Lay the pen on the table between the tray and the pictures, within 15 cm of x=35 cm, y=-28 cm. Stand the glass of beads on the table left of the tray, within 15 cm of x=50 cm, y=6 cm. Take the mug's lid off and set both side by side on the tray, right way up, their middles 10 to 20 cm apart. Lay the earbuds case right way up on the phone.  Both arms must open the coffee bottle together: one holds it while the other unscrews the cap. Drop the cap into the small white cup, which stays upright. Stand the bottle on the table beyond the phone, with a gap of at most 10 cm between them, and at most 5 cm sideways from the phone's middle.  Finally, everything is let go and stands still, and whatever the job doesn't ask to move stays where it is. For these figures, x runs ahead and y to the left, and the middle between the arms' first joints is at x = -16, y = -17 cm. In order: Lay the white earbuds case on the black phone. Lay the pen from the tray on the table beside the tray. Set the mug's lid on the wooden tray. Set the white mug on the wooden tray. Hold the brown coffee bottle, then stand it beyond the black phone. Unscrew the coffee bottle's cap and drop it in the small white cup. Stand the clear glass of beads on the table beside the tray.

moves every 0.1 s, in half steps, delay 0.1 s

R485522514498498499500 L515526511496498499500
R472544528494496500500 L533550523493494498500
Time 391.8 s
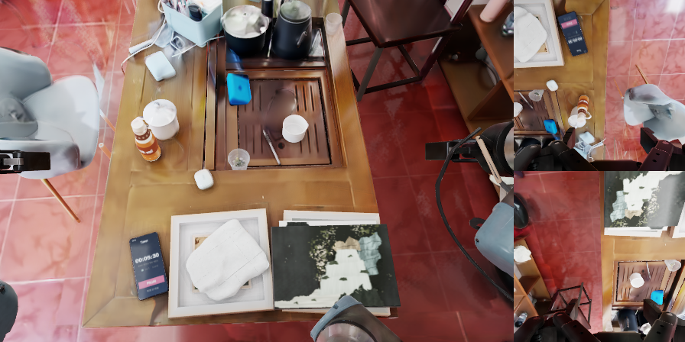C563 R586640329499587548400500498087 L403639323497587548400499496087

R447582550489492499492 L558592541487490497500
R428610567485490498492 L578624557483488496500
R411634580483488496487 L595650567478484495500
R401648589481486497487 L605666573476484494500
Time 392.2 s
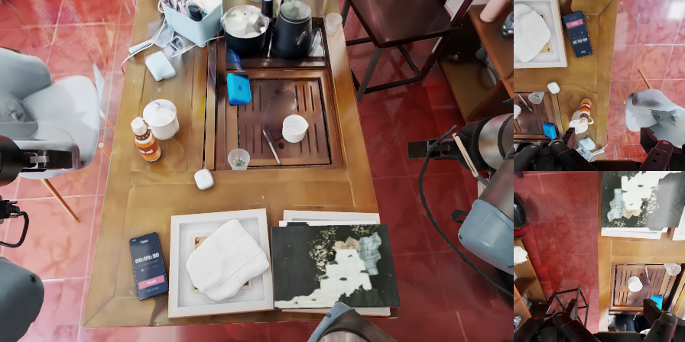C563 R581648334498589545400501495086 L409648327497590544400500493087

R394656595478486495484 L610674576474482494494
R392660595478486495489 L612680577474482494494
R390664596478486495486 L614682577474482494492
R390664596478486495489 L616682576474482494490
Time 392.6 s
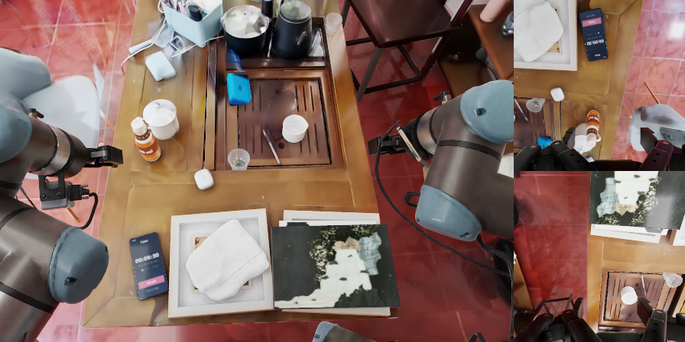C563 R569666346497593537401502489073 L422668337496594534401501486086

R388666596478486495486 L616682576474482494493
R388666596478486495490 L616684576474480494500
R389664598478484495486 L616684578471480493495
R391662600478484495489 L616684578471480493500
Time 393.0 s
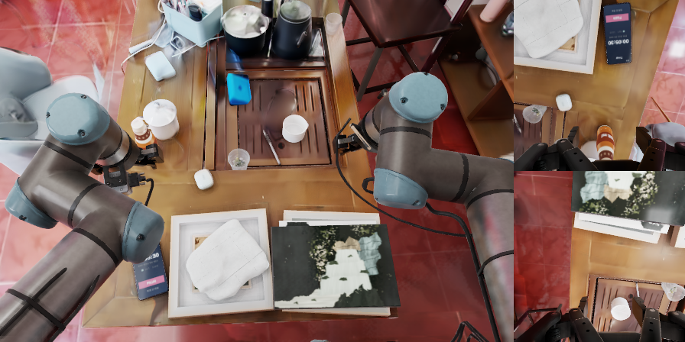C563 R556686357497596528401502483062 L436690346496597523402502478078

R391662600478484495486 L617682580473480492500
R391662600478486495489 L616682578474482494500
R391664600478486495486 L612678577474482494495
R390664598478486495489 L609672574476482494500
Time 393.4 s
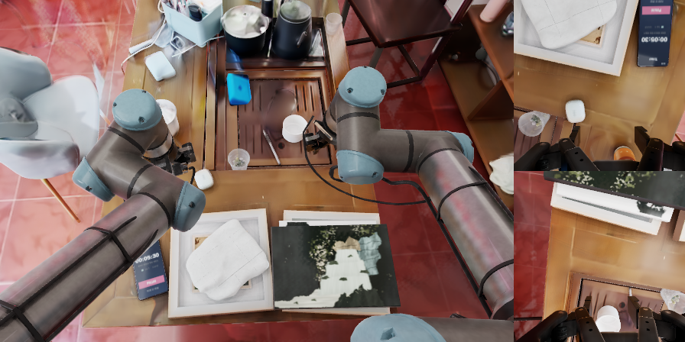C563 R543705369498598519403502477051 L450712356498599512405501470075

R390664598478486495486 L592646563478486495500
R390664598478486495489 L577620551483488496500
R396658594479486497487 L552582534489492497500
R401652591481486497490 L532552521493494498500
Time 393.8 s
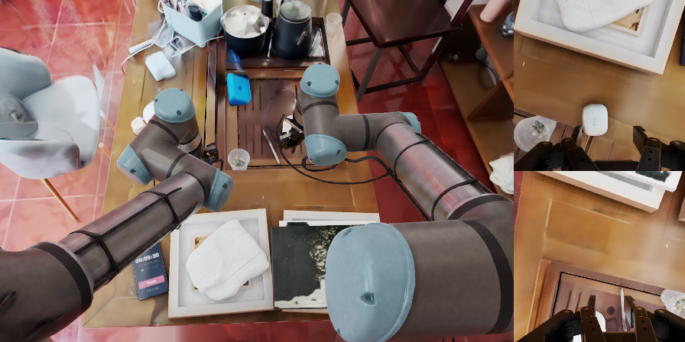C563 R530724381499600510404502471040 L461730364499600502407500464072

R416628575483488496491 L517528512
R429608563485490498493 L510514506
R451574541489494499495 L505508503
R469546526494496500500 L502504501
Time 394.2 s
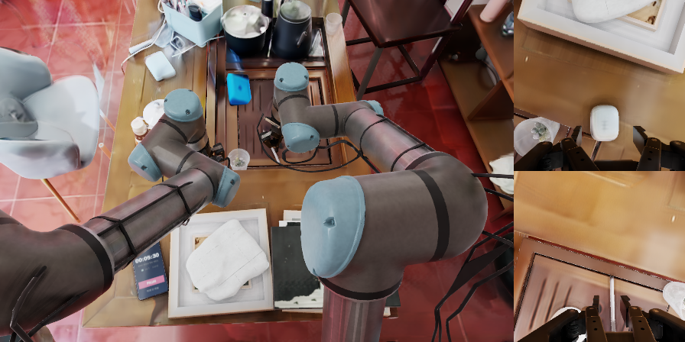C563 R520740391500600502406500466031 L464734366500600500407500462072

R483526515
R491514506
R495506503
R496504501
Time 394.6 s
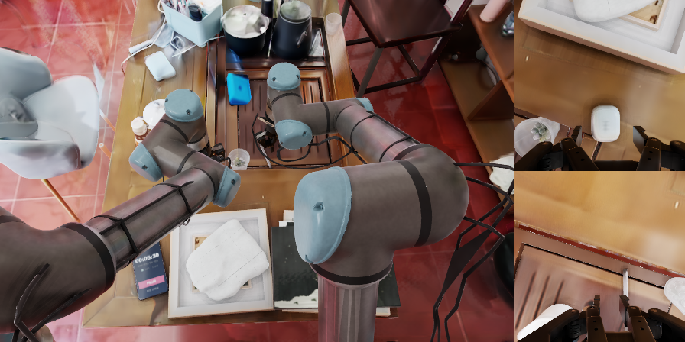C563 R517744393500600500406500465029 L464735366500600500408500462072

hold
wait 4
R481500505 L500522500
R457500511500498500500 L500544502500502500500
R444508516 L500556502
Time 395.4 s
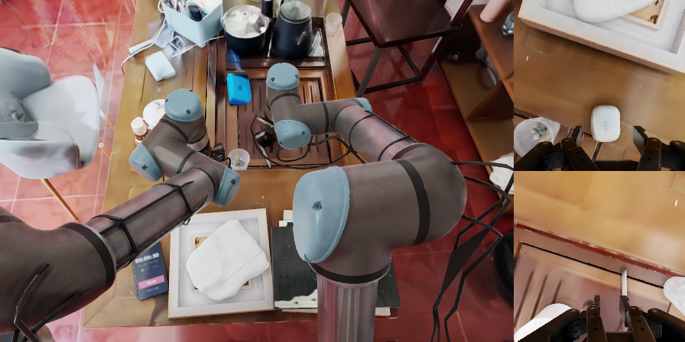C563 R516745394500600500406500465029 L464735366500600500408500462072

R436516518 L498564500
R450536515 L498554500
R465552509 L498544499
R481554505 L498532499
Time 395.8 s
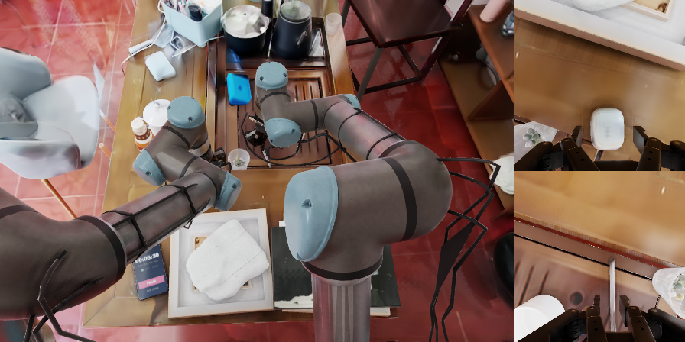C563 R509747395500600500407500464029 L465742366500600500407501463072

R491550504 L498524499
R495538503 L498516499500500500460
R498530500 L498508500500500500460
R498522500 L498506500498500500460
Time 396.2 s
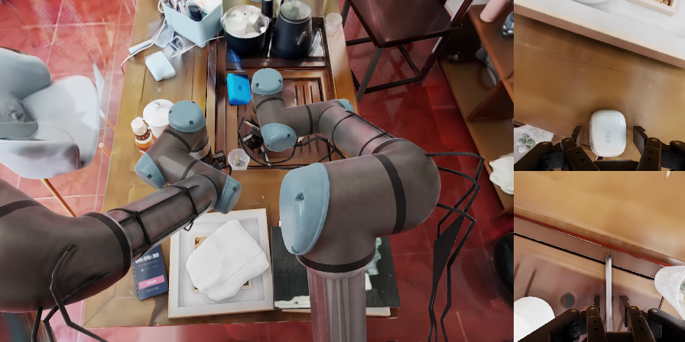C563 R508752396500600500407500464029 L465745366500600500407501463072

R500518500
R500512498500500500470 L500504500498500500460
R500508498500500500470 L500502500500500500460
R500504498500500500470 L500502500500500500460
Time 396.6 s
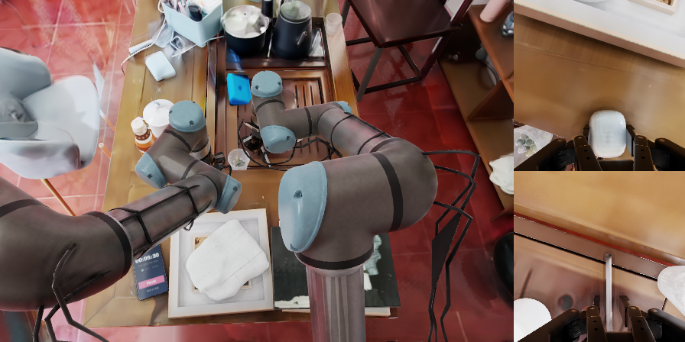C563 R507755396500600500407500464029 L465745366500600500407500463049

L500502498500500500460
R501502498500500500478 L500502498500500500460
R501502498500500500492
R501502498500500500492
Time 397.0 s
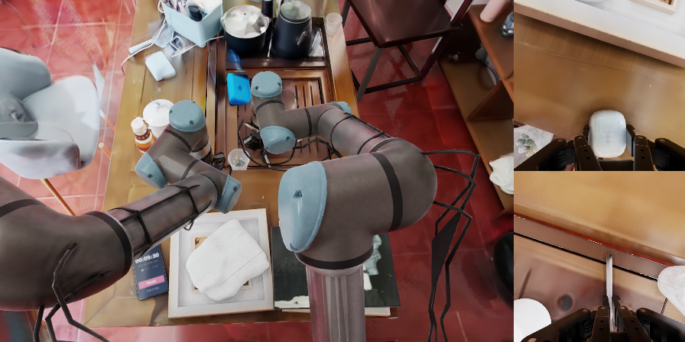C563 R507755396500600500407500464008 L465745366500600500407500463049

R501478498500484500492 L495472495500494500490
R501456498500470500492 L490442494500488500490
R512420489500444500492 L456414472500480500490
R519384485500424500492 L422392453500472500490
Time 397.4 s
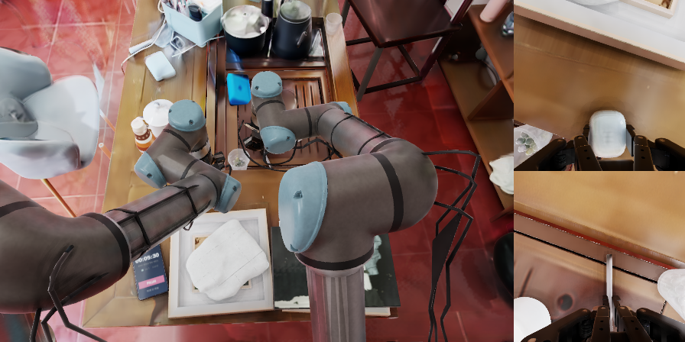C563 R507753396500600500409500459008 L464743365500600500408500461049

R538386470500414500492 L402408440502470500490
R555398455500412500492 L389432429500470500490
R559428448500422500492 L391458428500472500490
R559452446500432500492 L395476427500474500490
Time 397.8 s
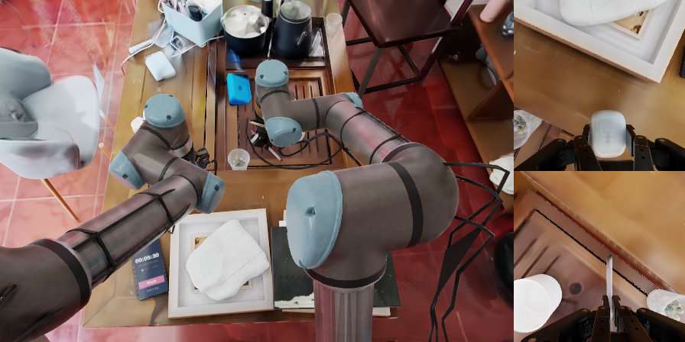C563 R511741393500600500427500431008 L454732359500600500413500451049

R563472431500430500492 L391486404500472500490
R565484414502424500492 L385492378502468500490
R557490397502416501492 L399496350502466500490
R546492385502412501492 L414498328502462500490
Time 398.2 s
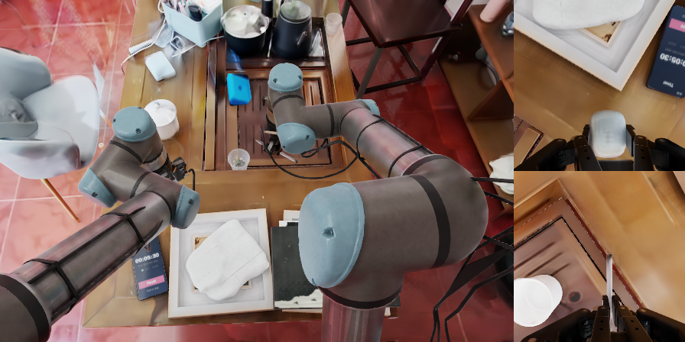C563 R518737384500600499451499413008 L441730348500600500419500441049

R529494394500422502492 L441498339502466500490
R517496403500432500492 L464500356500472500490
R505504406500436500492 L482504362500474500490
R500512403500436500492 L494510359500474500490
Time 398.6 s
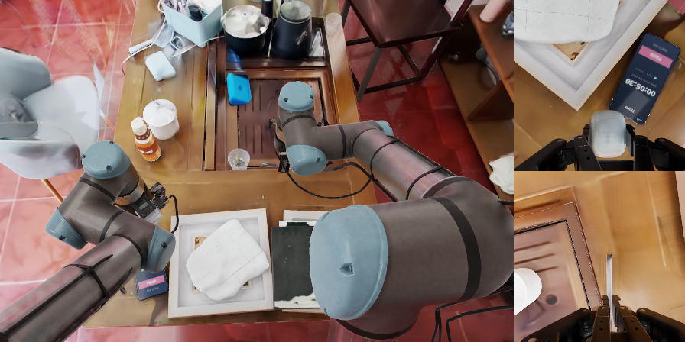C563 R522737371499600499482499402008 L432730329500600500428500430049

R496526417502450500492 L498526362500476500490
R495540429502464500492 L501540366500478500490
R497540453502480500492 L502558394500486500490
R499536471500490500492 L502572419502490500490
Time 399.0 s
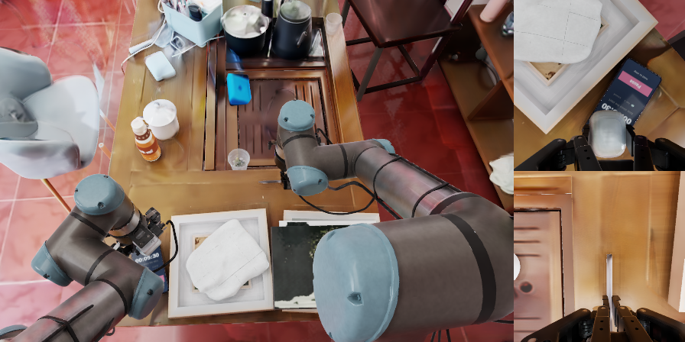C563 R522740361499600499504499400008 L432732312500600500436500423049

R500524485 L501566448
R500516494 L500554469
R501510496 L498536484
R500504498 L498522492
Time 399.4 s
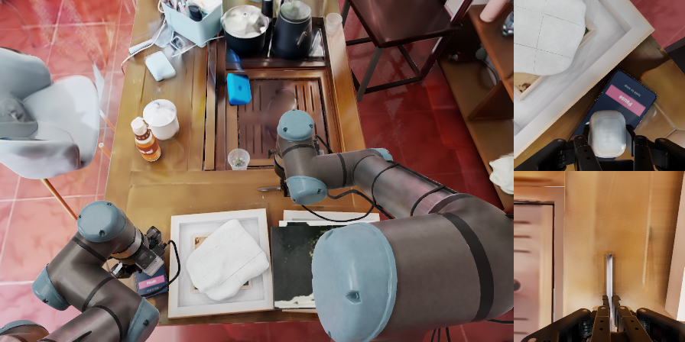C563 R522743359500600499507499400008 L432740305501600500438501421049

L499512496
L500506498
hold
hold
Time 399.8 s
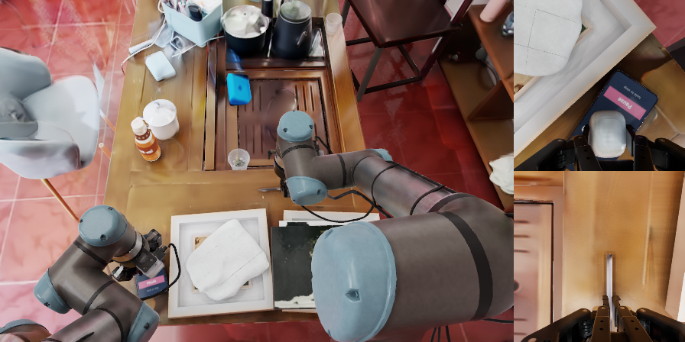C563 R522744358499600499507499400008 L432742304501600500438501421049

hold
hold
R500500500502500500518 L500498502500500500520
R500498500502500500518 L500498502500500500520
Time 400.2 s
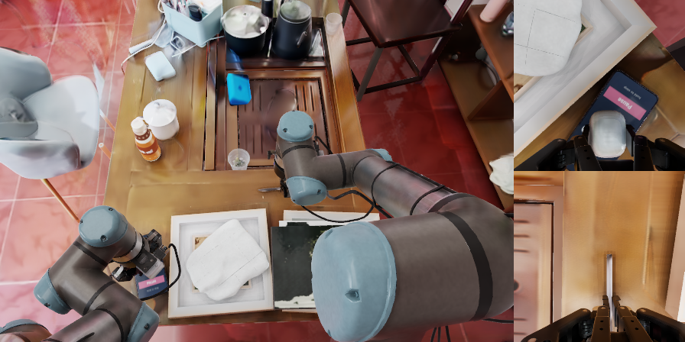C563 R522744358499600499507499400008 L432742304500600501438501421049

R500496500502500500518 L500496502500500500520
R502494501500500500518 L500494502500500500520
R500462502500502502516 L499480502508514498520
R500432502 L497468505516530496507
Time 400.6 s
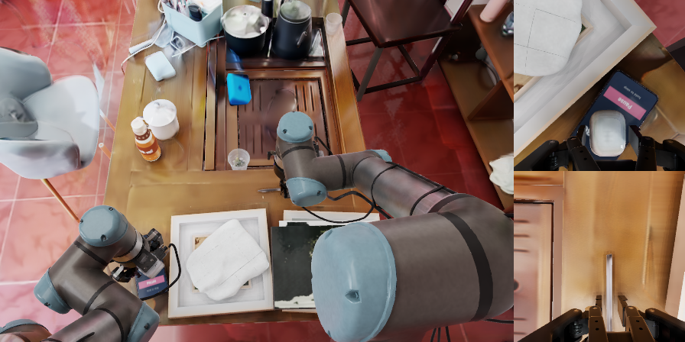C563 R522744358500600500507500400025 L432742304500600501438501421065

R500380502501504506500 L487448516529554493500
R501338504500508508500 L478436526541574492500
R486308512500508508500 L467428541551590489500
R473290517500510510500 L457426550557600488500
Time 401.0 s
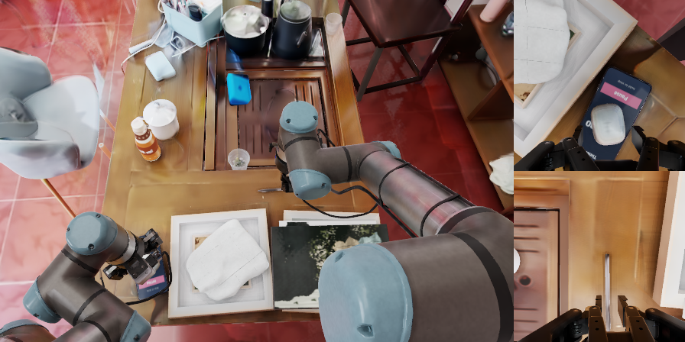C563 R522732358498600500506500400025 L431737306504599510425510435069

R434308539500510510500 L449428558561606487505
R397332559500510510500 L444432564563610488505
R359380579500510510505 L438438567565610488507
R332422594500510510505 L433442570565612488507
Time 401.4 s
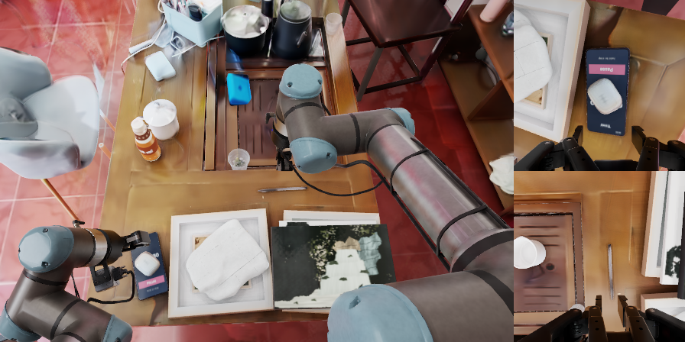C563 R515709363494600500502500400025 L426728313519594529406526476070

R315462602500512510508 L432444573567612487508
R304484607500512510508 L429444578569616487505
R301498610500512510509 L425444581570618484507
R299504610500510510506 L422444583574620483506
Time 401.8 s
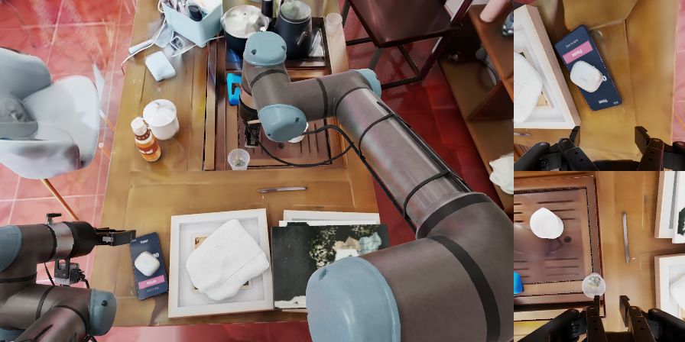C563 R494702375490599501498500400031 L419722320538585537408531523076

R297508611500510510507 L420442584576624481507
R297510611500510510505 L416442585578626481505
R297510611500510510507 L414442585577626479506
R297510611500510510505 L414440585577626479505
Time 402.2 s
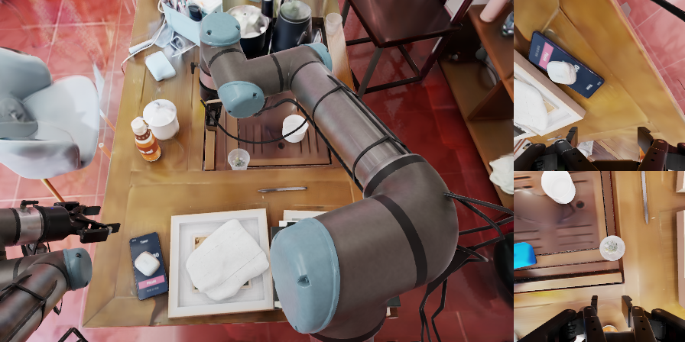C563 R470703388485599502493501400036 L413718327557574535428525565082

R304510607500510508507 L420444576571612480505
R309510603498510509505 L428448567563600480500
R340510587500508508505 L441456554551578483500
R367510570500508506500 L456464540540556486500
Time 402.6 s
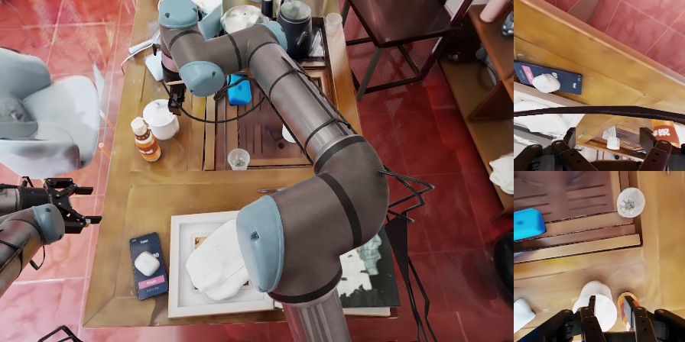C563 R446704402482598503489501401042 L406714335573564524459512591086

R410508545499506504500 L469474526528536489500
R445506528 L483484515517520494500
R470504514 L492492508507510496500
R487502505 L495496503
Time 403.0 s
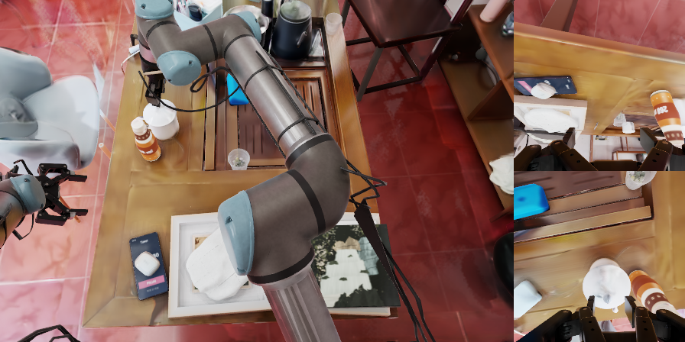C563 R433705409480598503487500401044 L402710338580558518478501597087

R495500503
hold
hold
hold
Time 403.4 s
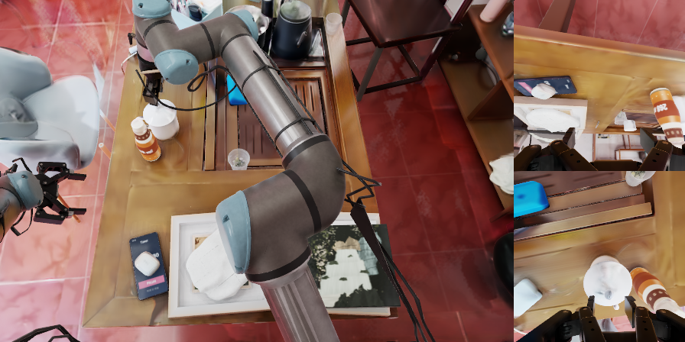C563 R432705409480598503486500401044 L401710339580557517480500598087

hold
hold
R498518499
R493536498
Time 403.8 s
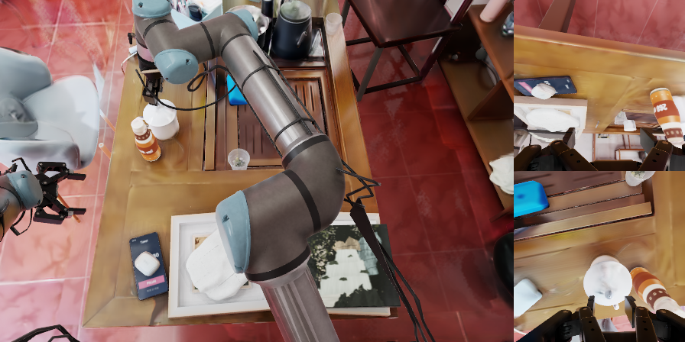C563 R432705409480598503486500401044 L401710339580557517479500598087

R491548498
R489554499
R491550498
R492542500
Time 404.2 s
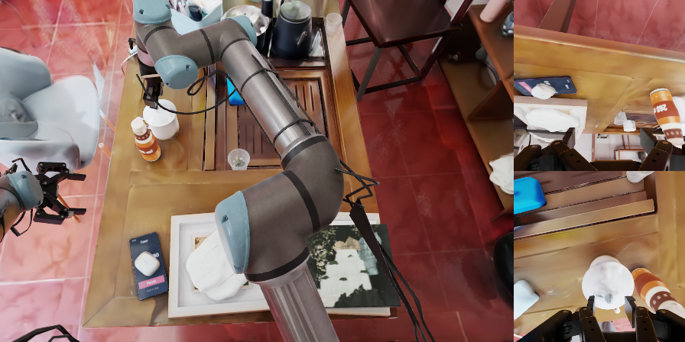C563 R431709409479598503486500401044 L401710339580557517479501598087

R496528499500500500460
R498516499500500500460
R498508499500500500460
hold
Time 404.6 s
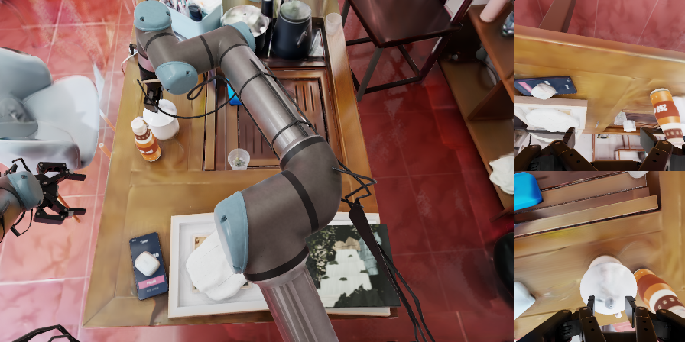C563 R431713409479598503486500401040 L401710339580557517479500598087

R500502500500500500463
R500502500500498500478
R500502500500498500484
R500502500500498500484
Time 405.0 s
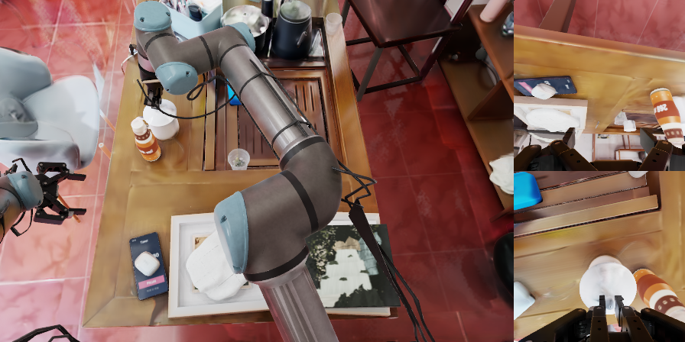C563 R430713409479598503486500401016 L401710339580557517479500598087

R509476504500500500484
R518450506
R561440522
R600434539
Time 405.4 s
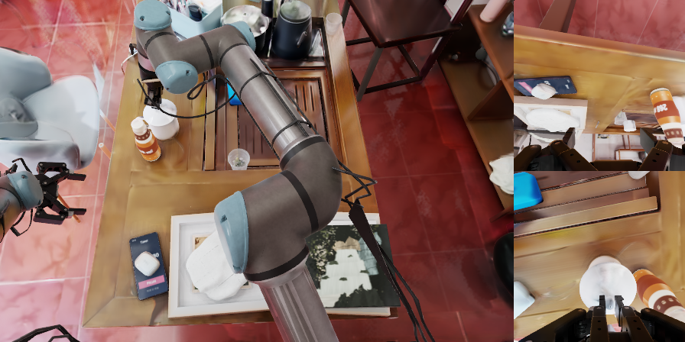C563 R431712409480598502487499401016 L401710339580557517479500598087

R644452555
R673480564
R691504570
R700520574
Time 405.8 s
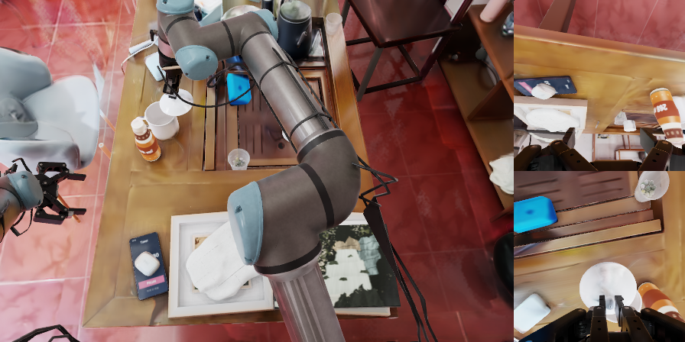C563 R446707415480598502486499401016 L401710339580557517479500598087

R704530575
R706534574
R706536574
R709538576
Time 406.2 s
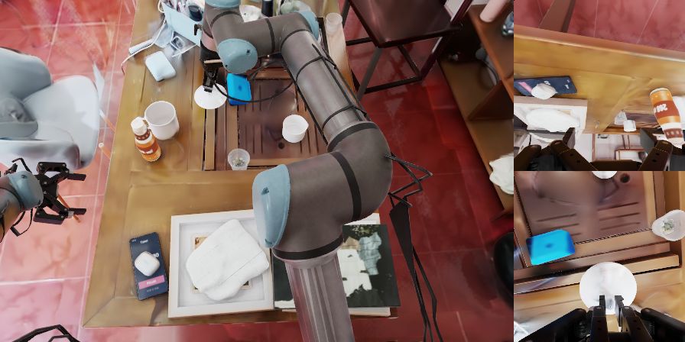C563 R470711424479598502486499401016 L401710339580557517479500598087

R709538576
R709540576
R697552572
R688568568
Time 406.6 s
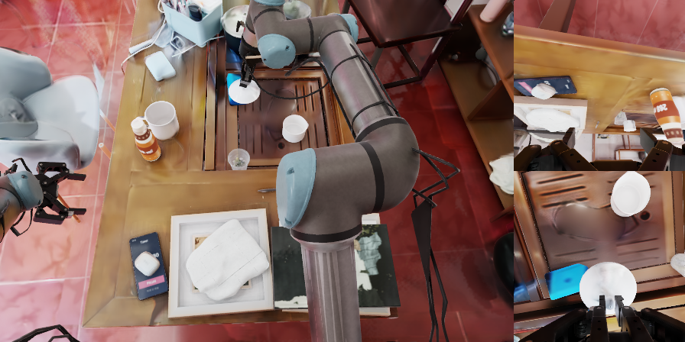C563 R495716433479598502486500401016 L401710339580557517479500598087

R656586556
R627594545
R593600532
R570606524
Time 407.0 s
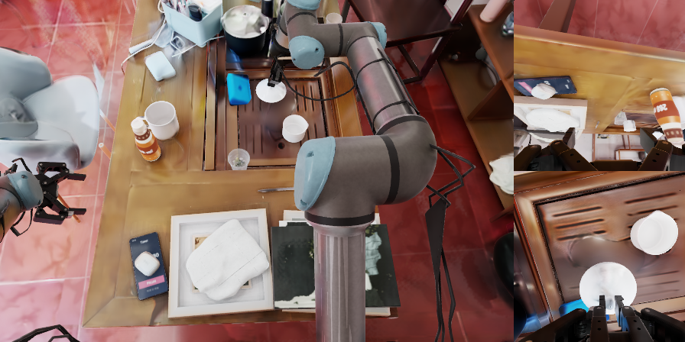C563 R514725440479598503486500401016 L401710339580557517479500598087

R547604515
R532600511
R520580505
R511562503
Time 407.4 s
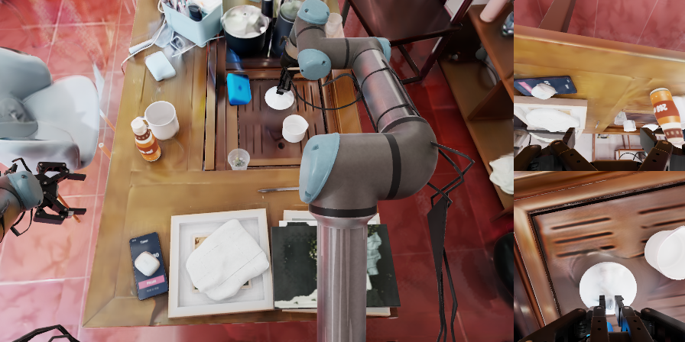C563 R521738443479598503486500401016 L401710339580557517479500598087

R507540502
R504524501
R502512501
R502506500
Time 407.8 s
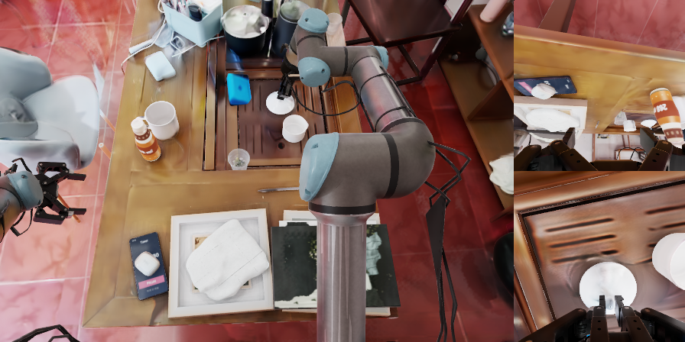C563 R522744443479598503486500401016 L401710339580557517479500598087

hold
hold
hold
hold
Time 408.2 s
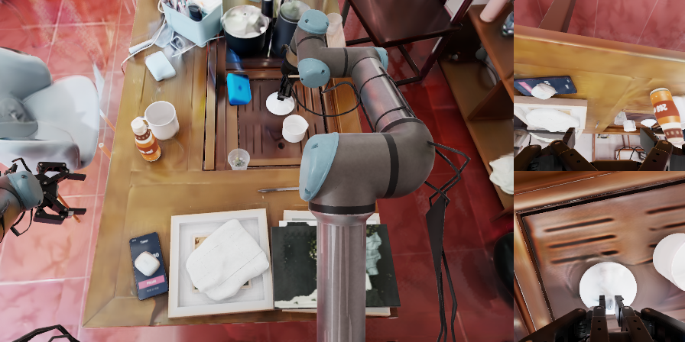C563 R522744443479598503486500401016 L401710339580557517479500598087

hold
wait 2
R500496502500500500525
R500496502500500500525
R500494500500500500525
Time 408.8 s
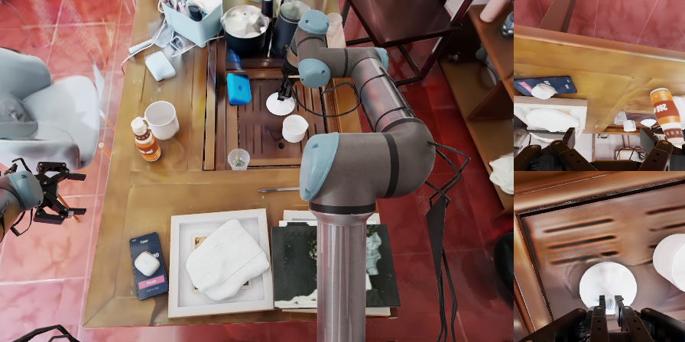C563 R522745443479598502486500401016 L401710339580557517479500598087

R500492500500500500525
R500462500500510498524
R500432502498520499508
R500380502497538495500
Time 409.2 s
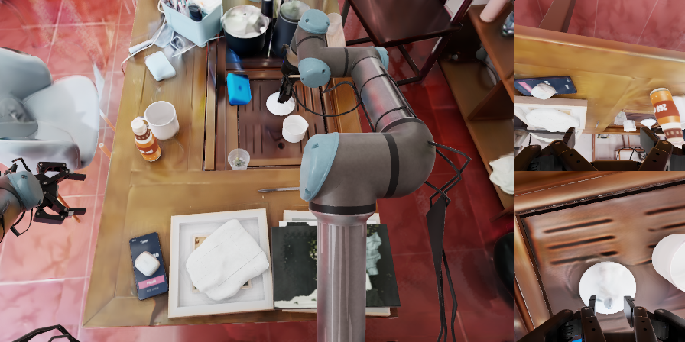C563 R522743443479598502485499401041 L401710339580557517479500598087

R499338502495552495500
R484310494494562493500
R468294487492568492500
R426320469492572492500
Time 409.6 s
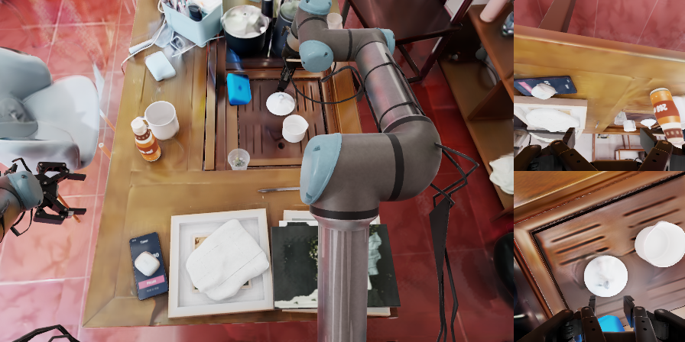C563 R522727443482598504466498406041 L401710339580557517479500598087

R387350452492572492500
R350406437492574492500
R322452425492574492500
R306490419492574492500
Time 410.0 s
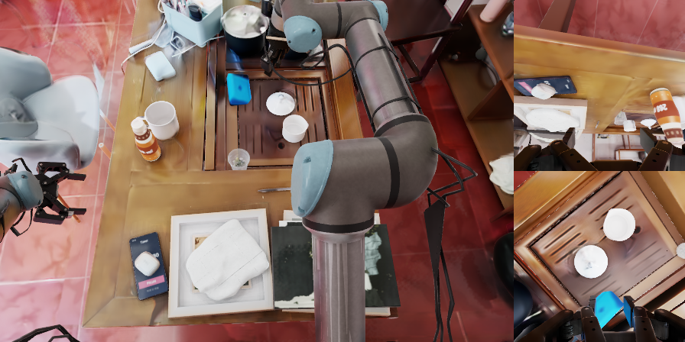C563 R510708438487599505440496420041 L401710339580557517479500598087

R297514415492574492500
R295528413492574492500
R292536412492574492500
R292544412491576490500
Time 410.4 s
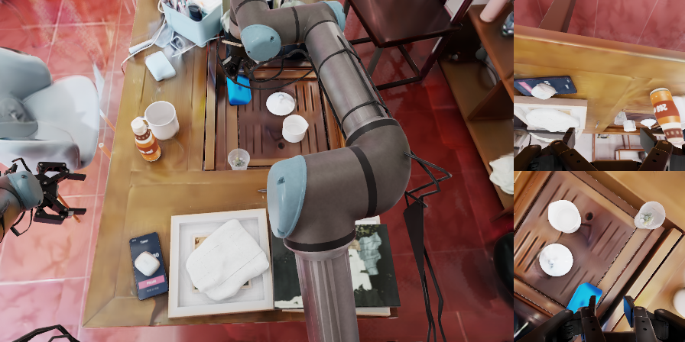C563 R487708428492600505418496443041 L401710339580557517479500598087

R292546410489576490500
R297544413489574490495
R302544416492572492495
R334538428492560494495
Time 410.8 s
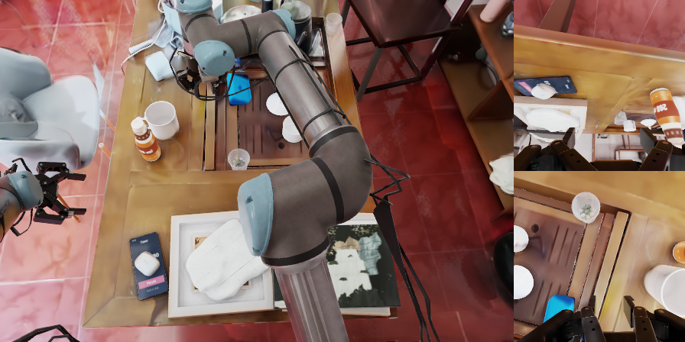C563 R462713418497600503404498471041 L401710339580557517479500598087

R363532439494548493490
R407524457497532495500
R442516473497520497500
R469512483498510499500
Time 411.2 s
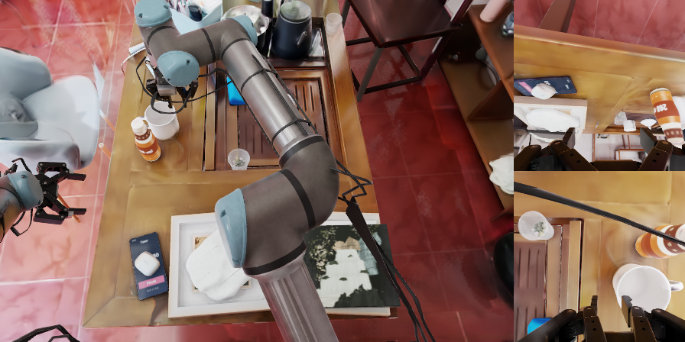C563 R444716411500600500400500493035 L401710339580557517479500598087

R484508492500506498504
R493506496500502500505
R495506497500502500505
R498506499500500500505
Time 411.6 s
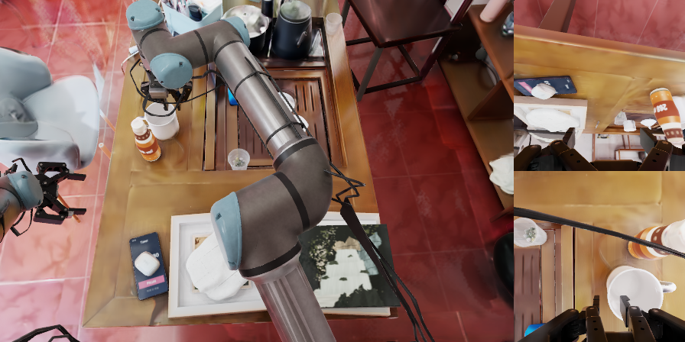C563 R442716410500600500400500496032 L401710339580557517479500598087

R500506498
hold
hold
hold
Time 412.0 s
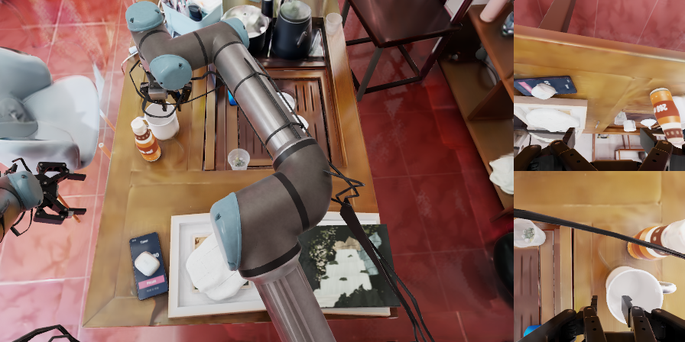C563 R441717409500600500400500496036 L401710339580557517479500598087

hold
R500494502
R500492502
R500492502
R500492502
R500494502
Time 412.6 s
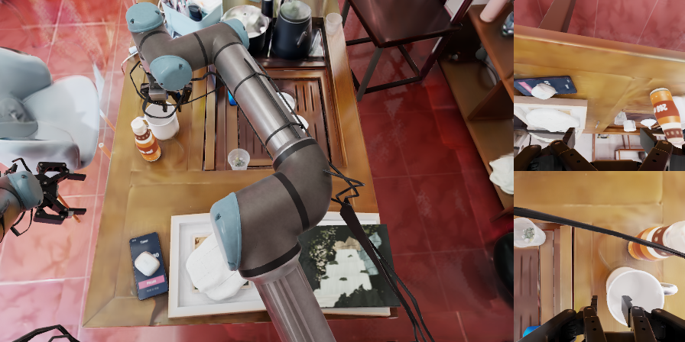C563 R441718409500600500400500496036 L401710339580557517479500598087

hold
hold
hold
hold
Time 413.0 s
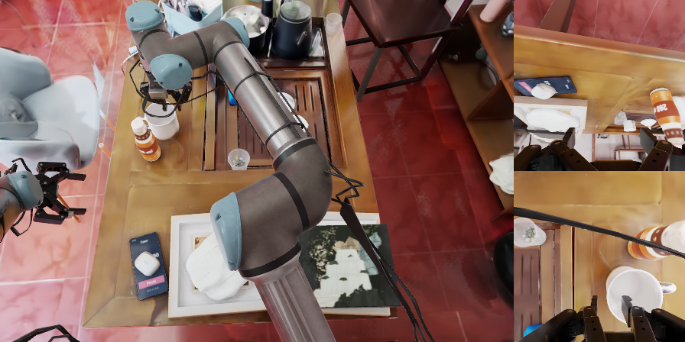C563 R442717409500600500400500496036 L401710339580557517479500598087

hold
R500526500
R500548500
R500564500
R500572500
R500564500
R500556500
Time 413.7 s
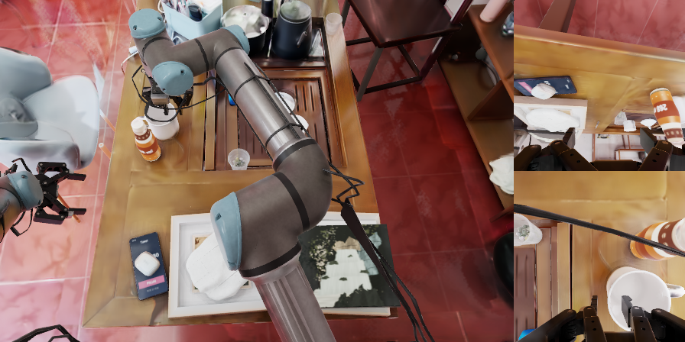C563 R442723410500600500400500496036 L401710339580557517479500598087

R500538498500500500464
R500524498498500500464
R500516498498500499464
R500512498
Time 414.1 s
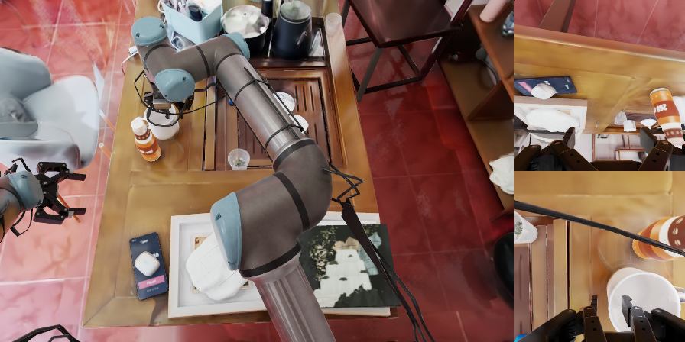C563 R441727410500600501400500496032 L401710339580557517479500598087

R501510498500500498471
R502508500500500500486
R501510498500500500494
R501510498500500500494
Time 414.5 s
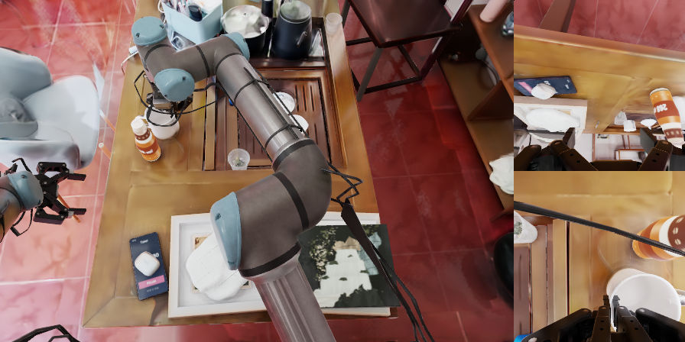C563 R441727410500600500400500496006 L401710339580557517479500598087

R501508498498500499494
R501508498
R500508498
R500508498
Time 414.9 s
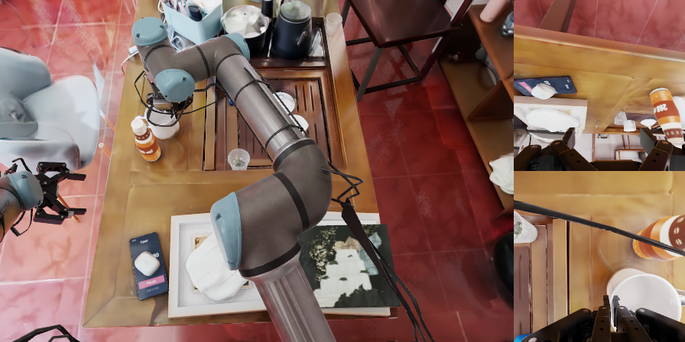C563 R441727410500600500400500496006 L401710339580557517479500598087

R500508498
R501508498
R516484500500500500494 L508506523502490500500
R532462502 L514512546501482498500
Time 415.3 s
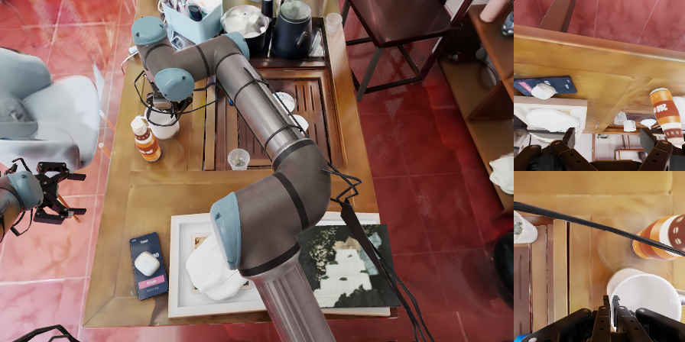C563 R441727410500600500400500496006 L401710339580557517479500598087

R578452507 L526522586503466495500
R621446513 L535530617504454493500
R657454518 L544534644504444491500
R684468520 L550538659506438490500
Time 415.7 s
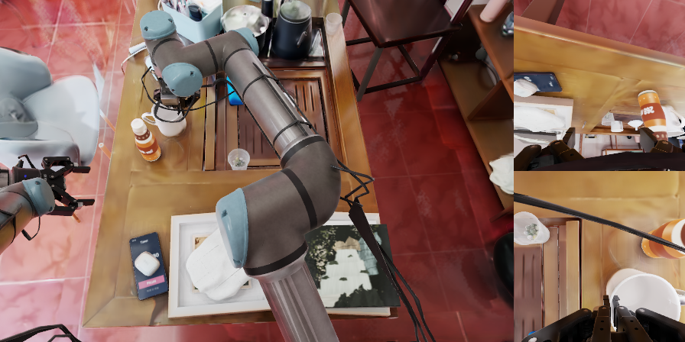C563 R449723411500600500400500496006 L403713348578556527467500594087

R698482518 L552536658505438488500
R707488518 L552536656505438488500
R709498518 L544530633506448490500
R711504517 L536524611506456490500
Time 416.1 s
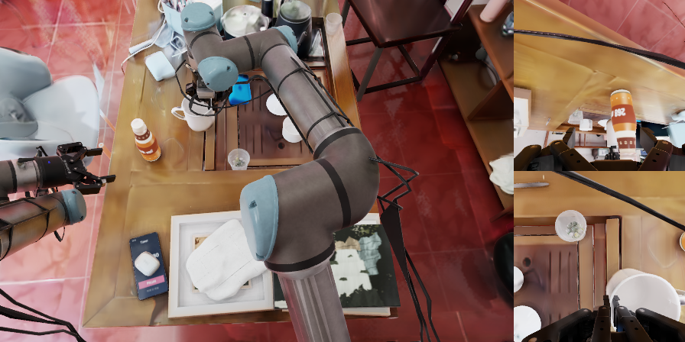C563 R472720413500600500400500496006 L408717366571554546445499584087

R692520516 L525514574504470493500
R673534514 L516508546503482495500
R639554511 L508504525501490498500
R609568508 L505502511
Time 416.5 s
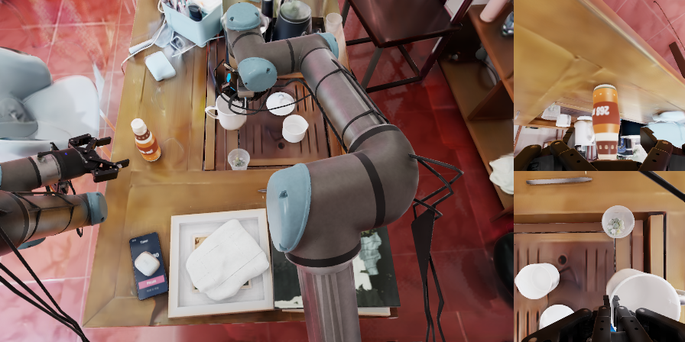C563 R496723415500600500400500496006 L412720376565551557434500575087

R576576506 L503500505
R550580504
R530566503
R516558500
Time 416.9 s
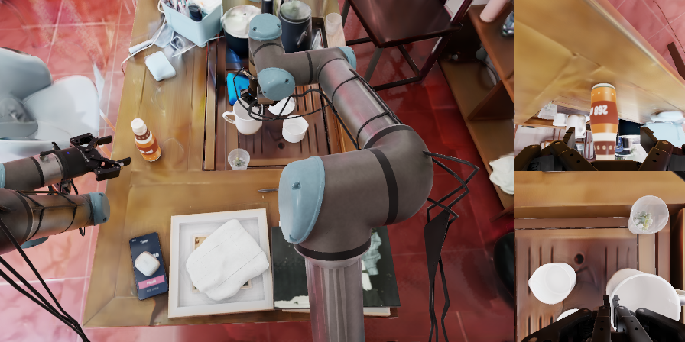C563 R506731416500600500400500496006 L412720378564550558433500574087

R508540500
R504526499
R502516500
R500510498
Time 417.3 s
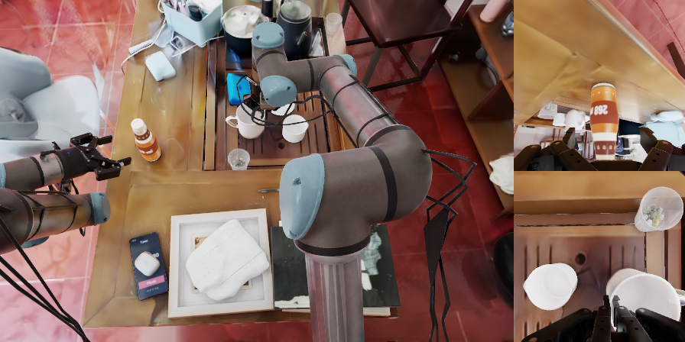C563 R508736416500600500400500496006 L412720378564550558433500574087

R500508498
R500506498
R500504498
hold
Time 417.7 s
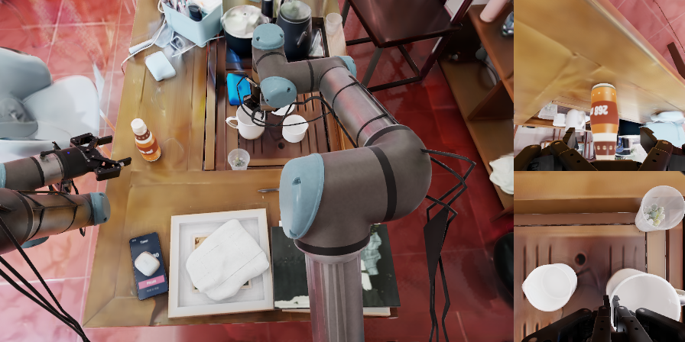C563 R508737416500600500400500496006 L412720378564550558433500574087

hold
hold
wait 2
R500498500502500501526 L514510513
R500498500502500501526 L527520526
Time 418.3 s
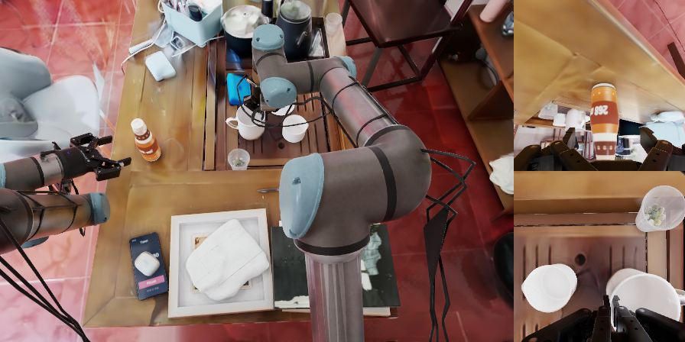C563 R508737416500600500400500496006 L412720377564550558433500574087

R500496502502500501526 L540530537
R500492502502500500526 L549540546
R500462502500502500522 L553542547
R502436501500502500506 L553544548
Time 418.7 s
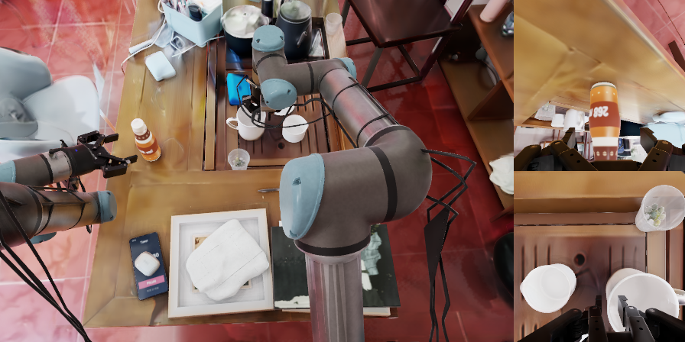C563 R508737416499600501400499496028 L416722381564550558433500574087

R502390501500504500500 L552542545
R500350502500506500500 L550540543
R496320499500508500500 L540534535
R489302497500508500500 L534528529
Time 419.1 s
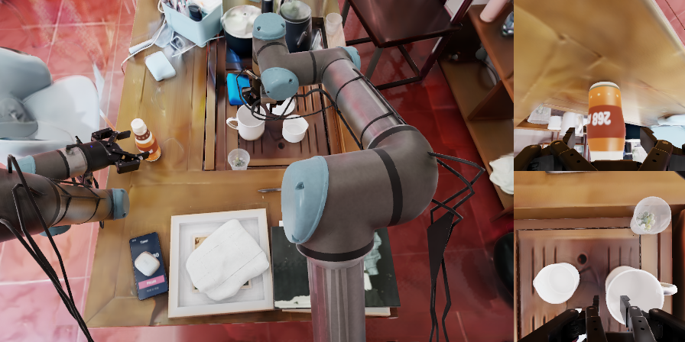C563 R508726416499600501400500497031 L422727387564550558433500574087

R457306486500510500500 L523518519500500500460
R427316473500508500500 L515512511500500500460
R385358459500508498506 L508506506500500500460
R351396447500508498506 L505504503
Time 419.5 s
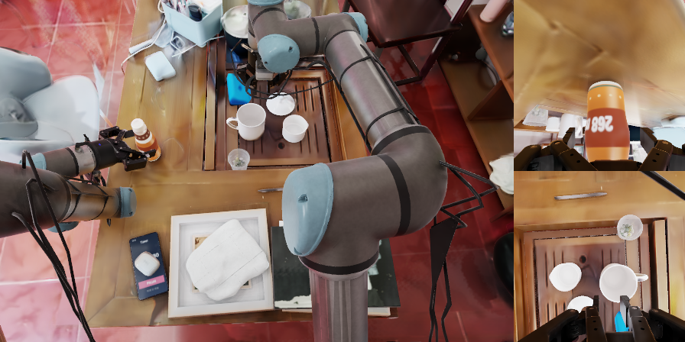C563 R504704415499600501400499501031 L425729389564550558433500574083

R326440439500508498511 L502504501500500500460
R312472434500510500511 L502504501500500500460
R303498432498510500512 L502504501500500500460
R301510430498510500509 L502504501500500500460
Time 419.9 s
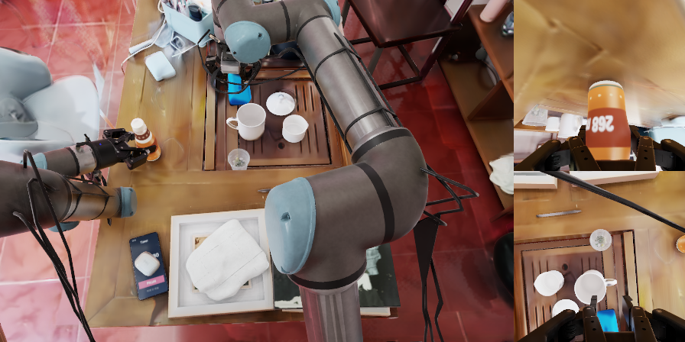C563 R484694408500600501400500504038 L425729390564550559433500574058

R299516429498508500511 L502504500498500500460
R296518427498508499508 L500504500
R296518427500508498511 L500504500
R296520427500508498509 L500504500
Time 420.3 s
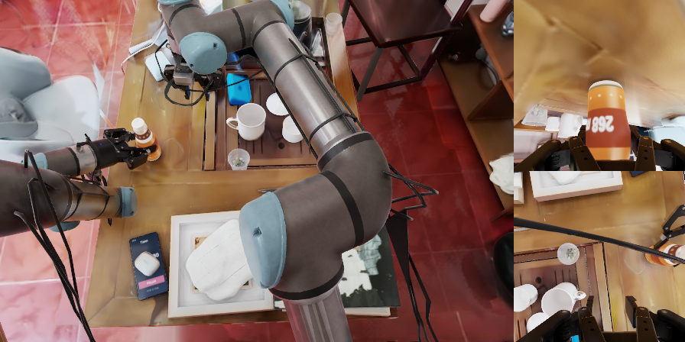C563 R460695400500600500400499508047 L426729390564550559433499574058

R305520429500508498510 L500504498
R312518432500508498508 L500504498
R343516442500508500508 L500504498
R370514452500506500505
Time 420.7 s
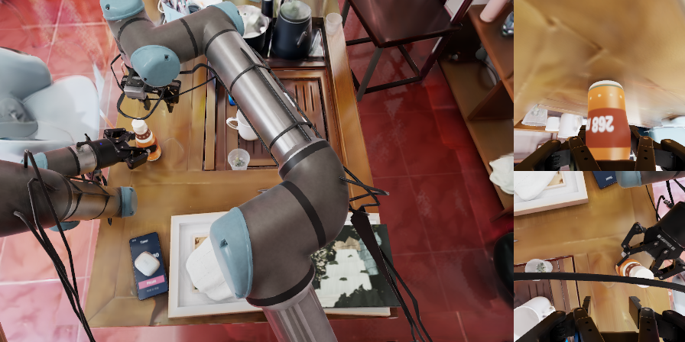C563 R436696392500600500401500511055 L426729390564550558433500574058

R414512468
R447510478
R472508488
R486506493
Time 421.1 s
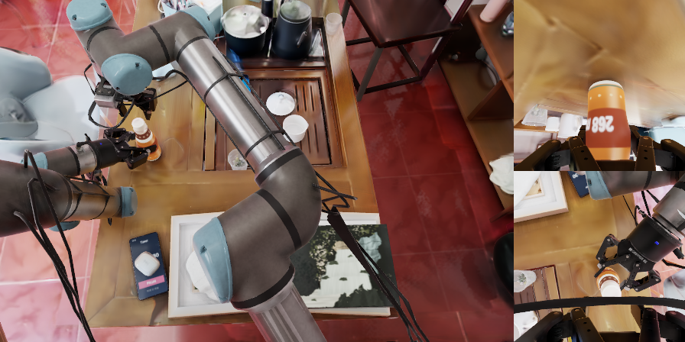C563 R424697388500600501401500513060 L426729390564550558433500574058

R493506496
R497504497
R498504499
hold
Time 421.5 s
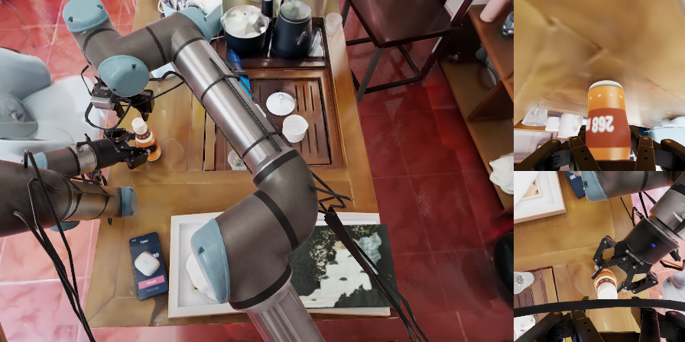C563 R423698387500600501401500513060 L426729390564550558433500574058

hold
hold
hold
hold
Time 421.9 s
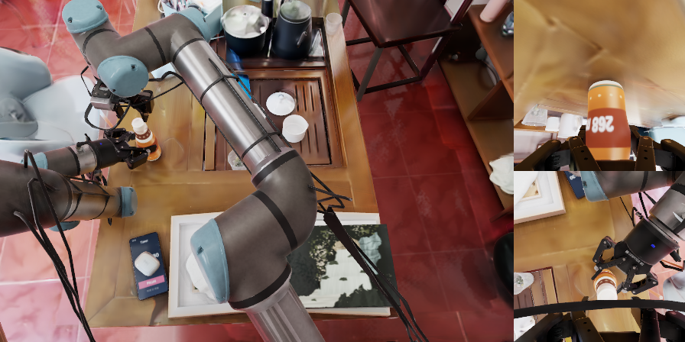C563 R423698387500600500401500513060 L426729390564550558433500574058

hold
R502520501
R503540503
R503554503
R503554503
R503548503
R502540501
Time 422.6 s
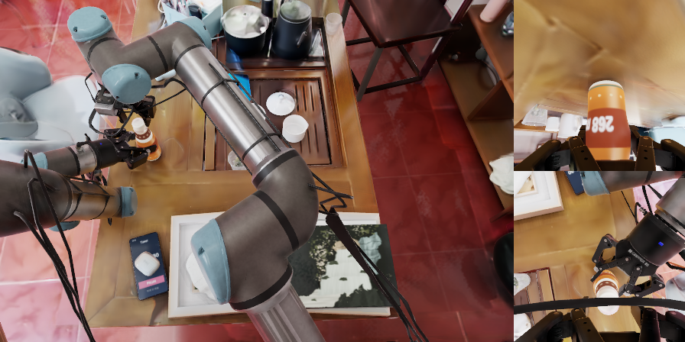C563 R423704387500600500401500513060 L426729390564550558433500574058

R502524501500500500460
R502510501500500500460
R502500501500500500460
R502496501
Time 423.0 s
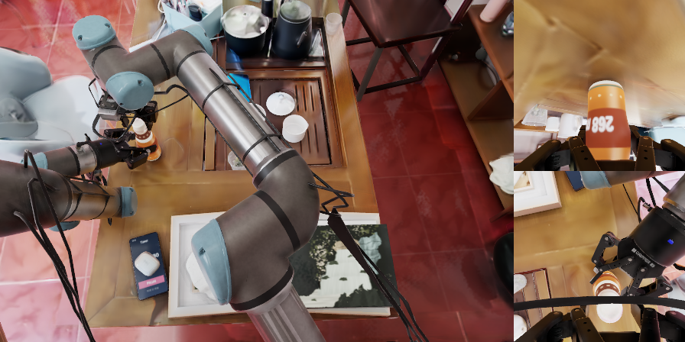C563 R423708387500600500401500513056 L426729390564550558433500574058

R502496501500500500460
R500496502500500500463
R500496500500500500465
R500496502500500500465
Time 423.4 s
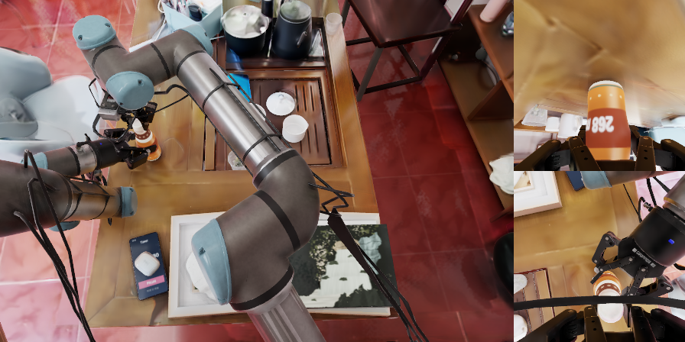C563 R423708387501600500401501513035 L426729390564550558433500574058

R500496502500500500465
hold
R500500500500480500490
R500502500500460500490
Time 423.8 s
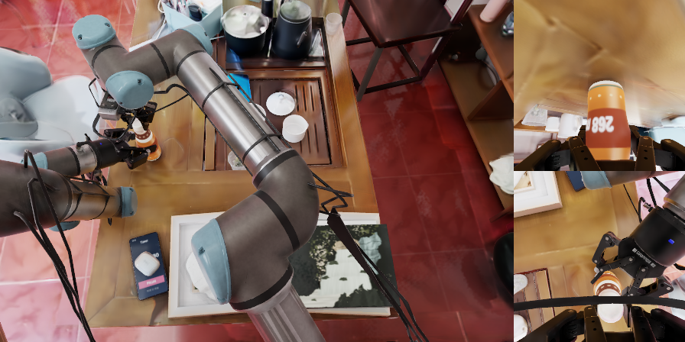C563 R423708387501600500401501513035 L426729390564550558433500574058

R500502500500426500490
R500502500500398500490 L500504498
R500500500500372500490
R500500500500354500490
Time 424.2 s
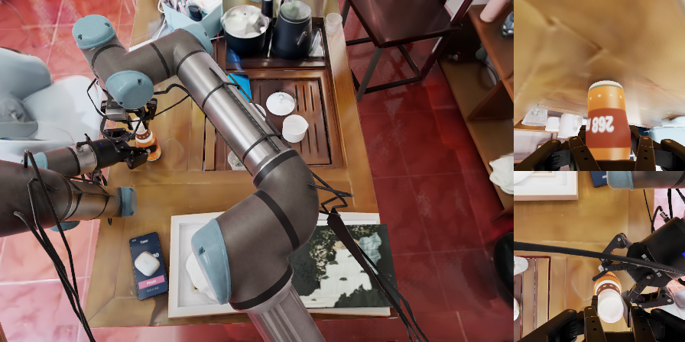C563 R423708387501600500401501487035 L426729390564550558433500574058

R500500500500344500490
R500498500500338500490
R500494500500340500490
R500492500500342500490
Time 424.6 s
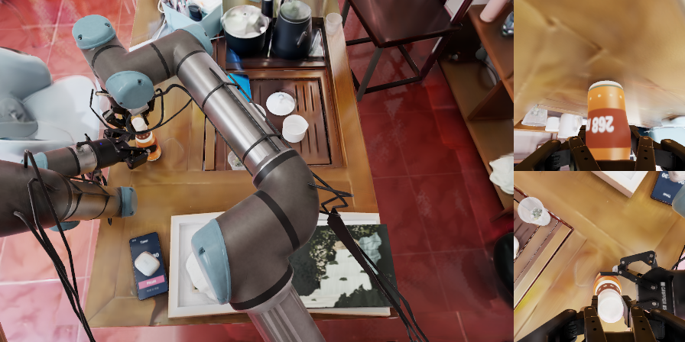C563 R423708388501600500428500431035 L426729390564550558433500574058

R500486500500354502490
R500482498500364502490
R500472498500390502490
R500462498500410500490
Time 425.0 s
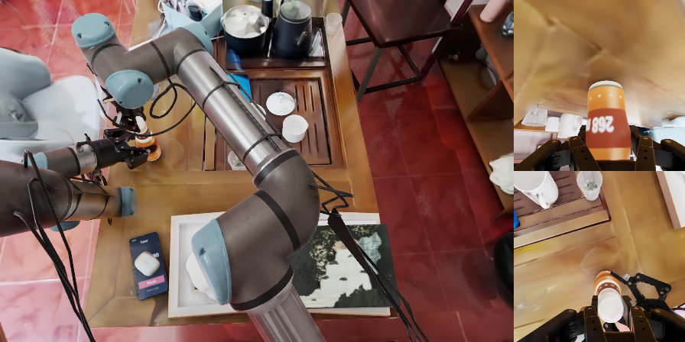C563 R423707388500600500482500402035 L426729390564550559433500574058

R500452498500436500490
R500444498500456500490
R500460498500472500490
R500478498500484500490
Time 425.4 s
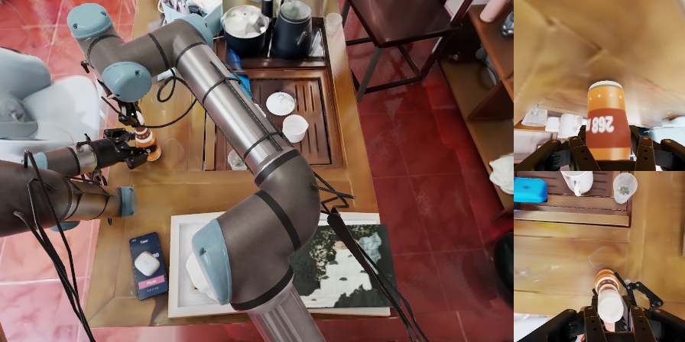C563 R423701388500600501513501401035 L426729390564550559433500574058

R500490498500492500490
hold
hold
hold
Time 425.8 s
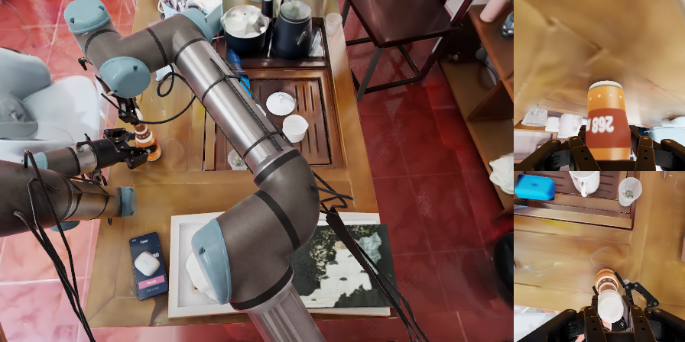C563 R423698388500600501518501402035 L426729390564550559433500574058

hold
hold
hold
hold
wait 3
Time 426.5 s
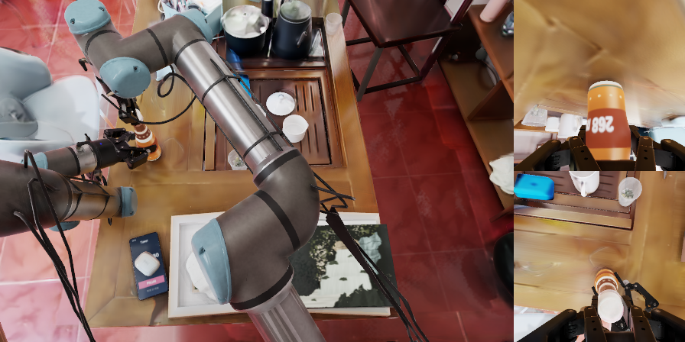C563 R423699388500600500518500402035 L426729390564550559433500574058

hold
R516482504
R531466509
R577470520
R619478530
R656502537 L507480494500508500490
R680522544 L514456488500514500490
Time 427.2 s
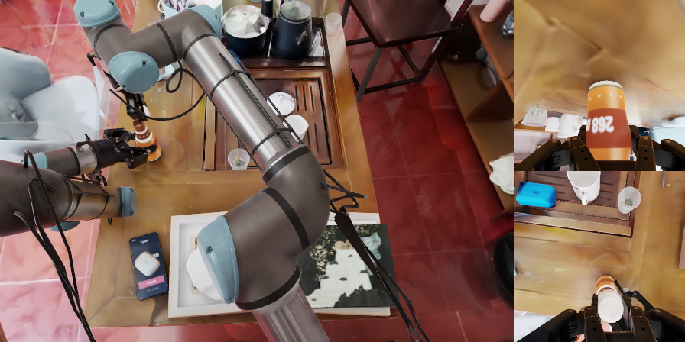C563 R430696390500600500518500402035 L426729390564550558433500574058

R695538544 L531450474500522500490
R701548544 L543448465502524500490
R703552544 L547460441502530500490
R705554545 L549476418500532500490
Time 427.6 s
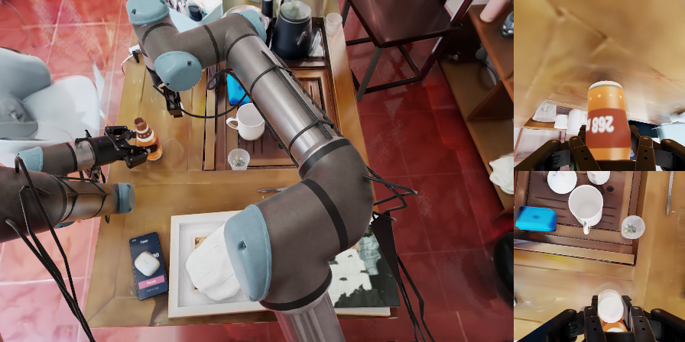C563 R453700395500600500518500402035 L429725387568550553438500579058

R705556545 L536486388500538500490
R705556545 L522490367500542500490
R705556545 L507494364502542500490
R705556545 L494494370502538500490
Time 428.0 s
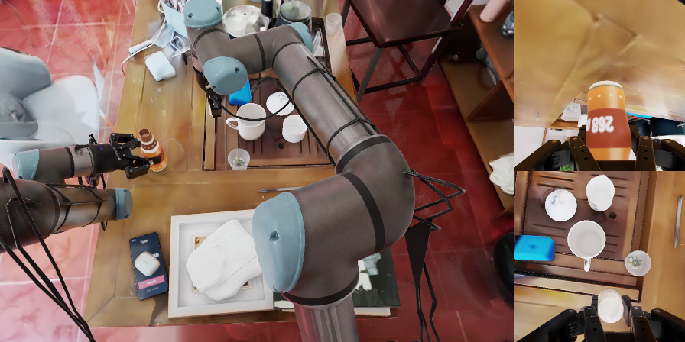C563 R477707401500600500518500402035 L433723375575551542451500587058

R705556545 L488496377501536498490
R705556545 L483496383501536498490
R701562546 L480502377500536498490
R697568545 L476508370500536500490
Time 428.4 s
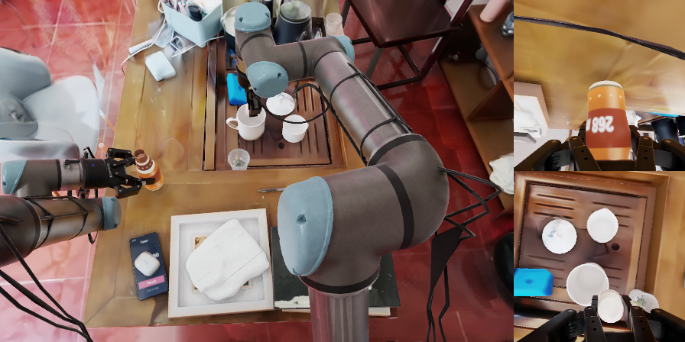C563 R501714406500600500518500402035 L432723360581550530466500594058

R673576539 L477520384500526500490
R648582533 L481530402502518500490
R615592525 L487530431501510498490
R589600519 L491530457
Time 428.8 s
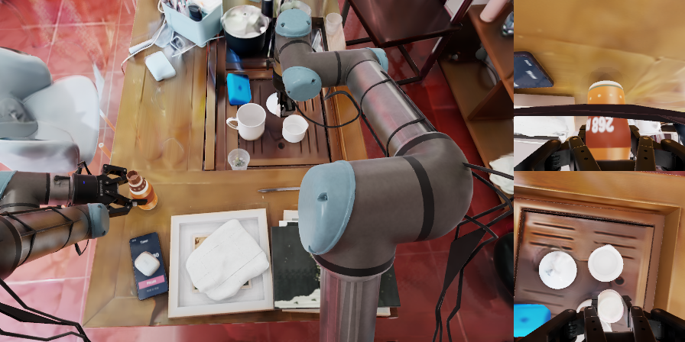C563 R522722411500600501518501402035 L430726347584550520477500597058

R563598513 L496520476
R543596508 L497514488
R526578506 L499508494
R515562502 L499504496
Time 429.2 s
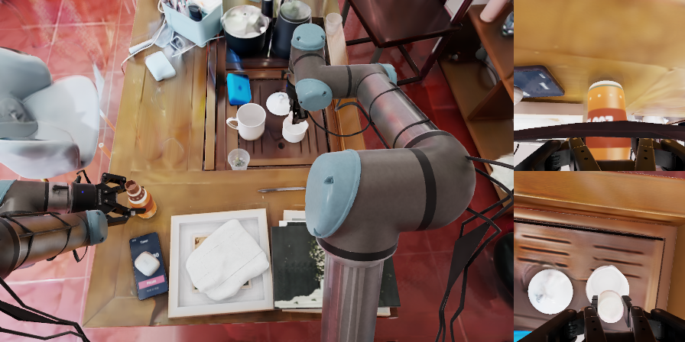C563 R531734413500600501518501402035 L429728343585550519479499598058

R509542502
R506526500
R504516499
R504508499
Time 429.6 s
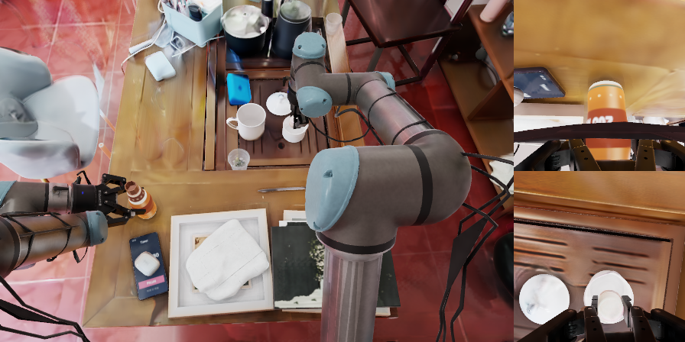C563 R532739413500600501518501402035 L429729343585550519479499598058

R502506500
R502504500
R502504500
hold
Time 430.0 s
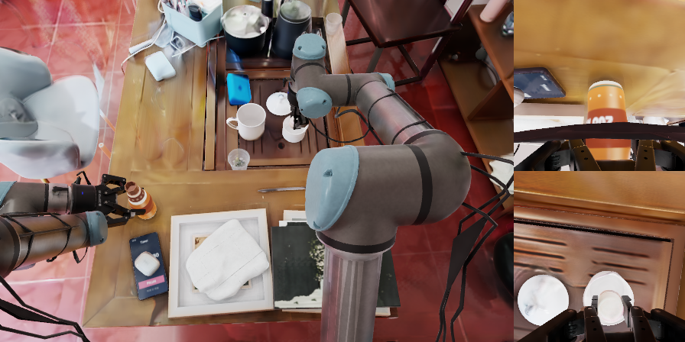C563 R532740413500600501518501402035 L429729342585549519479499598058

hold
hold
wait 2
R500504500 L500498502500500500529
R500510500 L500498502500500500529
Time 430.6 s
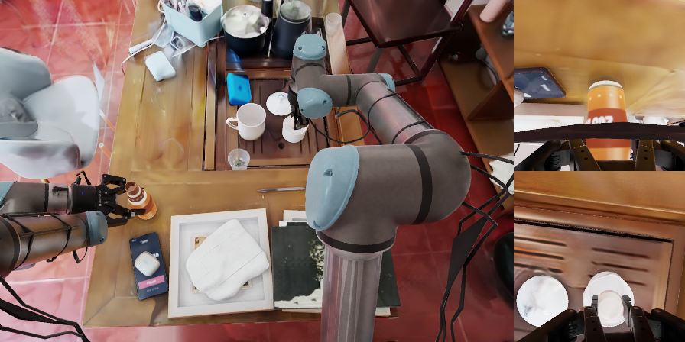C563 R532740413500600500518501402035 L429729342585549519479499598058

R500510500500500500520 L500496502500500500529
R500506500500500500520 L500494500500500500529
R500500500500500500520 L476482496500500502529
R500496500500500500520 L454468489500500502515
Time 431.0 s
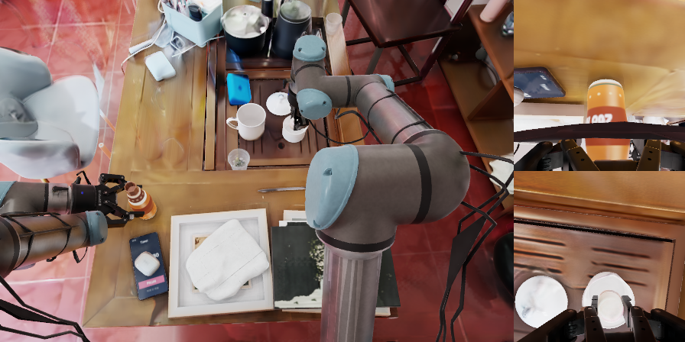C563 R532741413500600500518501402035 L429729342585549519479500598079

R494470493500500500520 L423452482
R488444486500498500507 L400440478
R460430454 L386432475
R432422424 L380426472
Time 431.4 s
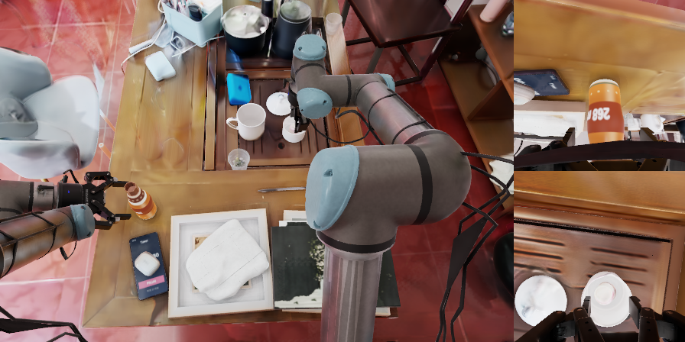C563 R532739412500600500518500402055 L421724341585550519479500598087

R414442404 L390432474
R408462395 L405440476
R413480400500498500500 L434458482
R419494409 L458474488
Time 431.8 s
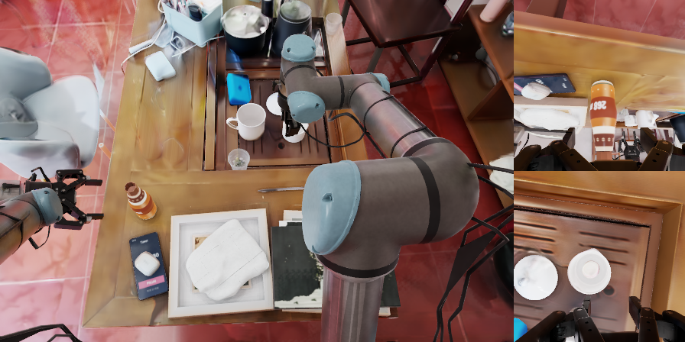C563 R523732402500600500519500402055 L408716338584550519479499598087

R402504405 L476486494
R384512397500496500500 L489492497
R358516404500496500522 L493496498
R342518412500496500522 L498498499
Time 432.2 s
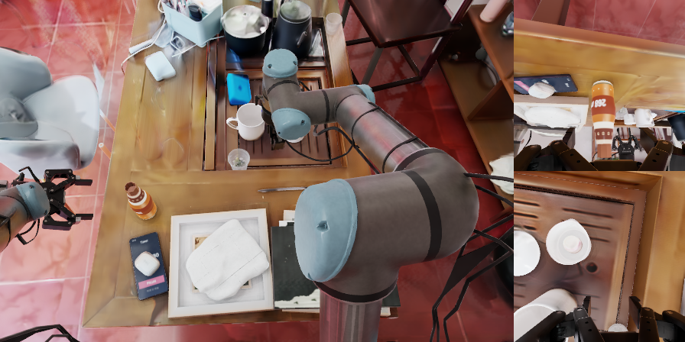C563 R512733391500600500520500402055 L404714337585550519479499598087

R354514438500498500532
R372512460500498500532
R410510477500498500525
R442504490500498500511
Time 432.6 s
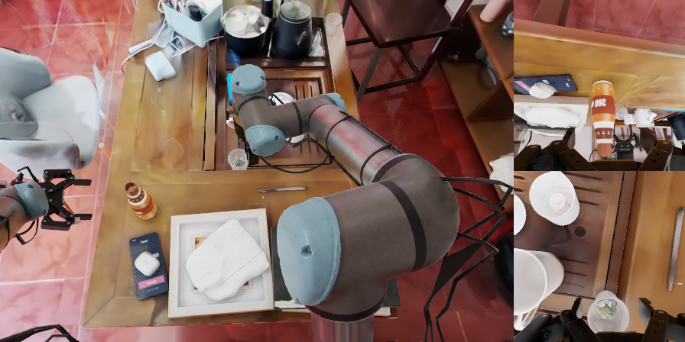C563 R495735382500600500521500402079 L404713337584550519479499598087

R468502496500500500506
R483500498
R492498500
R494498501
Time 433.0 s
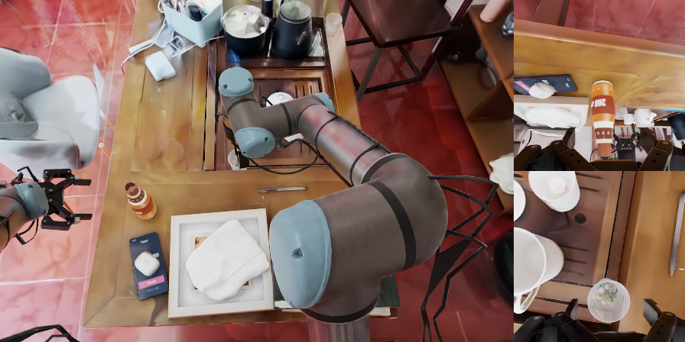C563 R490736381500600499521500402087 L404713337584550519479499598087

R496498501
hold
hold
hold
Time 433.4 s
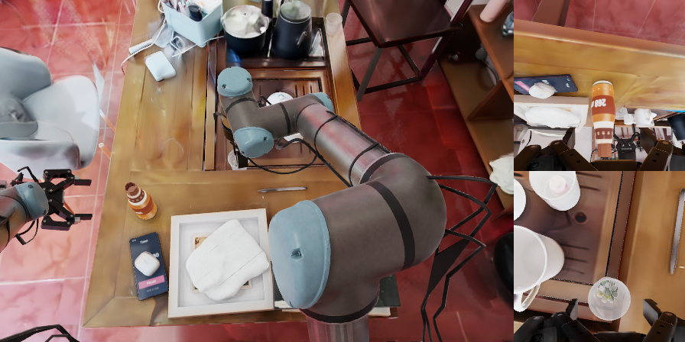C563 R489736381500600500521500402087 L404713337584550519479499598087

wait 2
R502520500
R500540498
R500556498
R500564498
R500558498
R500550498
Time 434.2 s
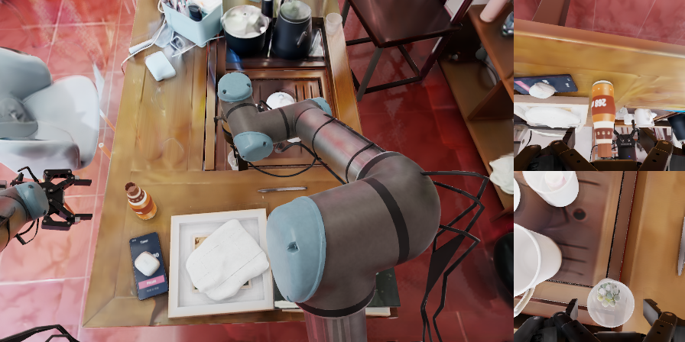C563 R489741382500600500521500402087 L404713337584550519479499598087

R501532498500500500460
R501518498500500500460
R501508498500500500460
R501504498
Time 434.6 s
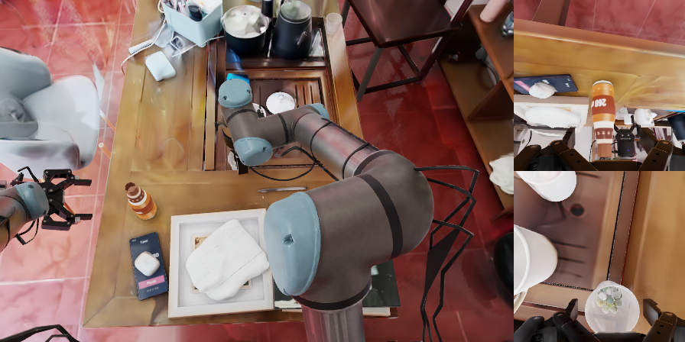C563 R489745382500600500521500402083 L404713337584550519479499598087

R501502498500500500460
R501502498500500498460
R501502498500500498460
R501502498500500498460
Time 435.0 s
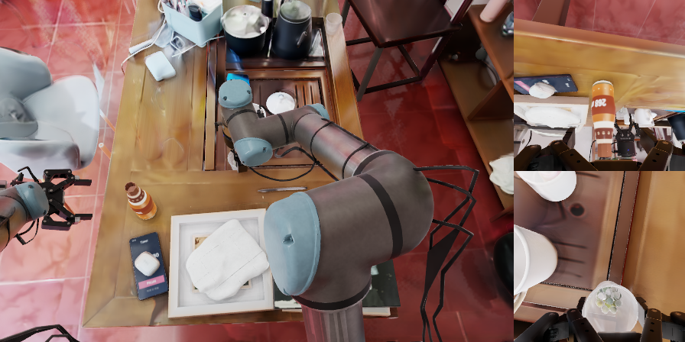C563 R489745382500600500521500402066 L404713337584550519479499598087

hold
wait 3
R500472500
R500442500
R487406505
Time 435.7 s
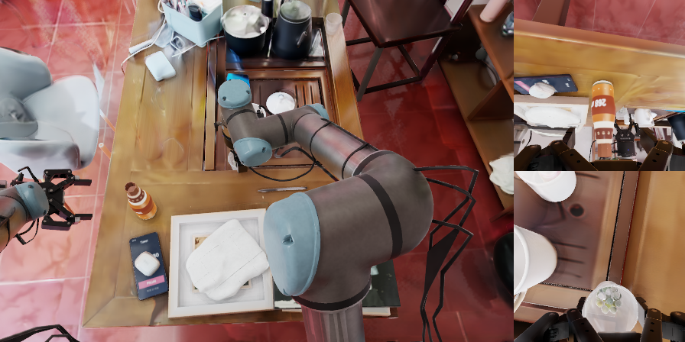C563 R489745381500600500521500402066 L404713337584550519479499598087

R475374508
R436386518
R405406524
R373436530
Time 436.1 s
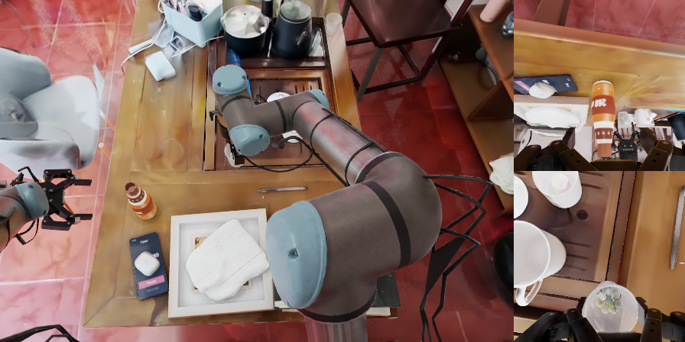C563 R486733382500600499521499402066 L404713337584550519479499598087

R354462535
R342482536
R336492537
R334496537
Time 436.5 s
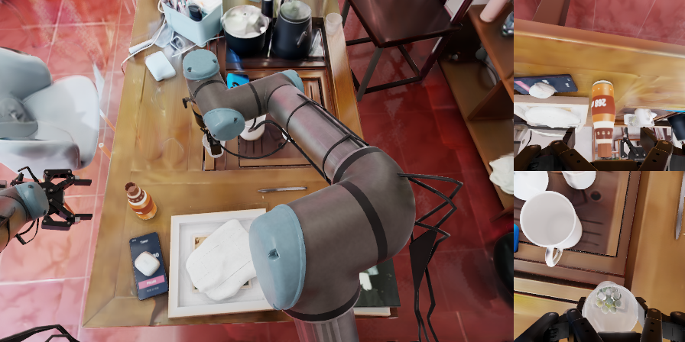C563 R469727386500600500521500402066 L404713337584550519479499598087

R332498538
R336506537
R340512536
R371530528
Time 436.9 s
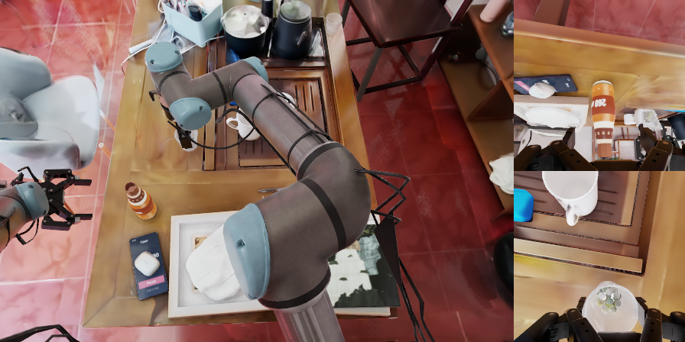C563 R449727391500600500521500402066 L404713337584550519479499598087

R400544521
R435546512
R463542507
R480530503
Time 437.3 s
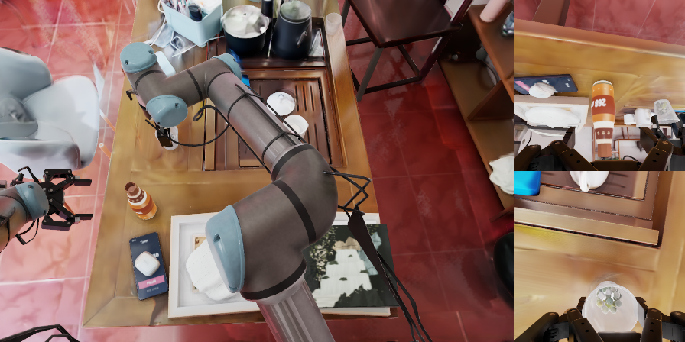C563 R436732394500600500521500402066 L404713337584550519479499598087

R490518500
R494508501
R496504501
hold
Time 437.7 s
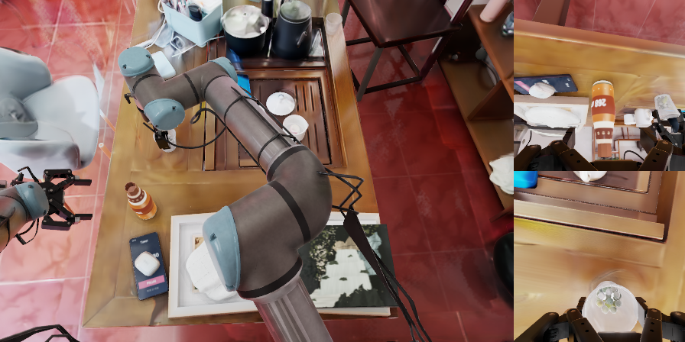C563 R435735394500600499521499402066 L404713337584550519479499598087

hold
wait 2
R500498500500500502521
R500496500500500502521
R502496500500500502521
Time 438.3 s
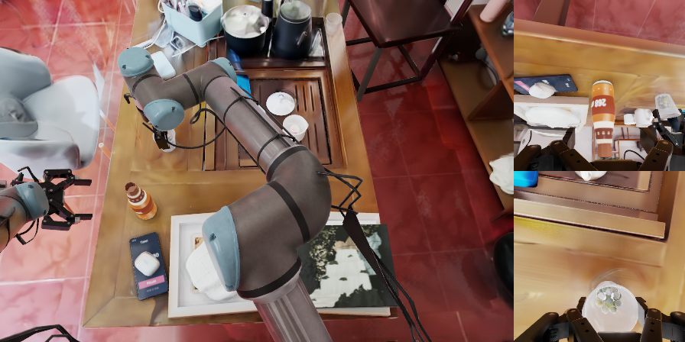C563 R434735394500600500521500402066 L404713337584550519479499598087

R502494500500500500521
R502470500500500500521
R502448501500500500508
R502420501
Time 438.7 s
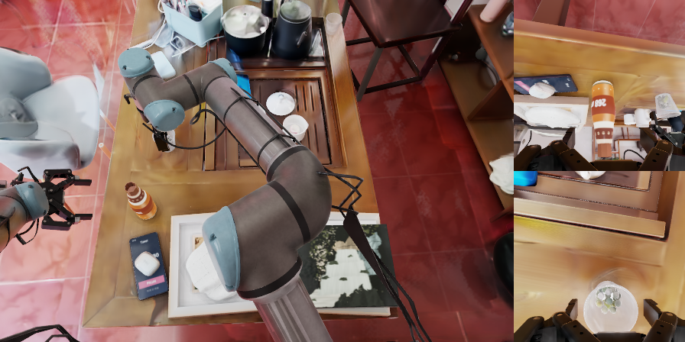C563 R434734394500600500521500402087 L404713337584550519479499598087

R502396501
R502384501
R502376501
R502390501
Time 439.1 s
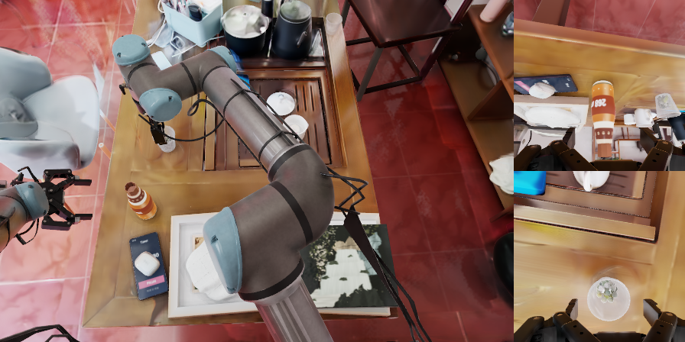C563 R434724394500600500521500402087 L404713337584550519479499598087

R502404501
R502432501
R502454500
R502472500
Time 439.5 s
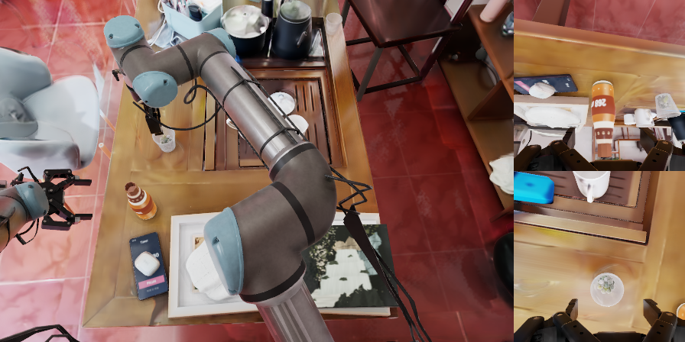C563 R434713394500600500521500402087 L404713337584550519479499598087

R502482500
R502488501
R502490501
R502492501
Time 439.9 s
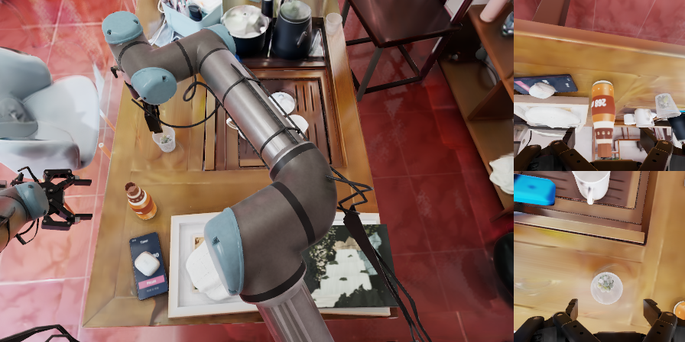C563 R434711394500600500521500402087 L404713337584550519479499598087

R502496501
hold
hold
hold
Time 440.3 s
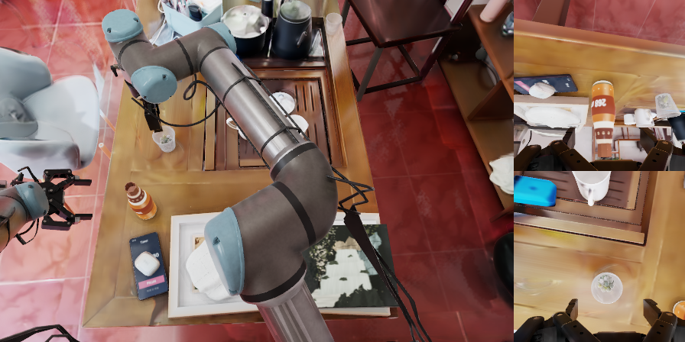C563 R434710394500600500521500402087 L404713337584550519479499598087

hold
hold
hold
hold
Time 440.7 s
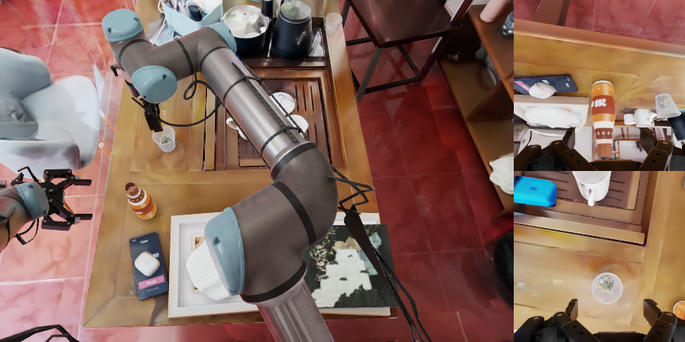C563 R434710395500600500521500402087 L404713337584550519479499598087

hold
hold
hold
hold
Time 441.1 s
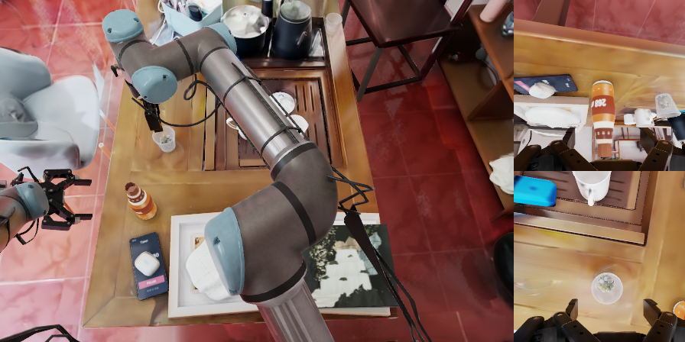C563 R434710395500600500521500402087 L404713337584550519479499598087

hold
hold
hold
hold
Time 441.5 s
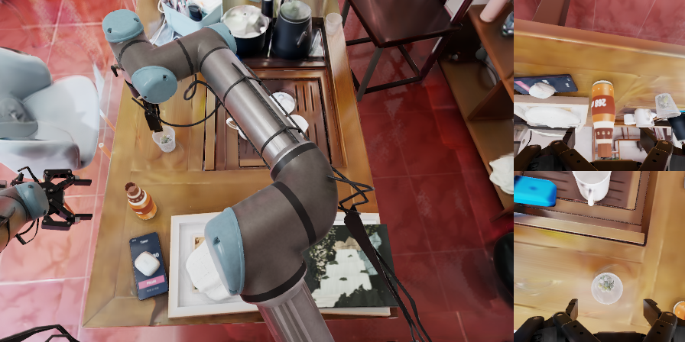C563 R434710395500600500521500402087 L404713337584550519479499598087

done
